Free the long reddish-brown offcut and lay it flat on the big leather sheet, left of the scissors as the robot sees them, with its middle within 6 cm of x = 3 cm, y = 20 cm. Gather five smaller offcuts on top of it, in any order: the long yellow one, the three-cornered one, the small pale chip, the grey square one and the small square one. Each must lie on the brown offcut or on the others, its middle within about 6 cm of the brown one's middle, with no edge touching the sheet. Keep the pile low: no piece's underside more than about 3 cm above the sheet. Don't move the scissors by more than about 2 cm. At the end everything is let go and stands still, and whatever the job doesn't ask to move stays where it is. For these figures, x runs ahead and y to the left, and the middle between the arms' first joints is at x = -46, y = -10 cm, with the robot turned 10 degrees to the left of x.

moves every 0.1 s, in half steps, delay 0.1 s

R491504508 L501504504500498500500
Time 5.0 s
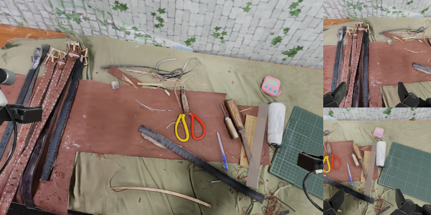C565 R596664291506589546599501484089e563612144 L422658321509587549598501481089e416612169

R482510513500496500500 L501508508498496498500
R463520529498492500500 L503516518496492499500
R450528540498490500500 L502518524496490499500
R458522536498492500500 L502514520498492500500
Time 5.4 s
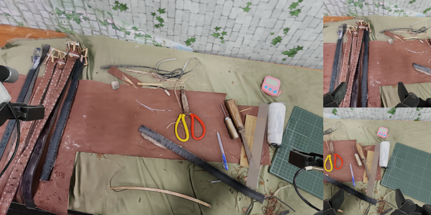C565 R589667296504589545599501490089e566609147 L422661324508588547599499486089e417609172

R460522536500494500494 L503516518498492498500
R458522536500492500494 L504520520495488497500
R443530545498490500495 L505526528495488497500
R465520529498494500500 L502514520498492498500
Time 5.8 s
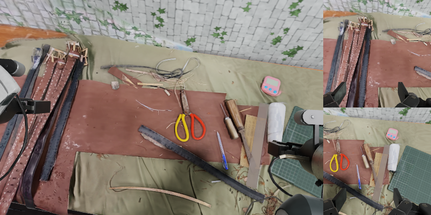C565 R580673304502590544600500496083e569602154 L423666327506589544600497493089e419604177

R469514528500494500500 L503512518498492498493
R461518532500492500500 L502516520496488499493
R443532545498490500500 L506526529494488499495
R465520533 L504516522496492499500
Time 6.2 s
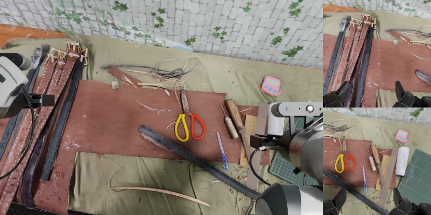C565 R572678310499590544600500502083e572596163 L424670331503591542600496500082e421599183

R469514528500494500494 L503512518498492498500
R459518530500490500494 L502516520498488498500
R443532543498488500495 L503528528494488499500
R466520535 L504518522496492499500
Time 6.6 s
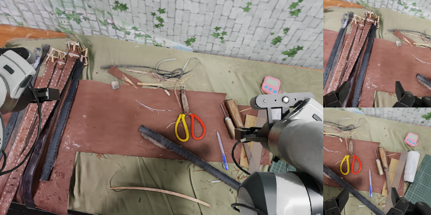C565 R563682317497590543600500508077e573591173 L424674335501592539600495507082e422595190

R469514530498496500500 L504512520498492498500
R459518530498492500500 L504516520497488496500
R443532543498490500500 L503528528495488497500
R467520533 L502516522496492499500
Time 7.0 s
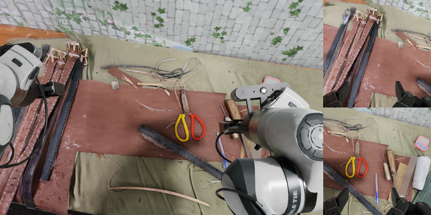C565 R556686322495591541599500512077e573587183 L425677338501593537599494514082e424592197

R469516528500494500494 L504512520496492499493
R457518530498490500494 L504516520496488499493
R441532546498488500494 L503528528494488499495
R468522534498494500500 L502516522498492500500
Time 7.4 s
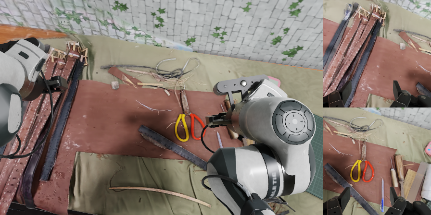C565 R546691330492591540598500519070e571585196 L426682343499594533597493522075e425588205

R471516528500494500500 L501512518498492498500
R458516528500492500500 L501516518496488499500
R443530543498490500500 L503528528494488499500
R465522533498494500500 L504516524496492501500
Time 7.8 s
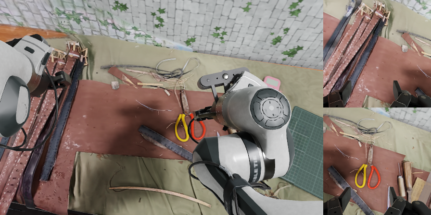C565 R538696336490592539597500525070e569584207 L426686347498595530595493529075e426586213

R469516530498494500495 L502514520498492498500
R459518530498492500495 L501516518496490499500
R443532543498490500500 L503528526493488497500
R466522535500494500500 L502518522498492498500
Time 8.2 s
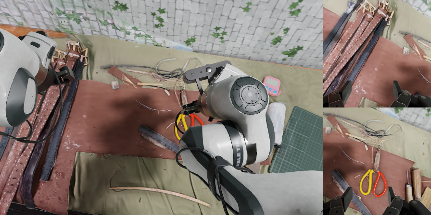C565 R530701343488592537595500530065e566585218 L427690351498596526593492536075e426585221

R469516528500494500500 L502514520498492500494
R461518530498490500500 L504516520496488499494
R443530543496488501500 L505526528494488499495
R465522533498494500500 L500518522496492499500
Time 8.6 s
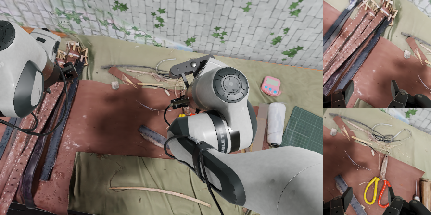C565 R521705350486593535593500536065e563588228 L428694355497597524590492543069e426584229

R469516528500494500494 L499514518498492500500
R461518530500492500494 L504516520496490499500
R443532543498490500495 L505526528494488499500
R465522533498494500500 L502518522496492499500
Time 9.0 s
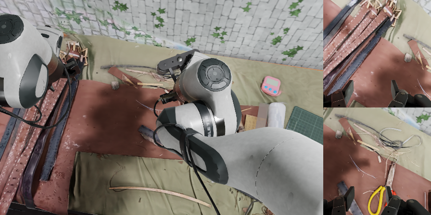C565 R515709355484593534591501540059e561591236 L428697359497598521587493548069e425584235

R469516528498494498500 L501514518498492498495
R461516530498490498500 L501516518496488499500
R443530545498488500500 L505526528494488499500
R465524533498494500500 L502518522496492499500
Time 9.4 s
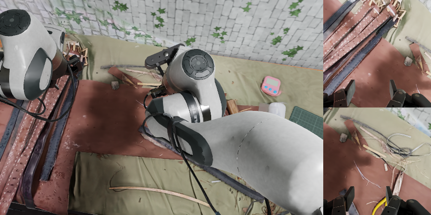C565 R504714363482593532588501547059e557597246 L429702363496598517583493556064e423585244

R471518528498494500494 L501514518496492499500
R459516530498490498494 L501516518496488499500
R443530545498490500500 L505526528494488499500
R465524533 L504520520496492499500
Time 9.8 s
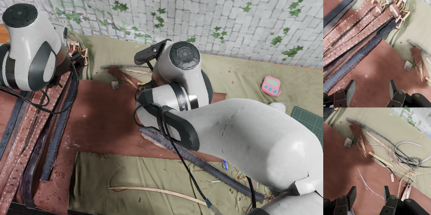C565 R496719370480594530586502552053e554603254 L430706367497599514578494562064e422587251

R469518528500494500500 L501514518496492499500
R461516530498490498500 L502514520496490499500
R443530543496488499500 L503526528494488499500
R465524533498494498500 L504520520496492499500
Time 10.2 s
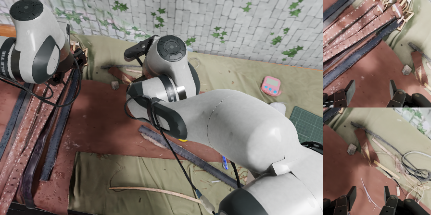C565 R488724376479594527582502557053e550611262 L430711371497599510573495568064e420589258

R469516530500494500495 L503514518496492499493
R461516532500492500495 L502514520496488499493
R443530543498490500500 L505526528493488497495
R465526533498494498500 L502520520496494499500
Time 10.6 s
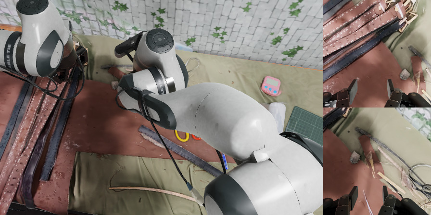C565 R481727381478594526580502560047e547619267 L431714375498600507569496572056e419592264

R469520528498492498500 L501514518498492500500
R463522531498490498500 L502514520496488501500
R450534540498490500500 L505524526494488499500
R465530531 L502520522496492499500
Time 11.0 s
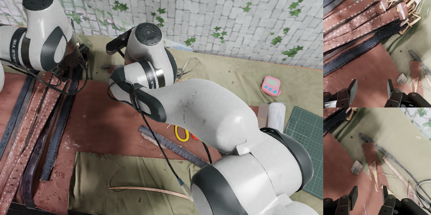C565 R472734389477594523575503566047e543631274 L432719379499600503563498578056e419595271

R483522517498496500500 L499512514498494498500
R491522508 L500508510498494500500
R489530508 L503512514496494499500
R490530510 L502512512
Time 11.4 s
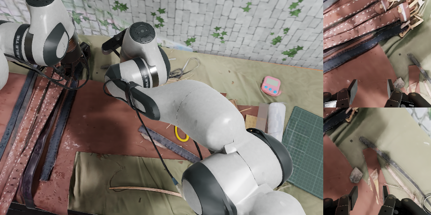C565 R470740391476595522574503567047e540641277 L432721382500600502559499580056e418598276

R491516508 L502506510498496500500
R493512505 L499504506
R497514505500498500500 L501506506498496500500
R495514505 L499506506
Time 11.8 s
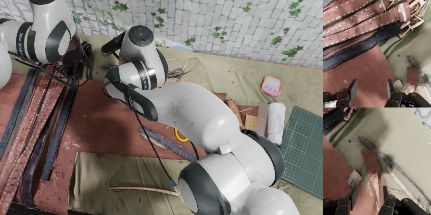C565 R468743392476595522574503567047e539646278 L433722383500600500557500582056e418600278

R495514505 L500504508
R494512503 L501504506500498500500
R496508503 L501504504
hold
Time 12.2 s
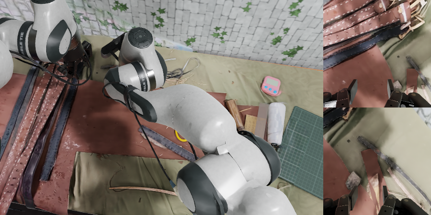C565 R467745393475594522574504568047e539648278 L433723384500600500557500582056e418600279

hold
hold
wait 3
R496504503502496500500
R494510503502492502500
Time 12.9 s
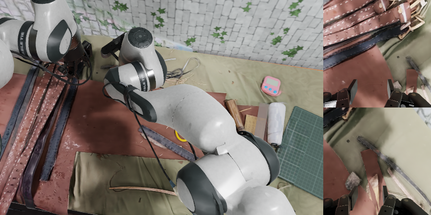C565 R467745393476595522573503568047e539649278 L433723384500600500556500583056e418601279

R493510503503494504500
R495510505503496504500
R495510505503496504500
R494510503
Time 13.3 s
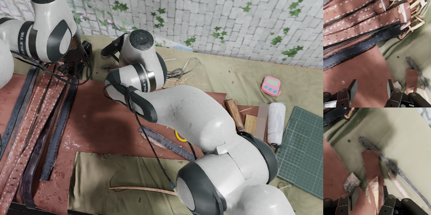C565 R466747394474594522570503571047e539651279 L433723384500600500556500583056e418601279

R498510502
R498506500
R498506500
R498510500
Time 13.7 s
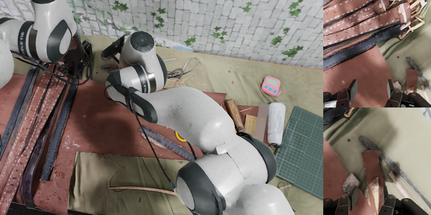C565 R466749394473594522570503572047e539653279 L433723384500600500556500583056e418601280

R498510500
R498508500
R498508500
R498508502
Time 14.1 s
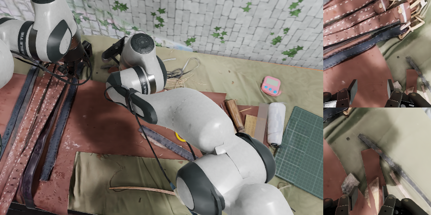C565 R466751394473594522570503572047e539654279 L433723384500600500556500583056e418601280

R498510502
R498508500
R498508500
R500510500
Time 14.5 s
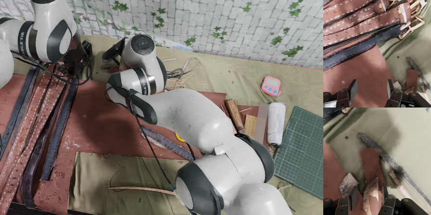C565 R466753394473594522570503572047e539655280 L433723384500600500556500583056e418601280

R500500500
hold
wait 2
R500500500500500500460
R500500500500500500460
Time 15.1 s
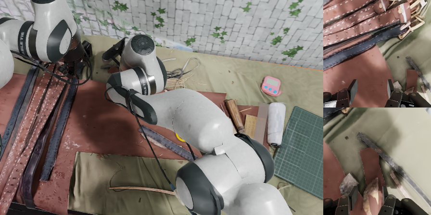C565 R466753394473593523570503572045e539655280 L433723384500600500556500583056e418601280

R498502500500500500460
R495504497498500500466
R495504495498500500473
R495504495498500500473
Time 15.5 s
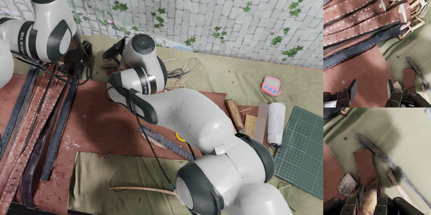C565 R466752395473593523570503572027e539655280 L433723384500600500556500583056e418601280

R495504497500500500473
R495504497
R497504496
R497504496
R497504496
R497504496
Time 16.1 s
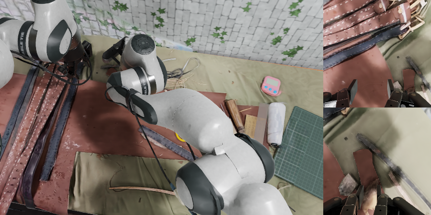C565 R466752395473593523570503572027e539655279 L433723384500600500556500583056e418601280

R497504496
R497484496
R499464494
R513452473
R530452456
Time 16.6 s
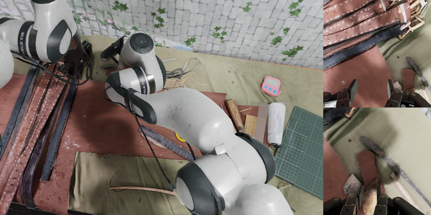C565 R466747393473594523569503572027e539649279 L433723384500600500556500583056e418601280

R526476465
R524494463 L504502501
R526506454 L509504502
R537500436 L511506502
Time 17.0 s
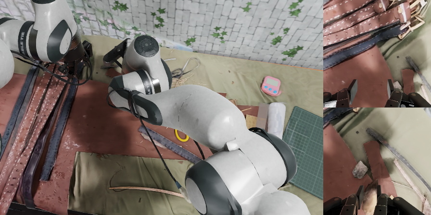C565 R471746383473594522570503572027e543636276 L433724384500600500556500583056e418601280

R526490456 L506504501
R525492461 L509508502
R528500454 L517510505
R539498436 L523514506
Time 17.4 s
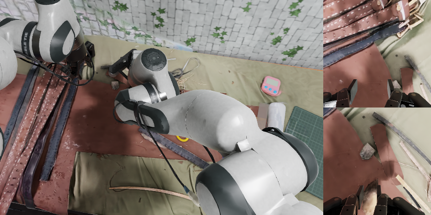C565 R476745373473594522570503572027e546626272 L436725385500600500556500583056e419602281

R527494458 L515508503
R523494461 L515510505
R526498454 L523514506
R537498436 L536522508
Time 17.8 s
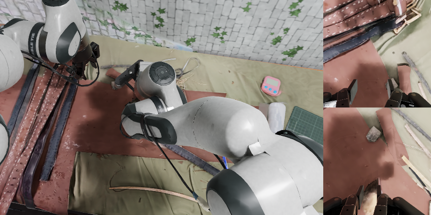C565 R481745364473594522570503572027e549619268 L439727386500600500556500583056e420603283

R525494459 L523514506
R524496463 L518510507
R526498456 L524514508
R539496436 L538522507
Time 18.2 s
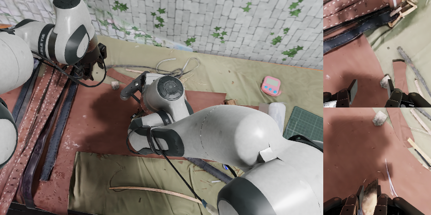C565 R487746352473594522570503572027e552612264 L446731387500600500556500583056e422606286

R525494459 L526516507
R522496463 L518510507
R526498456 L522512508
R537498436 L538522507
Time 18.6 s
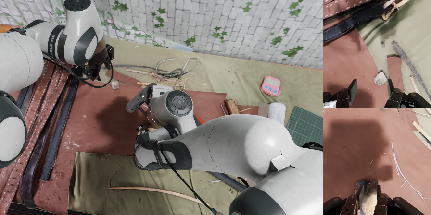C565 R492746341473594522570503572027e555607259 L451734388500600500556500583056e424608288

R525494459 L527516505
R520496464 L520512507
R526498456 L522512508
R539498436 L536522509
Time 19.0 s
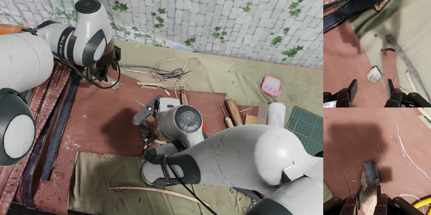C565 R497746332473594522570503572027e558603256 L456737390500600500556500583056e426611291

R525494459 L525516505
R520494466 L520512507
R524498457 L521514506
R536498440 L534522508
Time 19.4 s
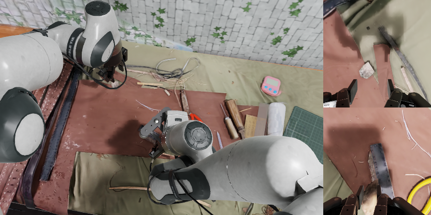C565 R503746320473594522570503572027e561599251 L463741391500600500556500583056e428615293

R525496459 L523518506
R515494473 L511512506
R514496477 L507510505
R519498472 L513516504
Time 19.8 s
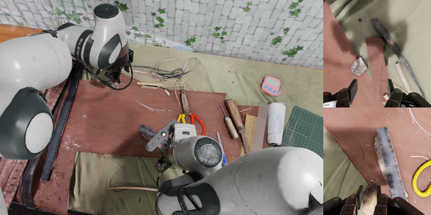C565 R507746312473594522570503572027e564596248 L467745392500600500556500583056e430618295

R514496479 L511514504
R510496486 L505508503
R508496490 L502504502
R508498490 L504506501
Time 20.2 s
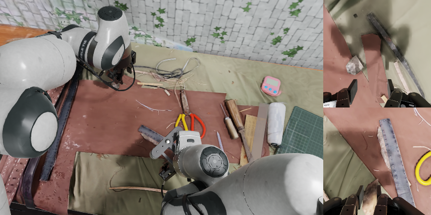C565 R510746307473594523570503572027e565595246 L468747392500600500556500583056e431620297

R507498493 L506506501
R507496493 L505506503
R507496493 L505506503
R503496495 L502504502
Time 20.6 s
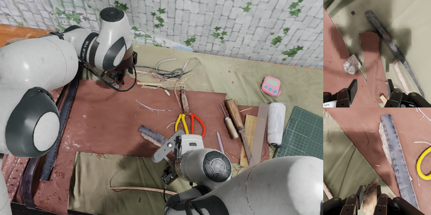C565 R511747305473594523570503572027e566595245 L470748393500600500556500583056e432621297

hold
R499496504
R501496506
R501496506
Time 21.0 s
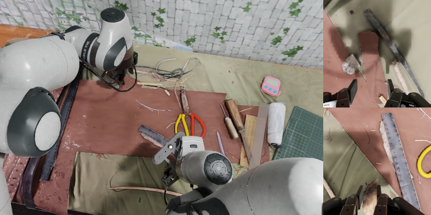C565 R511746304473593523570503572027e566594245 L470749393500600500556500583056e432621297

R501498504
hold
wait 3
L498504502500492500500
L497508507500482500500
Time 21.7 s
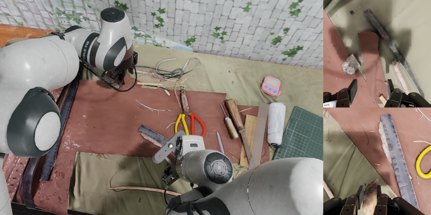C565 R511746305473593523570503572027e566594245 L470749393500600500555500583056e432621297

L500510508500484498500
L504512509500488498500
L502514510500486500500
L500510508500490500500
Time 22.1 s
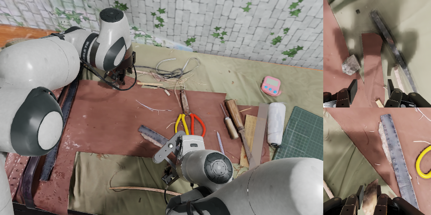C565 R512746305473593523570503572027e566594245 L469751394500600500544500590056e433622298

L503510506
L502510502
L502512502
L502514502
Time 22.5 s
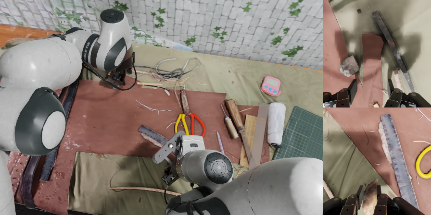C565 R512746305473593523570503572027e566594245 L469753394500600500543500590056e433624299

L503510504
L503510504
L503510504
L500512502
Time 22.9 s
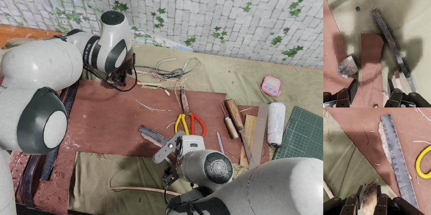C565 R512746305473593523570503572027e566594245 L469754394500600500543500590056e433625300

L500512502
L500514502
L500518502
L500500500
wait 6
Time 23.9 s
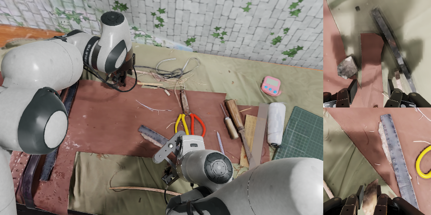C565 R512746305473593523570503572027e566594245 L469754394500600500543500590057e434625300

L500500500500500500460
L500498500500500500460
L500500500500500500460
L500502500500500500460
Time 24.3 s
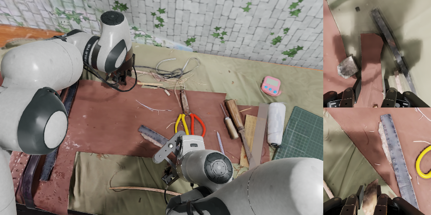C565 R512746305473593523570503572027e566594245 L469754394500600500543500590041e434624299

L500504500500500500461
L500504500500500500461
L500504500500500500461
hold
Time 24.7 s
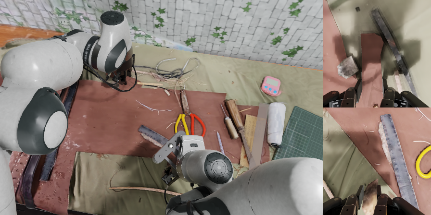C565 R512746305473593523570503572027e566594245 L469754394500600500543500590039e434624299

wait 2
L500490500
L500476500
L488470500
L473470499
L460488493
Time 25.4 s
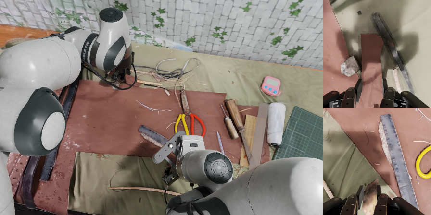C565 R512746305473593523570503572027e566594245 L467749394500600500543500590039e433622298

L457496488
L479498461500508500490
L498494437500512498490
L509494441500510498490
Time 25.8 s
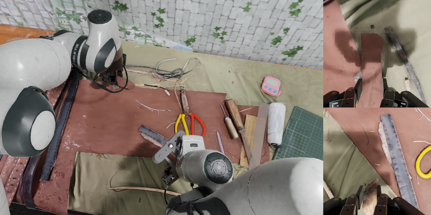C565 R512746305473593523570503572027e566594245 L462750387500600499547501588039e430617295

L504494444500510498490
L503496442500512498490
L506496426500512498490
L504494455500508500490
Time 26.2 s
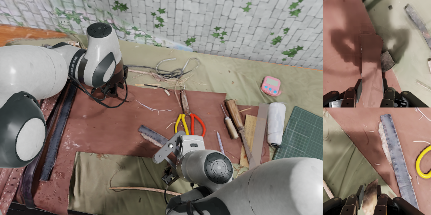C565 R512746305473593523570503572027e566594245 L463749374501600499554501584039e429610289

L502494457500508500490
L507496448500510498490
L508496423500512498490
L504494455502508500490
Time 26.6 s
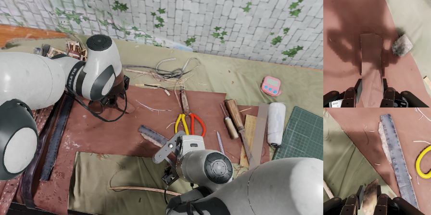C565 R512746305473593523570503572027e566594245 L464749363501600498560501580039e429605284

L503496461500508500490
L504498455500510498490
L505496440500510498490
L503494461502506498490
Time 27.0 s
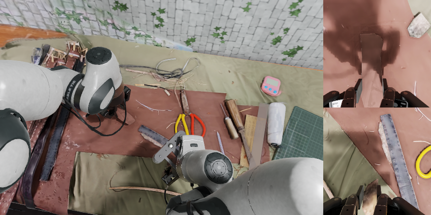C565 R512746305473593523570503572027e566594245 L464749353502600498565500576039e429601280

L503504473500506500490
L504512479
L502512479500504500490
L502508487
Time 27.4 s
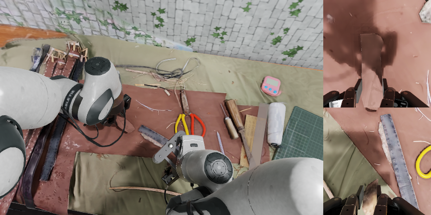C565 R512746305473593523570503572027e566594245 L465751347502600498567500574039e429600277

L501508496
L502510500
L502514502
L502514502
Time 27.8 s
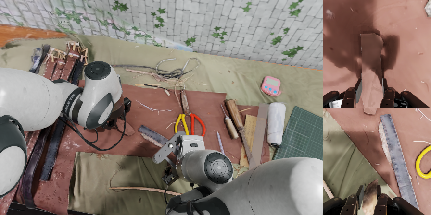C565 R512746305473593523570503572027e566594245 L465753346502600498568500574039e429600278

L502514502
L500506502
hold
hold
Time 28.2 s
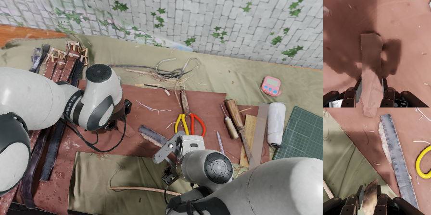C565 R512746305473593523570503572027e566594245 L465755346502600498568500574039e430601279

hold
hold
hold
hold
hold
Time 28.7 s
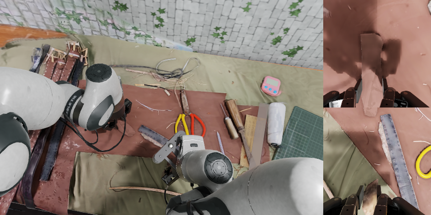C565 R512746305473593523570503572027e566594245 L465755346502600498568500574039e430601279

hold
L500500500500502500514
L500500500500502500512
L502500500500500500512
L502500500500500500505
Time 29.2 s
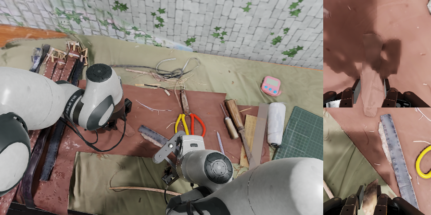C565 R512746305473593523570503572027e566594245 L465755346502600498568500573051e430601279

hold
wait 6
R488500510 L498484502
R473500521 L498466502
R456500539 L492456522500508500500
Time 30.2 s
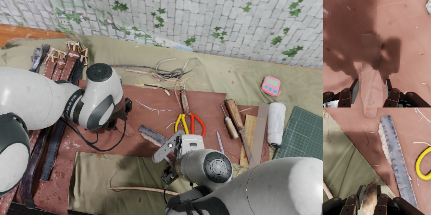C565 R509746307473593523570503572027e565595246 L465752347502600498568500573051e429601279

R450500546 L487462539500516500500
R454500545 L484478546500514498500
R453502543 L485490550500516498500
R454502545502500498490 L486496554500520500500
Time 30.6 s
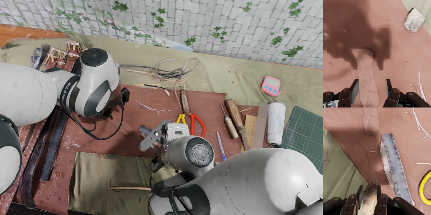C565 R500746315473593523570503572027e559598248 L462746355501600499575500566051e428600278

R446502549 L482498564500520500500
R467500529 L487500541498510500500
R471500530 L487500539500512500500
R467500539 L486496547500518500500
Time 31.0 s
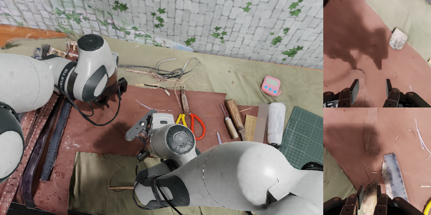C565 R492746323473593524570501572027e551601251 L459746366501600498583500555051e425604283

R440500550 L478496567500520500500
R461502530 L483500542500512500500
R473500531 L489500539500512500500
R464498537 L488496547500518502500
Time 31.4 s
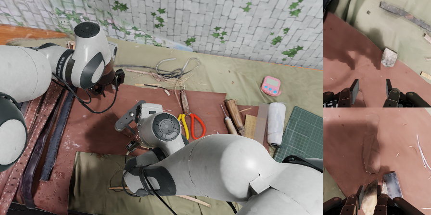C565 R483746330473593524569502572027e547605254 L455745375501600499589500546051e424608287

R440500550502500498490 L479494571500522502500
R463504531 L486500543500512500500
R471502530 L489500539500512498500
R470498534 L488496545502518500500
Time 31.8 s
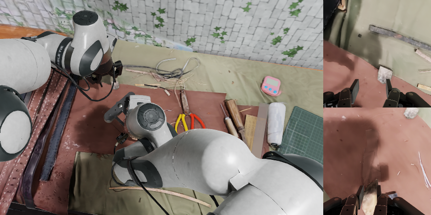C565 R475746338474593525569500572027e541609256 L452745386500600499594500534051e423613293

R455498541 L482496558500518500500
R466504527 L487500539500512500500
R479508520 L499500516
R485512517
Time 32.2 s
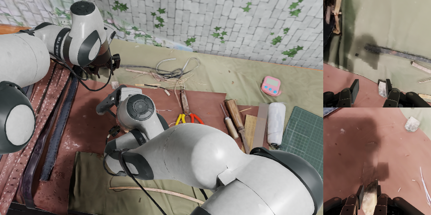C565 R468747345474594525569500572027e538614259 L449744395500600500597500525051e422617296

R483514515
R488512510
R495508505
R498510502
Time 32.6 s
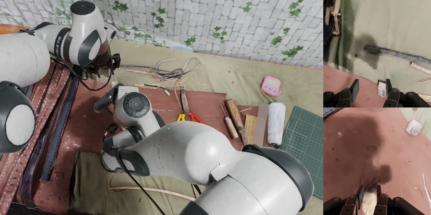C565 R465749347475594525569500572027e536617260 L449744395500600500597500525051e422617296

R496514501
R494514503
R496514503
R498506502
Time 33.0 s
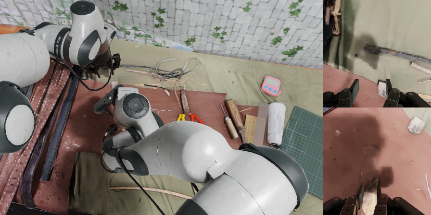C565 R465752347475594524569500572027e535618261 L449744394500600500597500525051e422617296

hold
hold
hold
hold
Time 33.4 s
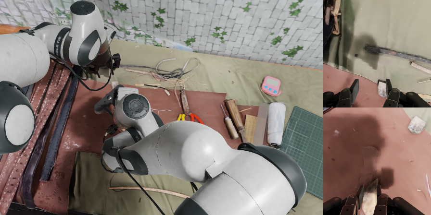C565 R465753347475594525569500572027e535619262 L449744394500600500597500525051e422617296

hold
R500500500500498500514
R500500500500498500510
R500500500500500500510
hold
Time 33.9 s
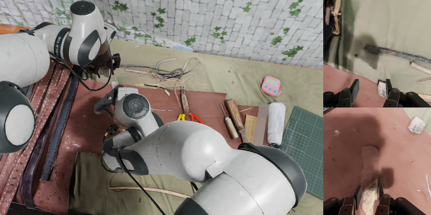C565 R465753347475594524569500572037e535619262 L449744394500600500597500525051e422617296

hold
hold
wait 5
R502480498
R504462497
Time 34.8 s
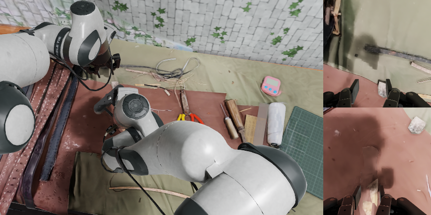C565 R465752347475594525569500572037e536618261 L449744394500600500597500525051e422617296

R527458479496508501500
R550468464490518500500
R548484465492516500500
R545490467492514500500 L502500500
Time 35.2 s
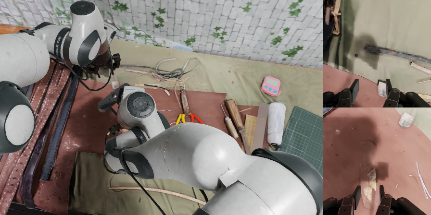C565 R472744342477594523575503566037e539610256 L449744394500600500597500525051e422617296

R548500463492518500500 L504502497
R563502456490522500500 L504502497
R536496473496512501500 L502502498
R532496474494510501500 L504502497
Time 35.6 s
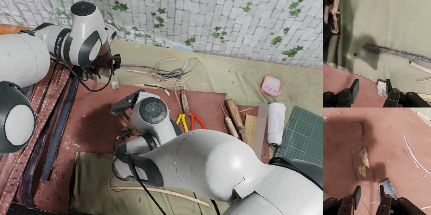C565 R482744335480596520583506555037e543605252 L450744394500600500597500525051e422617296

R543500468492518500500 L507504495
R563500454489522498500 L509506494
R535494471494512499500 L506502497
R529498472494510501500 L506502497
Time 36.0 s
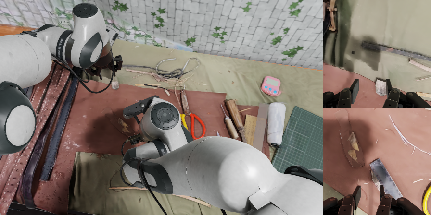C565 R491744328482597517589508545037e546600248 L451745393500600500597500525051e422617295

R543502468492516501500 L507504495
R563500454490520500500 L513508492
R535494471494512501500 L507506495
R530496474494512501500 L507504495
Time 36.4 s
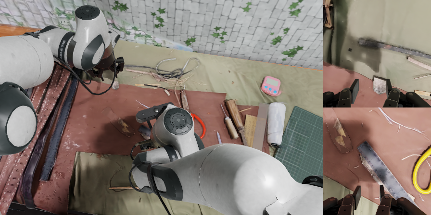C565 R501744322484598514594511533037e550597244 L453746392500600500597500525051e423617295

R543500468492518500500 L509506494
R559498456490518500500 L513508492
R535494471494510499500 L509506494
R523498480496508501500 L505504495
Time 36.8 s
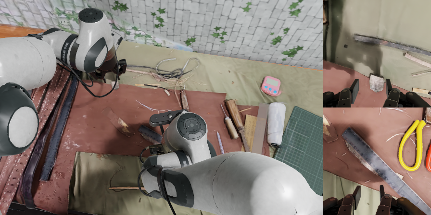C565 R509743316485598511597512523037e553594240 L455747390500600500597500525051e424616295

R521502482496510501500 L505504495
R529500478496510499500 L507506495
R524496485496508501500 L507504497
R516498487496506501500 L504504499
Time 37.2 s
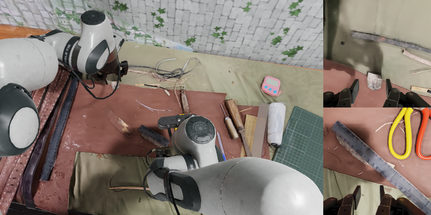C565 R514743312486599508598512515037e555593238 L457748389500600500597500525051e424616295

R514500489 L502504500
R510500490498502500500 L502504498
R508500490498504500500 L502504498
R511500492498504500500 L504504499
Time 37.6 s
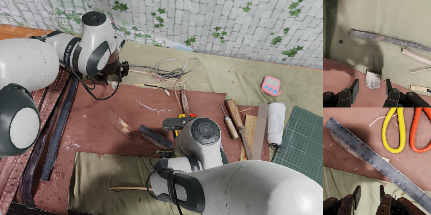C565 R517743310486599507598513512037e556592236 L457749388500600500597500525051e425616295

R510498490498504498500 L504502499
R507498493
hold
hold
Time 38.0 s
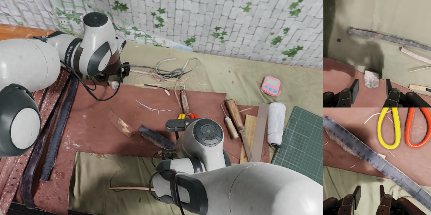C565 R518743309487599507599512510037e556591235 L458749388500600500597500525051e425616295

hold
hold
hold
hold
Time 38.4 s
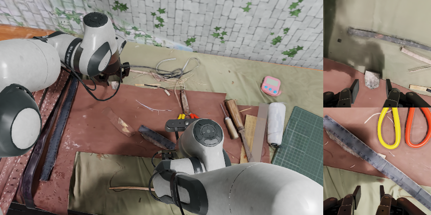C565 R518743309487599507599512510037e556591235 L458749388500600500597500525051e425617295

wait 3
L500506500
L500512500
L502514500
L502514500
L500512500
L500510500
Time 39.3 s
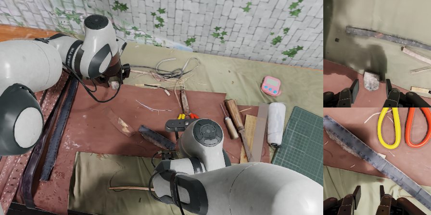C565 R518743309487599507599512510037e556591235 L458752388500600500597500525051e425618296

L500510502
L500508502
L498510502
L498510500
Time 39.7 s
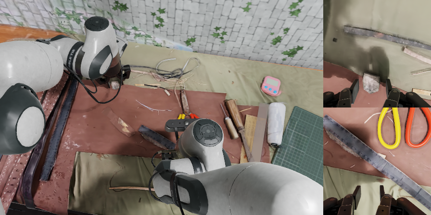C565 R518743309487599507599512510037e556591235 L458754388500600500597500525051e426619297

L500510500
L500510500
L500512500
L500500500
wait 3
L500500500500500500460
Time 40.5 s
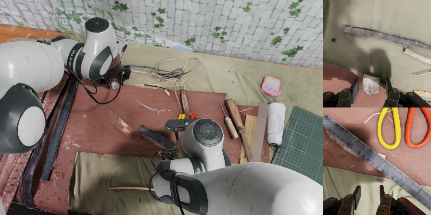C565 R518743309487599507599512510037e556591235 L458754388500600500597500525051e426619297

L500498500500500500460
L500500498500500500460
L497502496498500500462
L497502496498500500470
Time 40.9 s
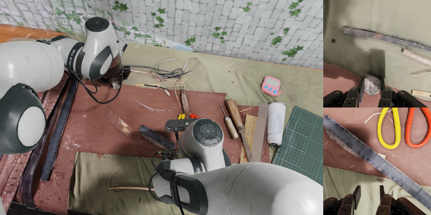C565 R518743309487599507599512510037e556591235 L458754388500600500597500525031e426619297

L497502496498500500470
L498502498500500500470
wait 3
L500486498
L499468496
L499452482500498500490
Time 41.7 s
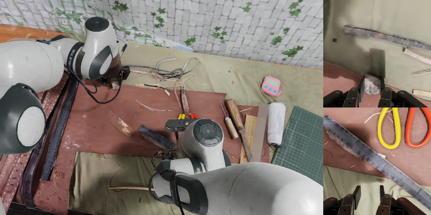C565 R518743309487599507599512510037e556591235 L458752388500600500597500525031e426617295

L500448465500494498490
L497470442500490498490
L497490431500486498490
L498498437502488500490
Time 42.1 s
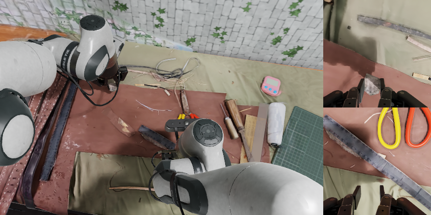C565 R518743309487599507599512510037e556591235 L457746378500600499595501532031e425609288

L499496439502488500490
L496494436502486500490
L496496438500488498490
L497502450502490500490
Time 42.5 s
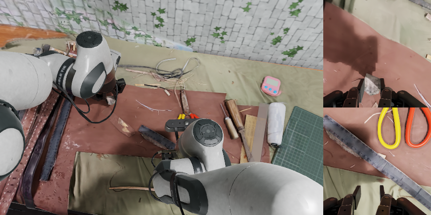C565 R518743309487599507599512510037e556591235 L456746364500600499591500540031e426603282

L499508464502492500490
L501508473502494500490
L501512484
L499512494
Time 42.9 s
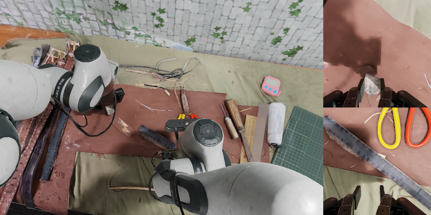C565 R518743309487599507599512510037e556591235 L455748358500600499590500545031e426601279

L501516496
L502510500
L503508504
L503508504
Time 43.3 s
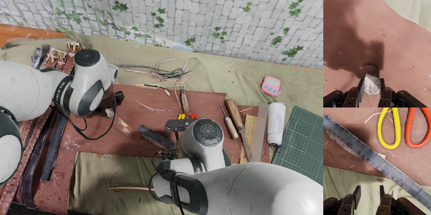C565 R518743309487599507599512510037e556591235 L455751357500600499590500545031e426602280

L503514504
L501514504
L501510506
L503504506
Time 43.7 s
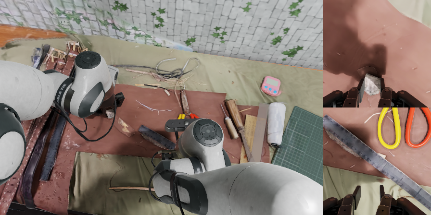C565 R518743309487599507599512510037e556591235 L455754357500600499590500545031e426603282

L503500506
L503498504
L503498504
L503498504
hold
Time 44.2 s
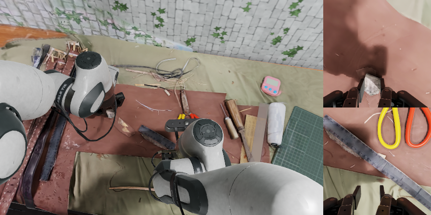C565 R518743309487599507599512510037e556591235 L455754357500600500590500545031e427603282

hold
hold
hold
R507500497498502500500 L500500500500500500514
R515500491496506501500 L500500500500500500510
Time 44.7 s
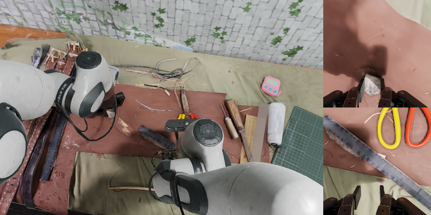C565 R519743309487599506599512509037e557591235 L455754357500600500590500545031e427603282

R527500481496510501500 L502480502500500500510
R533498471496512501500 L505458503
R544500463494516501500 L516452511498486500500
R552500462492518500500 L528464519498472498500
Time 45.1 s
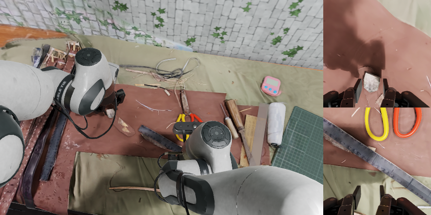C565 R526744304487599504599513499037e559590232 L456747359500600500588500548041e427602280

R557500459490520500500 L540490531500466498500
R557498457490520500500 L543502535500464500500
R557500455490520500500 L543504537498462500494
R555502455492520500500 L544502539498462500494
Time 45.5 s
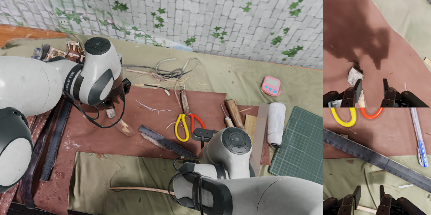C565 R538744295488599497598512483037e563588228 L465746366500600500571500570039e431603282

R555500457492520500500 L542500539498462500495
R557500457492522501500 L543502537500462500500
R557500457490520502500 L546502538500462500500
R557500457490520500500 L544502539500462500500
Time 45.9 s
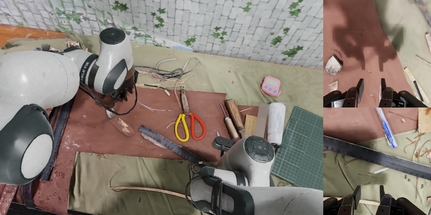C565 R550745286487599493594510467037e567586222 L474746374500600501548499588034e437609286

R555500457492520500500 L544500541498464500500
R556500461492518500500 L544500541498464500500
R534500473496510501500 L529500525498478500500
R527502481496508499500 L524504520500484500494
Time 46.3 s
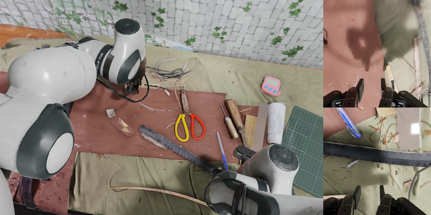C565 R561745279486598489589508455037e570585219 L483746381499600500527500596034e442614290

R525504479496508499500 L522504520500480498494
R532506474496510501500 L527504525500480498500
R523502483498508500500 L524504518498484500500
R512506488498504500500 L514506512498486500500
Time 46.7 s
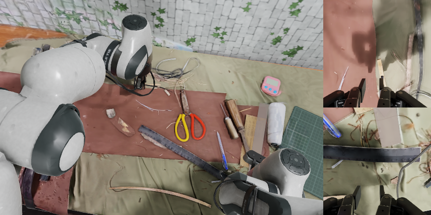C565 R566746275485598487586506449037e571585218 L487747385500600500513500599028e445618292

R510510490498504500500 L509508506498488500500
R511512492498506500500 L507512507500490498500
R509512494 L507510507500492498500
R507510495498502500500 L509508506500492498500
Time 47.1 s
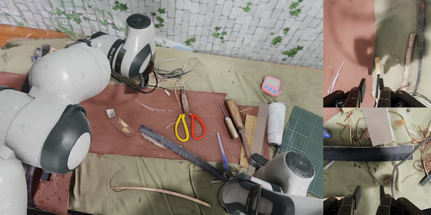C565 R567748273485598486584505447037e572585219 L489749386500600500506500600028e447621293

R509512494498504500500 L509508506500490500500
R507510497 L509508504500492500500
R504506499 L505502503
hold
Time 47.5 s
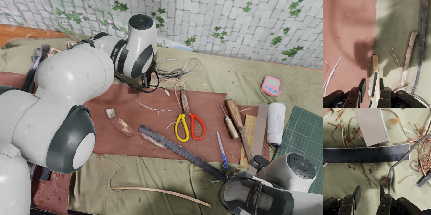C565 R569750272485598485583505445037e572586222 L490750388500600500501500600028e448623294

hold
hold
hold
hold
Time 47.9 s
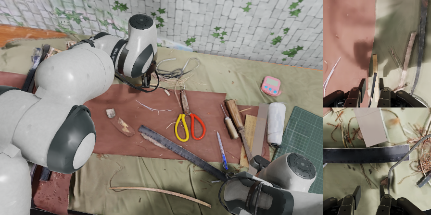C565 R569750272484598485583505445037e572586222 L490750388500600500500500600028e448623294

hold
R502504498
R503508495
R505512493
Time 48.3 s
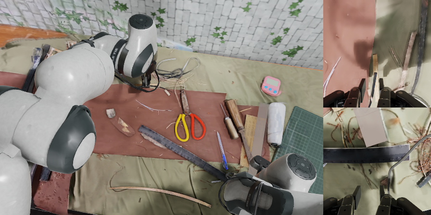C565 R569751272484598485583505445037e572586223 L490750388500600500500500600028e448623294

R503512495
R502510498
R500508500
R500506502
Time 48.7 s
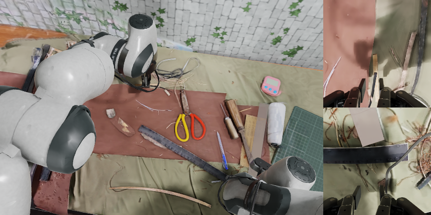C565 R570753271485598485583505445037e571587225 L490750388500600500500500600028e448623294

R500504502
R500504502
R500506502
R498506502
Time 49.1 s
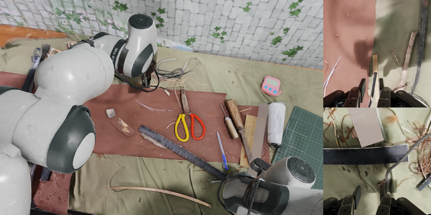C565 R570754271484598485583505445037e571587227 L490750388500600500500500600028e448623294

R498506502
R498504500
R500504500
R500504500
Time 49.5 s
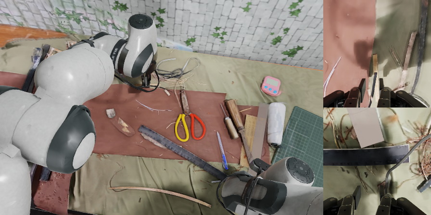C565 R570754271484598485583505445037e571587228 L490750388500600500500500600028e448623294

R498506502
R498506502
R498506502
R500500500
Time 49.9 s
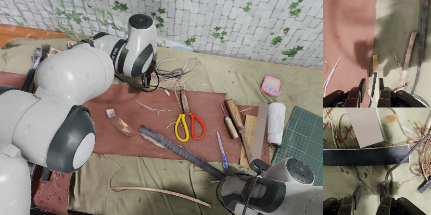C565 R570755271484598485583505445037e570588229 L490750388500600500500500600028e448623294

hold
R500498500
hold
hold
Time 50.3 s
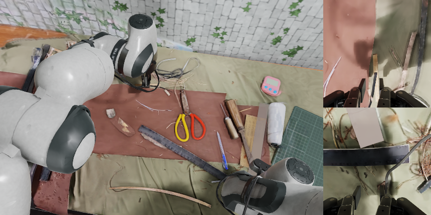C565 R570755271484598485584505445037e570588229 L490750388500600500500500600028e448623294

hold
hold
R498500500
R494500501
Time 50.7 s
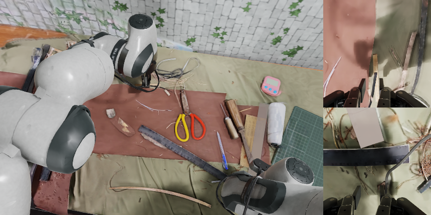C565 R570755271485598485583505445037e570588228 L490750388500600500500500600028e448623294

R488502502
R483506505
R481508506
R483508505
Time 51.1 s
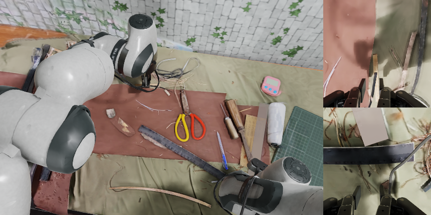C565 R568755271484598485583505445038e570588229 L490750388500600500500500600028e448623294

R487500505
R481494508
R479490510
R489494506
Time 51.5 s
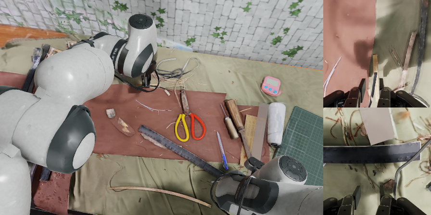C565 R565754272485598485583505445037e569588229 L490750388500600500500500600028e448623294

R492502501
R490508502
R489508504
R491510504
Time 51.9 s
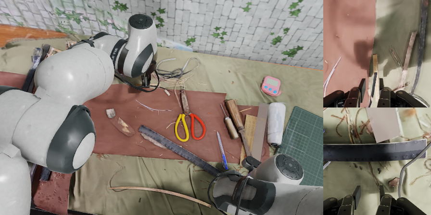C565 R563754273485598485583505445037e568588229 L490750388500600500500500600028e448623294

R496506501
R498508502
R498506502
R498506502
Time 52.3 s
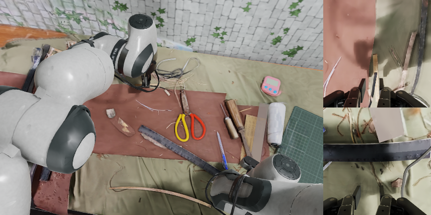C565 R563755273484598485583505445037e568588230 L490750388500600500500500600028e448623294

R500500500
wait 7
L501506504500498500500
L500510508500494500500
L500512510500494500500
L500512510500494500500
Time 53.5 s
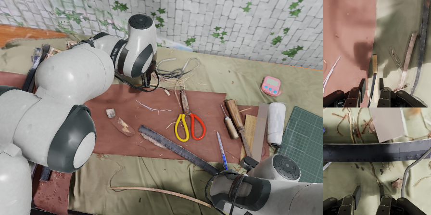C565 R563755273485598485583505445037e568588230 L490751389500600500498500600028e448624294

L500512508
L500510508500496500500
L501512506
L503510504
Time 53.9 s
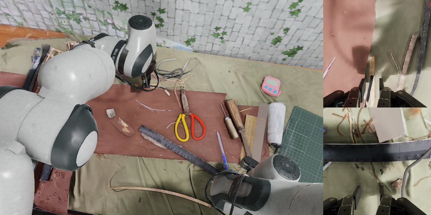C565 R563755273485598485583505445037e568588230 L490753390500600500495500600028e448626296

L502512502
L502512502
L500510502
L500510502
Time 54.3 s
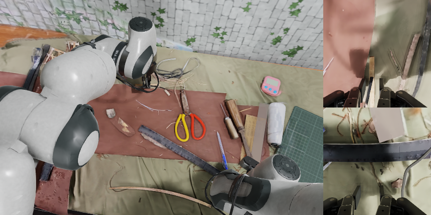C565 R563755273485598485583505445037e568588230 L490755389500600500495500600028e449627296

L501510504
L501514504
L500500500
L500500500
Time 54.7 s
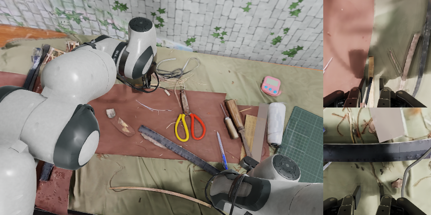C565 R563755273485598485583505445037e568588230 L490755390500600500495500600028e449627296

hold
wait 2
L500500500500500500473
L500500500500500500473
L500500500500500500476
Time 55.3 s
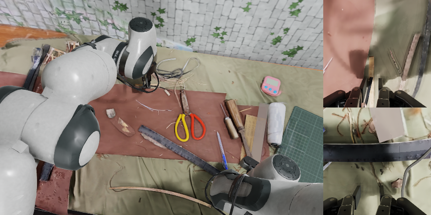C565 R563755273485598485583505445037e568588230 L490755390500600500495500600020e449627296

L500500500500500500485
L500500500500500500492
L500500500500500500492
R502484502 L500484500500500500492
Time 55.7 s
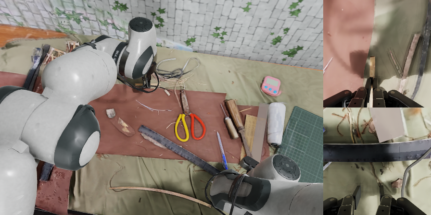C565 R563755273485598485583505445037e568588229 L490755390500600500495500600008e449626296

R507466503500498500500 L500468500
R508470499502482500500 L488452488500506500492
R509486496504468499500 L478452478498512500492
R509504496504464499500 L460474461500520500492
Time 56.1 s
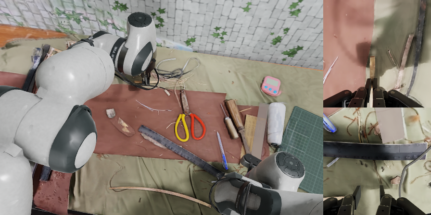C565 R563750273486598486588506453037e570586223 L489749389500600500498500600008e448622294

R510502500504464499500 L450490452500528500492
R508500499502478500500 L465502466500518500492
R510498498504480499500 L466498468500518500492
R512498498504472499500 L462496462500526500492
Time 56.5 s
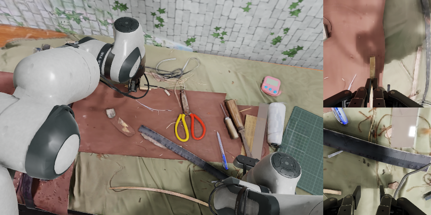C565 R564751273489598486597507476037e570586223 L480746381500600499516501599008e442613288

R510498498504478499500 L462498460500520500492
R510500498502478500500 L459496465502520500492
R508500499504470501500 L460498461502528500492
R508500499504478499500 L467498463502520498492
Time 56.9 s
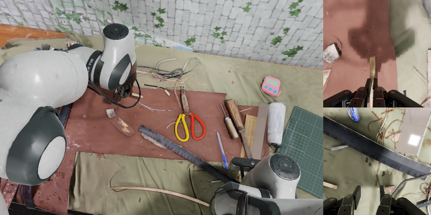C565 R566750273492599486599507493037e570586222 L473746373500600499531501595008e439609285

R510500498504478499500 L461496465502518500492
R510500498504470499500 L460498461500526500492
R510500498504480499500 L467500463500520500492
R510500498504482499495 L466498468500518500492
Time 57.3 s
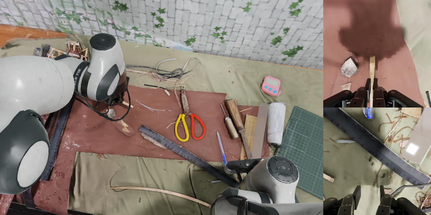C565 R567750273495599489599507513037e571586221 L463746364500600500547500588008e434603280

R508502499504476499495 L473498473500520500492
R508500499502478500500 L472500469500518500492
R508500499500488500500 L478498482502512500492
R510500498502484500500 L490506488502508500492
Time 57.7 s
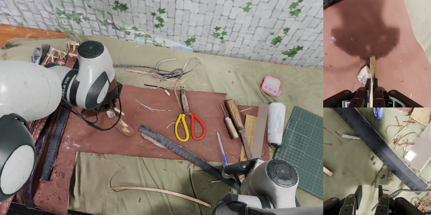C565 R568751272496599490596506526032e571586220 L457746359500600499557501582008e431600278

R510500498504478499500 L494514491500508500492
R510500498504480499500 L488516490500506500492
R508500499502486500500 L491510496
R506500501502488500500 L498510498
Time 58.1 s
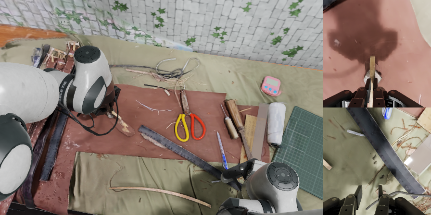C565 R569751272498600492592506540032e571585220 L455748357500600499560500580008e431600278

R506502501502484500500 L502512500
R508502499502484500500 L500516502
R510502498502484500500 L500516502
R508500499502486500500 L498512502
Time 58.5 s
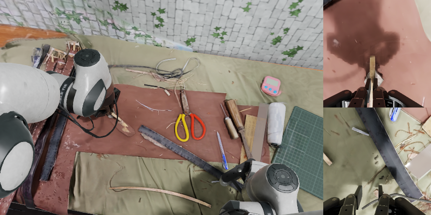C565 R569751272499600493586505550032e571585220 L455751357500600499560500580008e431601279

R506500499 L498506502
hold
hold
hold
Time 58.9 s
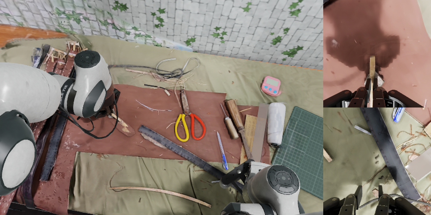C565 R570751272499600494585504553032e572585220 L455752357500600500560500580008e431602279

hold
hold
hold
hold
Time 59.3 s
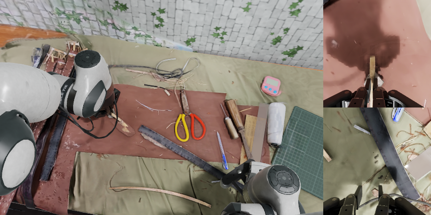C565 R570751272499600494585504553032e573585220 L455752357500600500560500580008e431602280

Re512500500
Re524500500
Re532502498
Re536502497
Re544504498
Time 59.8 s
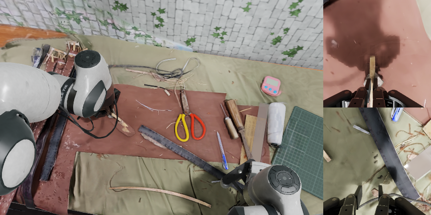C565 R571751272499600494585505552032e577586219 L455752357500600500560500580008e431602280

R496500499e553506498
R494502499e569510497
R491502498e580514495
R493504495
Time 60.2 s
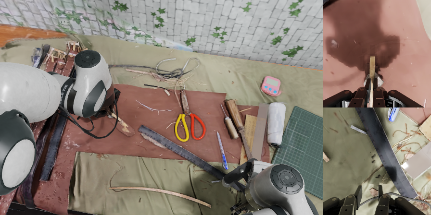C565 R571750273498600494585504552032e585586218 L455752357500600500560500580008e431602280

R497506493
R499508494
R495506497
R501506496
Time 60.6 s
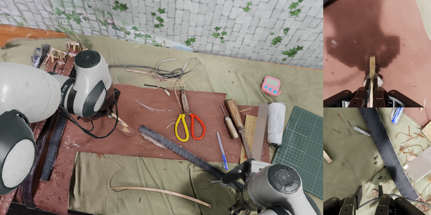C565 R570750273499600494585504553032e588587218 L455752357500600500560500580008e431602280

R505504493
R509504494
R507502497
R504502497
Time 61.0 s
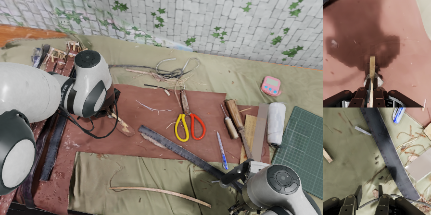C565 R570751272499600494585504553032e590588218 L455752357500600500560500580008e431602280

hold
hold
hold
hold
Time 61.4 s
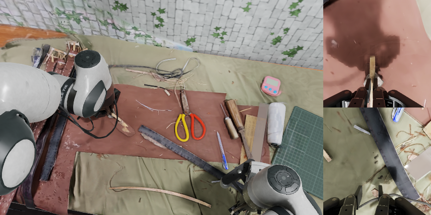C565 R570751272499600494585504553032e590588218 L455752357500600500560500580008e431602280

hold
Re472494503
Re442490507
hold
hold
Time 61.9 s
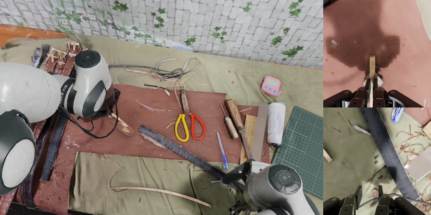C565 R570751272499600494585504553032e586587219 L455752357500600500560500580008e431602280

hold
R512502498
R508502500
hold
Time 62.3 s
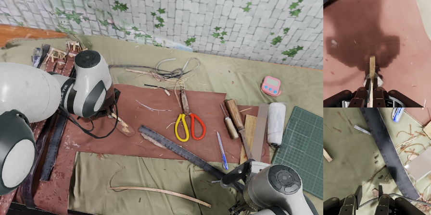C565 R570751272499600494585504553032e585586219 L455752357500600500560500580008e431602280

hold
hold
hold
hold
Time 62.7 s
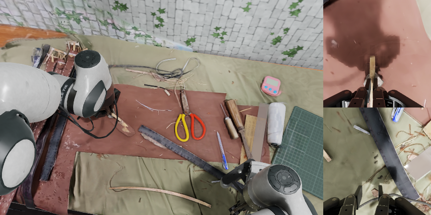C565 R570751272499600494585504553032e584586219 L455752357500600500560500580008e431602280

hold
hold
hold
R502502500500494500500 L500500500500502500514
R504502499500488502500 L500500500500502500510
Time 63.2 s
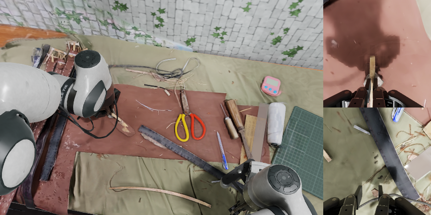C565 R570751272499600494584504555032e583586219 L455752357500600500561500579008e431601279

R506502501502488502500 L502482502500500500510
R506502501502488502500 L502466502
R504502499502486500500 L528458509500504500500
R504504499500488500500 L552464515498508500500
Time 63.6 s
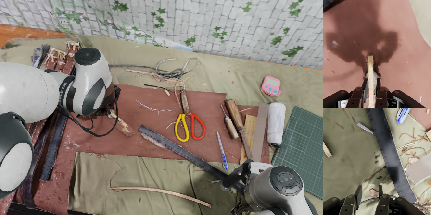C565 R571751272499600495578504563032e583586220 L457746358500600501561500579018e431600278

R502502502500492500500 L550482515498506500500
R504502501500492500500 L544494518498506500500
R504500501502490502500 L547502524500508500500
R504502501502492502500 L562504525500508500500
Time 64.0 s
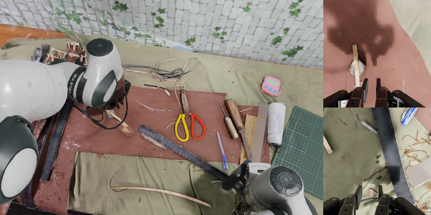C565 R572751272499600495573504568032e582586221 L468744362500600500566499575018e434602279

R504502499502492500505 L566504526498508500500
R504502499500490500505 L560502525498508500500
R504500501500490500500 L558502526498508500500
R505500503500492502500 L562502525500508502505
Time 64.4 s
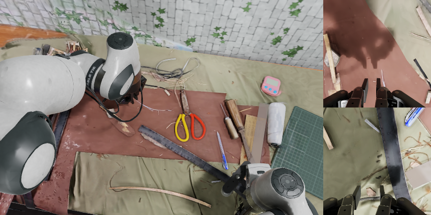C565 R573752272499600496569504573037e582586221 L481745368501600500570500571018e439607284

R502502502502490500500 L562502527500510502505
R502502502502490500500 L560500525498508502500
R504502499500492500500e511502502 L560502525498508500500
R502500502500492502500e516502499 L558502526500508500500
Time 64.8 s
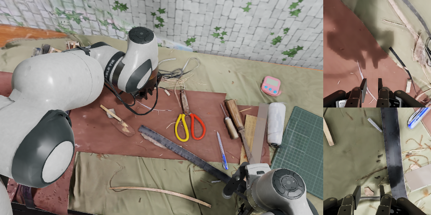C565 R573752273499600497563503577037e582587221 L494745373500600500574500567023e444613288

R502500502500492502500 L553504523500506500500
L533502514
R502502500500496500500 L525506512498504502500
R502502500500494500500 L520510510
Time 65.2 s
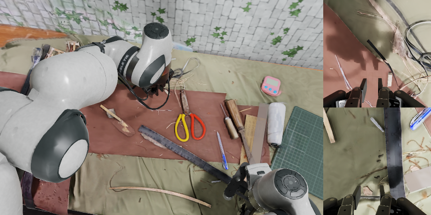C565 R574752273499600497560503580037e583587221 L502746376501600500576500565023e448618290

L526514509500506500500
L520512507
R500500500500498500500 L513506506
L513504506
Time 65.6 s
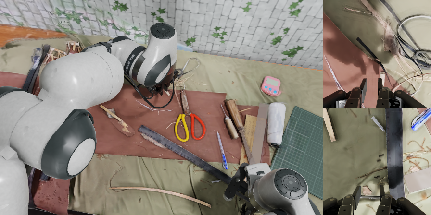C565 R574752273499600497558503581037e583587222 L506749378501600500578499563023e450622292

R500500500500496500500 L513506504498504502500
Re512502498 L513506504
R502500500502496500500e514502499 L513506504
L509504502
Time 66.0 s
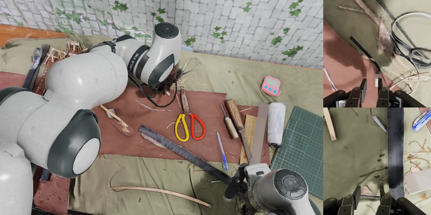C565 R574752273499600497557503582037e583587222 L509750379500600499579500562023e451624293

hold
hold
hold
hold
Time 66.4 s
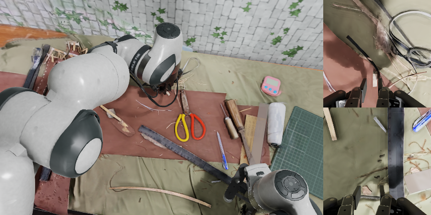C565 R574752273499600498556503583037e584587222 L509751380500600499579500562023e452625294

hold
hold
hold
hold
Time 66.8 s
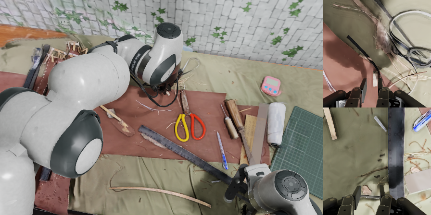C565 R574752273499600498556503583037e584587222 L509751380500600499579501562023e452625294

hold
R500504502500500502508
R500510502501500504508
R500512502501500504508
R500512500
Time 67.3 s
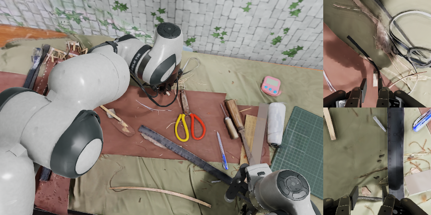C565 R574754273497600498556503583046e583587224 L509751380500600499579501562023e452625294

R500506498
hold
hold
hold
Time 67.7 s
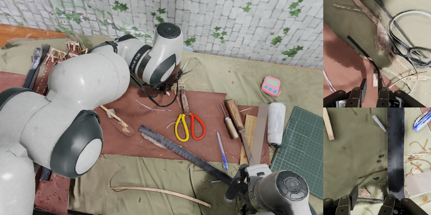C565 R575755273497600498556503583046e581587226 L509751379500600499579501562023e452625294

hold
hold
hold
hold
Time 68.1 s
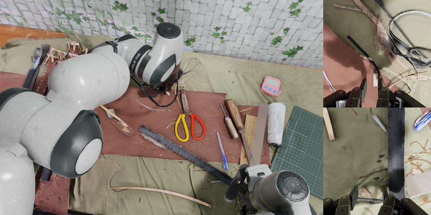C565 R574755273497600498556504583046e581588226 L509751379500600499579501562023e452625294

hold
R500502502
R502506502
R500506502
R500506502
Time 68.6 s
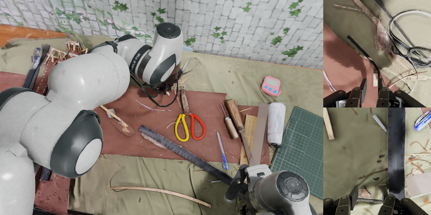C565 R574755273497600498556504583046e582588227 L509751379500600499579501562023e452625294

R502504502
hold
hold
hold
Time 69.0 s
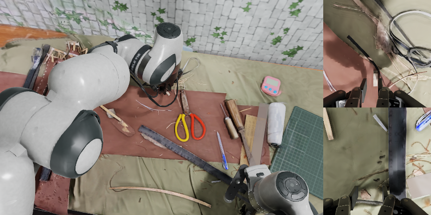C565 R574756273496600498556504583046e583588228 L509751379500600499579501562023e452625294

hold
hold
hold
hold
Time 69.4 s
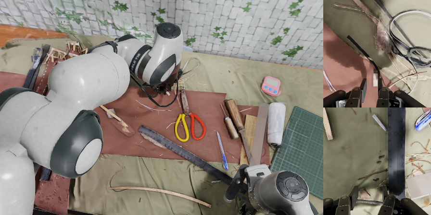C565 R574756273497600498556504583046e583588228 L509751379500600499579501562023e452625294

R502500500500500498484
R502500500500500498484
R500500500500500500486
R499502496
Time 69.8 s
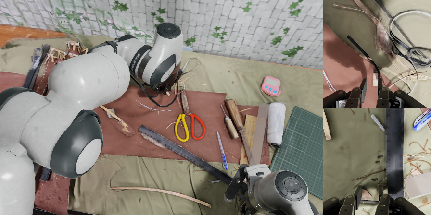C565 R575756274498600498556503583030e582588228 L509751379500600499579501562023e452625294

R499502496
R499502496
R499502496
R499502496
R499502496
R499502496
R499502496
R499502496
R499502496
R499502496
R499502496
R499502496
R499502496
R499502496
R499502496
R499502496 L502504502
R499502496 L503510506500502500500
R499502496 L503510507
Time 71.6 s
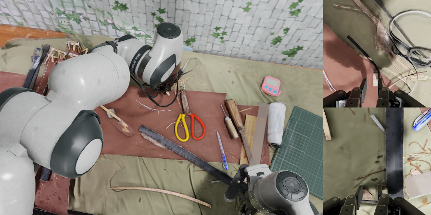C565 R575756274497600498556503583030e582588228 L509751379500600499579501561023e452625294

R499502496 L503512507
R499502496 L505512507500502500500
R499502496 L505510505
R499502496 L503510504
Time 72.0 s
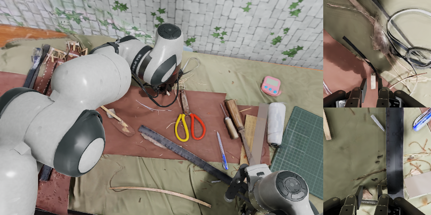C565 R575756274497600498556503583030e582588228 L510753380500600499580501560023e452627295

R499502496 L500510502
R499502496 L500512502
R499502496 L500512502
R499502496 L501510504
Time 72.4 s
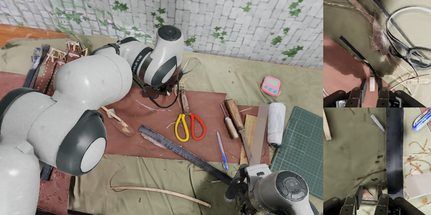C565 R575756274497600498556503583030e582588228 L510755380500600499580501560023e453628295

R499502496 L501508504
R499502496 L500510502
R499502496 L500512502
R499502496 L500516502
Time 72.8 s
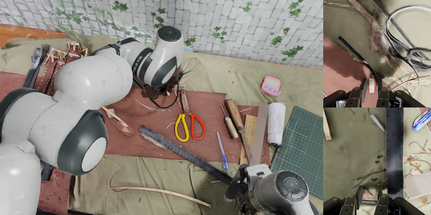C565 R575756274497600498556503583030e582588228 L510756381500600499580501560023e453629295

R499502496 L500500500
R499502496
R499502496
R499502496
R499502496498500500470 L500500500500500500477
R499502496498500500470 L500500500500500500477
R499502496498500500472 L500500500500500500480
R497502494498500500483 L500500500500500500490
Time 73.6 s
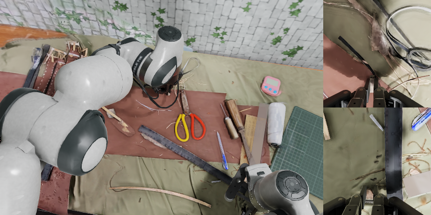C565 R575756274497600498556503583016e582588228 L510756381500600499580501560007e453629295

R497502494498500500484 L500500500500500500493
R497502494498498500484 L500500500500500500493
R497502494 L500500500500500500493
R497502494
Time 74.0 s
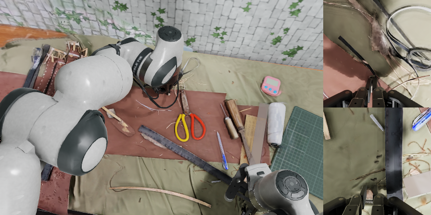C565 R575756274498600498556503583016e582588228 L510756381500600499580501560007e453628295

R497502494
R497502494
R495496497 L500480500
R494490499498502498490 L498460498
R497484505497504496490 L487450486500490500493
R497482507497502494490 L477458474498480500493
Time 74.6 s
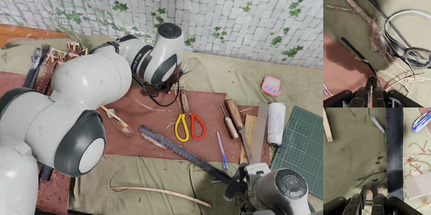C565 R574754274499600497557503582016e581588226 L510749380500600500578500562007e452625293

R493482507496502499490 L467482463498470500493
R494478511496504499490e559500467 L465494464500464500493
R491476516e559500465 L462500458502464500493
R491478518499504496490 L463498456502464500493
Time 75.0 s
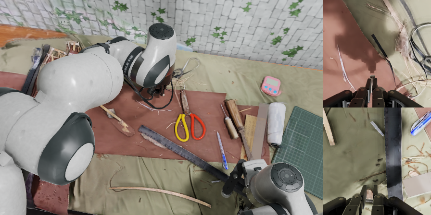C565 R573751276499600495559505581016e583587223 L502747373500600499561501580007e449616288

R480486512 L459496457502462500493
R473488517499502496490 L460498459500462500493
R470486526500506498490 L460500459500462500493
R463484529502506500490 L462498458500462500493
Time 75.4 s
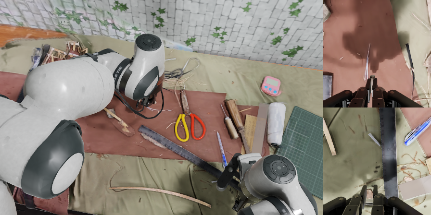C565 R568748279501600495561504579016e585587220 L494747364500600499536501593007e447609282

R453486531502506500490 L462496458502462500493
R453490529502506500490 L461496456502462500493
R453494533502506498490 L460498459502462500493
R453498533502506498490 L462498458500464500493
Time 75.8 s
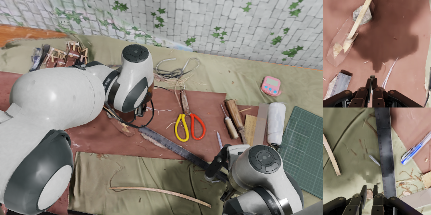C565 R559746286501600496564502577016e579587223 L486746355500600500507500600007e445603276

R451500532 L462498458500464500493
R451500533502504502490 L462498458500462500493
R451500533504506499490 L460498459502462500493
R452500535504506499490 L462498460502462500493
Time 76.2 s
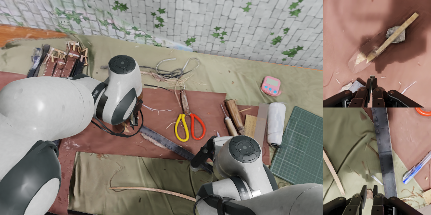C565 R549745292501600498567501574016e564587225 L477746347500600499480501598007e443599271

R453502529 L472506469502470500493
R464500525500504502490 L482512479500480500493
R474498523 L488516490500486500493
R484500511 L493508497500492500493
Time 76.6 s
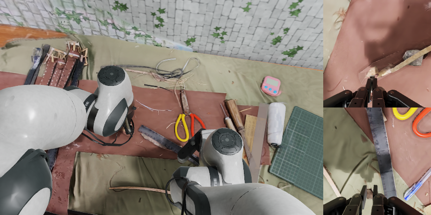C565 R540745297501600499569500572016e550589225 L472748341499600499463500593007e442597268

R485502509 L498508500
R485500509502502500490 L502510500
R484500511 L500514500
R485500509 L500512502
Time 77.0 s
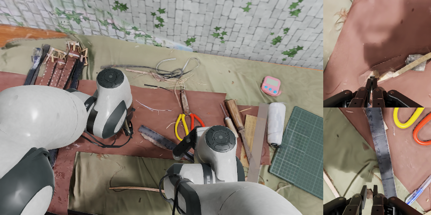C565 R538745299501600499569500572016e547590225 L472750341499600500462500593007e442597269

R487500508500502500490 L500508502
R488500510 L500508502
R488500510 L500510500
R491500506500502500490 L500508502
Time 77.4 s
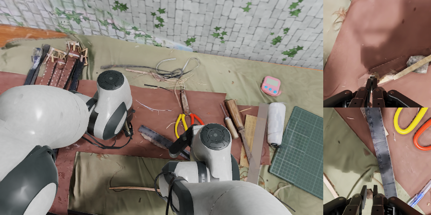C565 R535745301501600500570499571016e545591226 L472752341499600500462500593007e443598270

R496500503
hold
hold
hold
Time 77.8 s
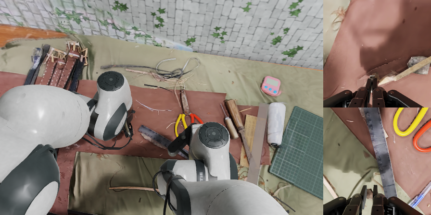C565 R535745301501600500571500570016e544591226 L472752341499600500462500593007e443598270

hold
hold
hold
R485500509 L500500500500500500514
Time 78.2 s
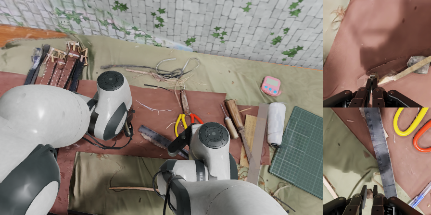C565 R535745301501600500571500571015e543592226 L472752341499600500462500593007e443598270

R473500517 L500500500500500500508
R455502529500504500490 L500486500500500500508
R446502537 L498472500
R451500533500504500490 L498466498
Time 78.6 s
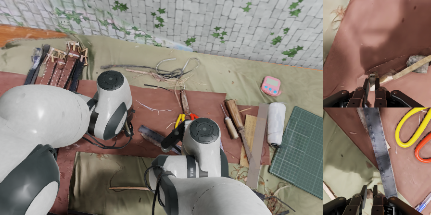C565 R526746306501600500572499570015e538594227 L472750341500600500462500593016e442598269

R453500533500506500490 L474468505
R450500536 L455472510
R440500540500504500490 L446468516
R440502540500506498490 L442474517
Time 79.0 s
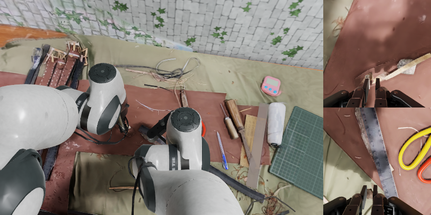C565 R517745313501600500574499568015e531598229 L466745343500600500462500592016e439595267

R442502539500506500490 L440484517
R445500541498506500490 L433492521
R443500541 L435488520
R443500541500504500490 L437486520
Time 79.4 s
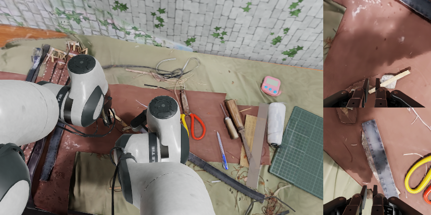C565 R503746321501600500576499565015e523605232 L452741348500600500462500593016e434594266

R442500539500506500490 L437486520
R444500539500506500490 L437488520
R443498543500506500490 L439486522
R441498542 L439488522
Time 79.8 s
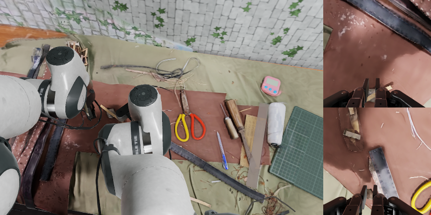C565 R491746330501600500578499562015e517612235 L439739353500600500462500593016e430593267

R442500539500504498490 L435488522
R443500541500506498490 L435490520
R445498543500506500490 L439490522
R448498540500506500490 L439488522
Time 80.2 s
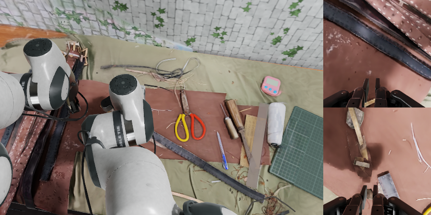C565 R480746336501600500580499560015e513619239 L427737357500600500462500593016e427594268

R452500537 L437488524
R454502535500504498490 L435490522
R468508524 L442492519
R485508515 L454492517
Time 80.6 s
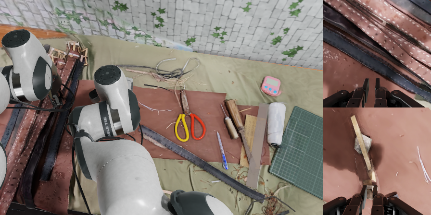C565 R469748343501600500582499557015e510627244 L412734362500600500462500593016e424595270

R496508509 L464492515
R496504509 L470494512
R495504507 L475498507
R495502505 L481498506
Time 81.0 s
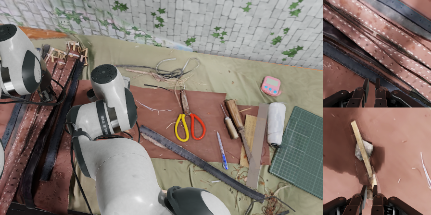C565 R468750344501600500582499557015e509630245 L405733365500600500462500593016e422595271

R497500505 L489498504
R499504504 L496498501
R501508504
R499512504
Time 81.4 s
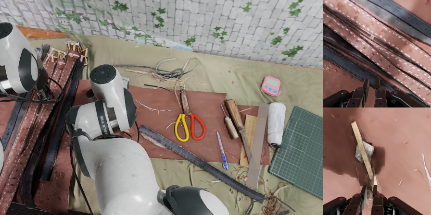C565 R468751345501600500582499557015e509631246 L404733365500600500462500593016e422596272

R499512506
R499510504
R499506504
R499506504
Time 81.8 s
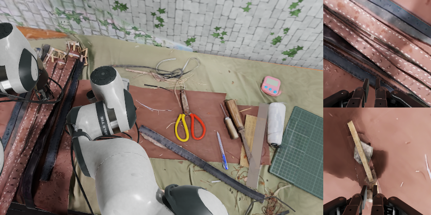C565 R467752345501600500582499557015e509632246 L404733365500600500462500593016e422596272

R499506504
R499506504
R501506504
R501506504
R499506504
R499506504
R499506504500502500514
R501506504500502500510
R501506504500502500510
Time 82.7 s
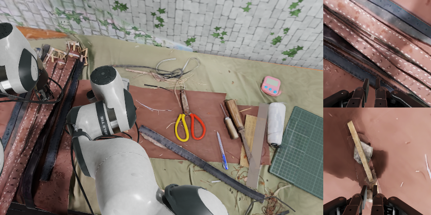C565 R467753345501600499582499557019e509632246 L404733365500600500462500593016e422596272

R501502504
R501498504
R501498504
R501498504
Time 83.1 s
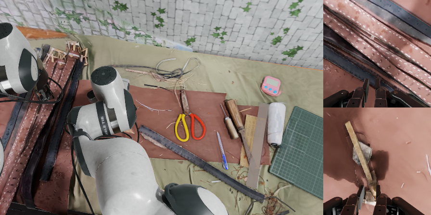C565 R467753345501600499583499557025e509633247 L404733365500600500462500593016e422596272

hold
hold
hold
hold
R500482498
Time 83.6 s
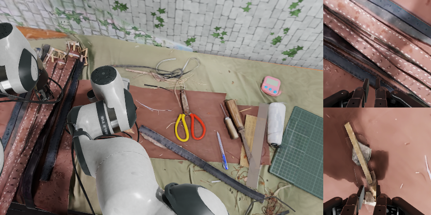C565 R467753345501600500583499556025e509632247 L404733365500600500462500593016e422596272

R500466498
R505436493
R510420486
R516408475
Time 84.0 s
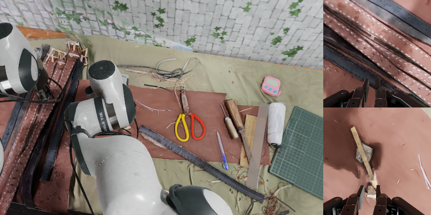C565 R467745345501600500583499556025e510628245 L404733365500600500462500593016e422596272

R519406470
R514448479
R506488491
R502514500
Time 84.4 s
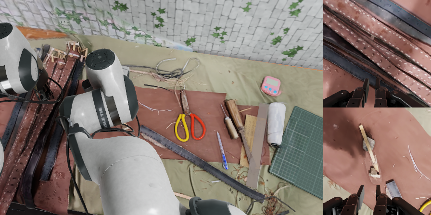C565 R470730341501600499583499556025e515617240 L404733365500600500462500593016e422596272

R498506502
R496494499
hold
R502504498
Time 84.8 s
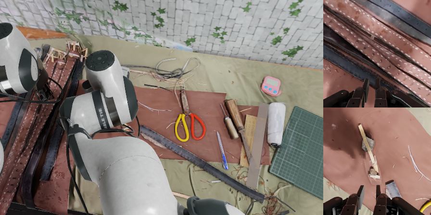C565 R470731341501600499583499556025e514618240 L404733365500600500462500593016e422596272

hold
hold
hold
hold
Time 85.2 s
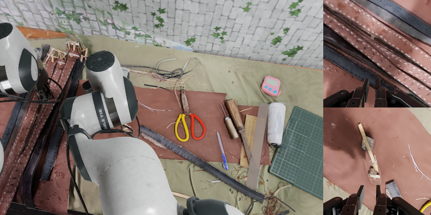C565 R470731341501600499583499556025e514618240 L404733365500600500462500593016e422596272

hold
hold
hold
hold
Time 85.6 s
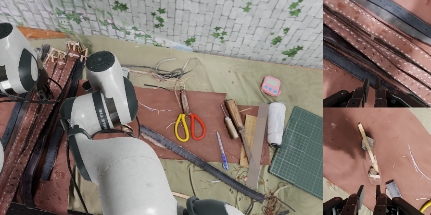C565 R470731341501600500583499556025e514618240 L404733365500600500462500593016e422596272

hold
hold
hold
hold
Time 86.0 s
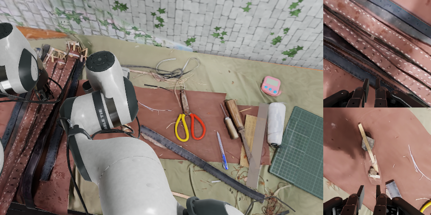C565 R470731341501600500583499556025e514618240 L404733365500600500462500593016e422596272

hold
hold
hold
hold
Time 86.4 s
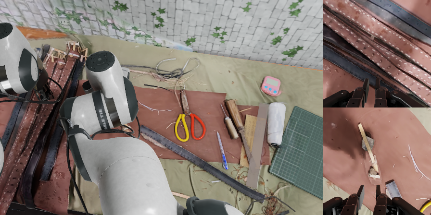C565 R470731341501600500583499556025e514618240 L404733365500600500462500593016e422596272

done
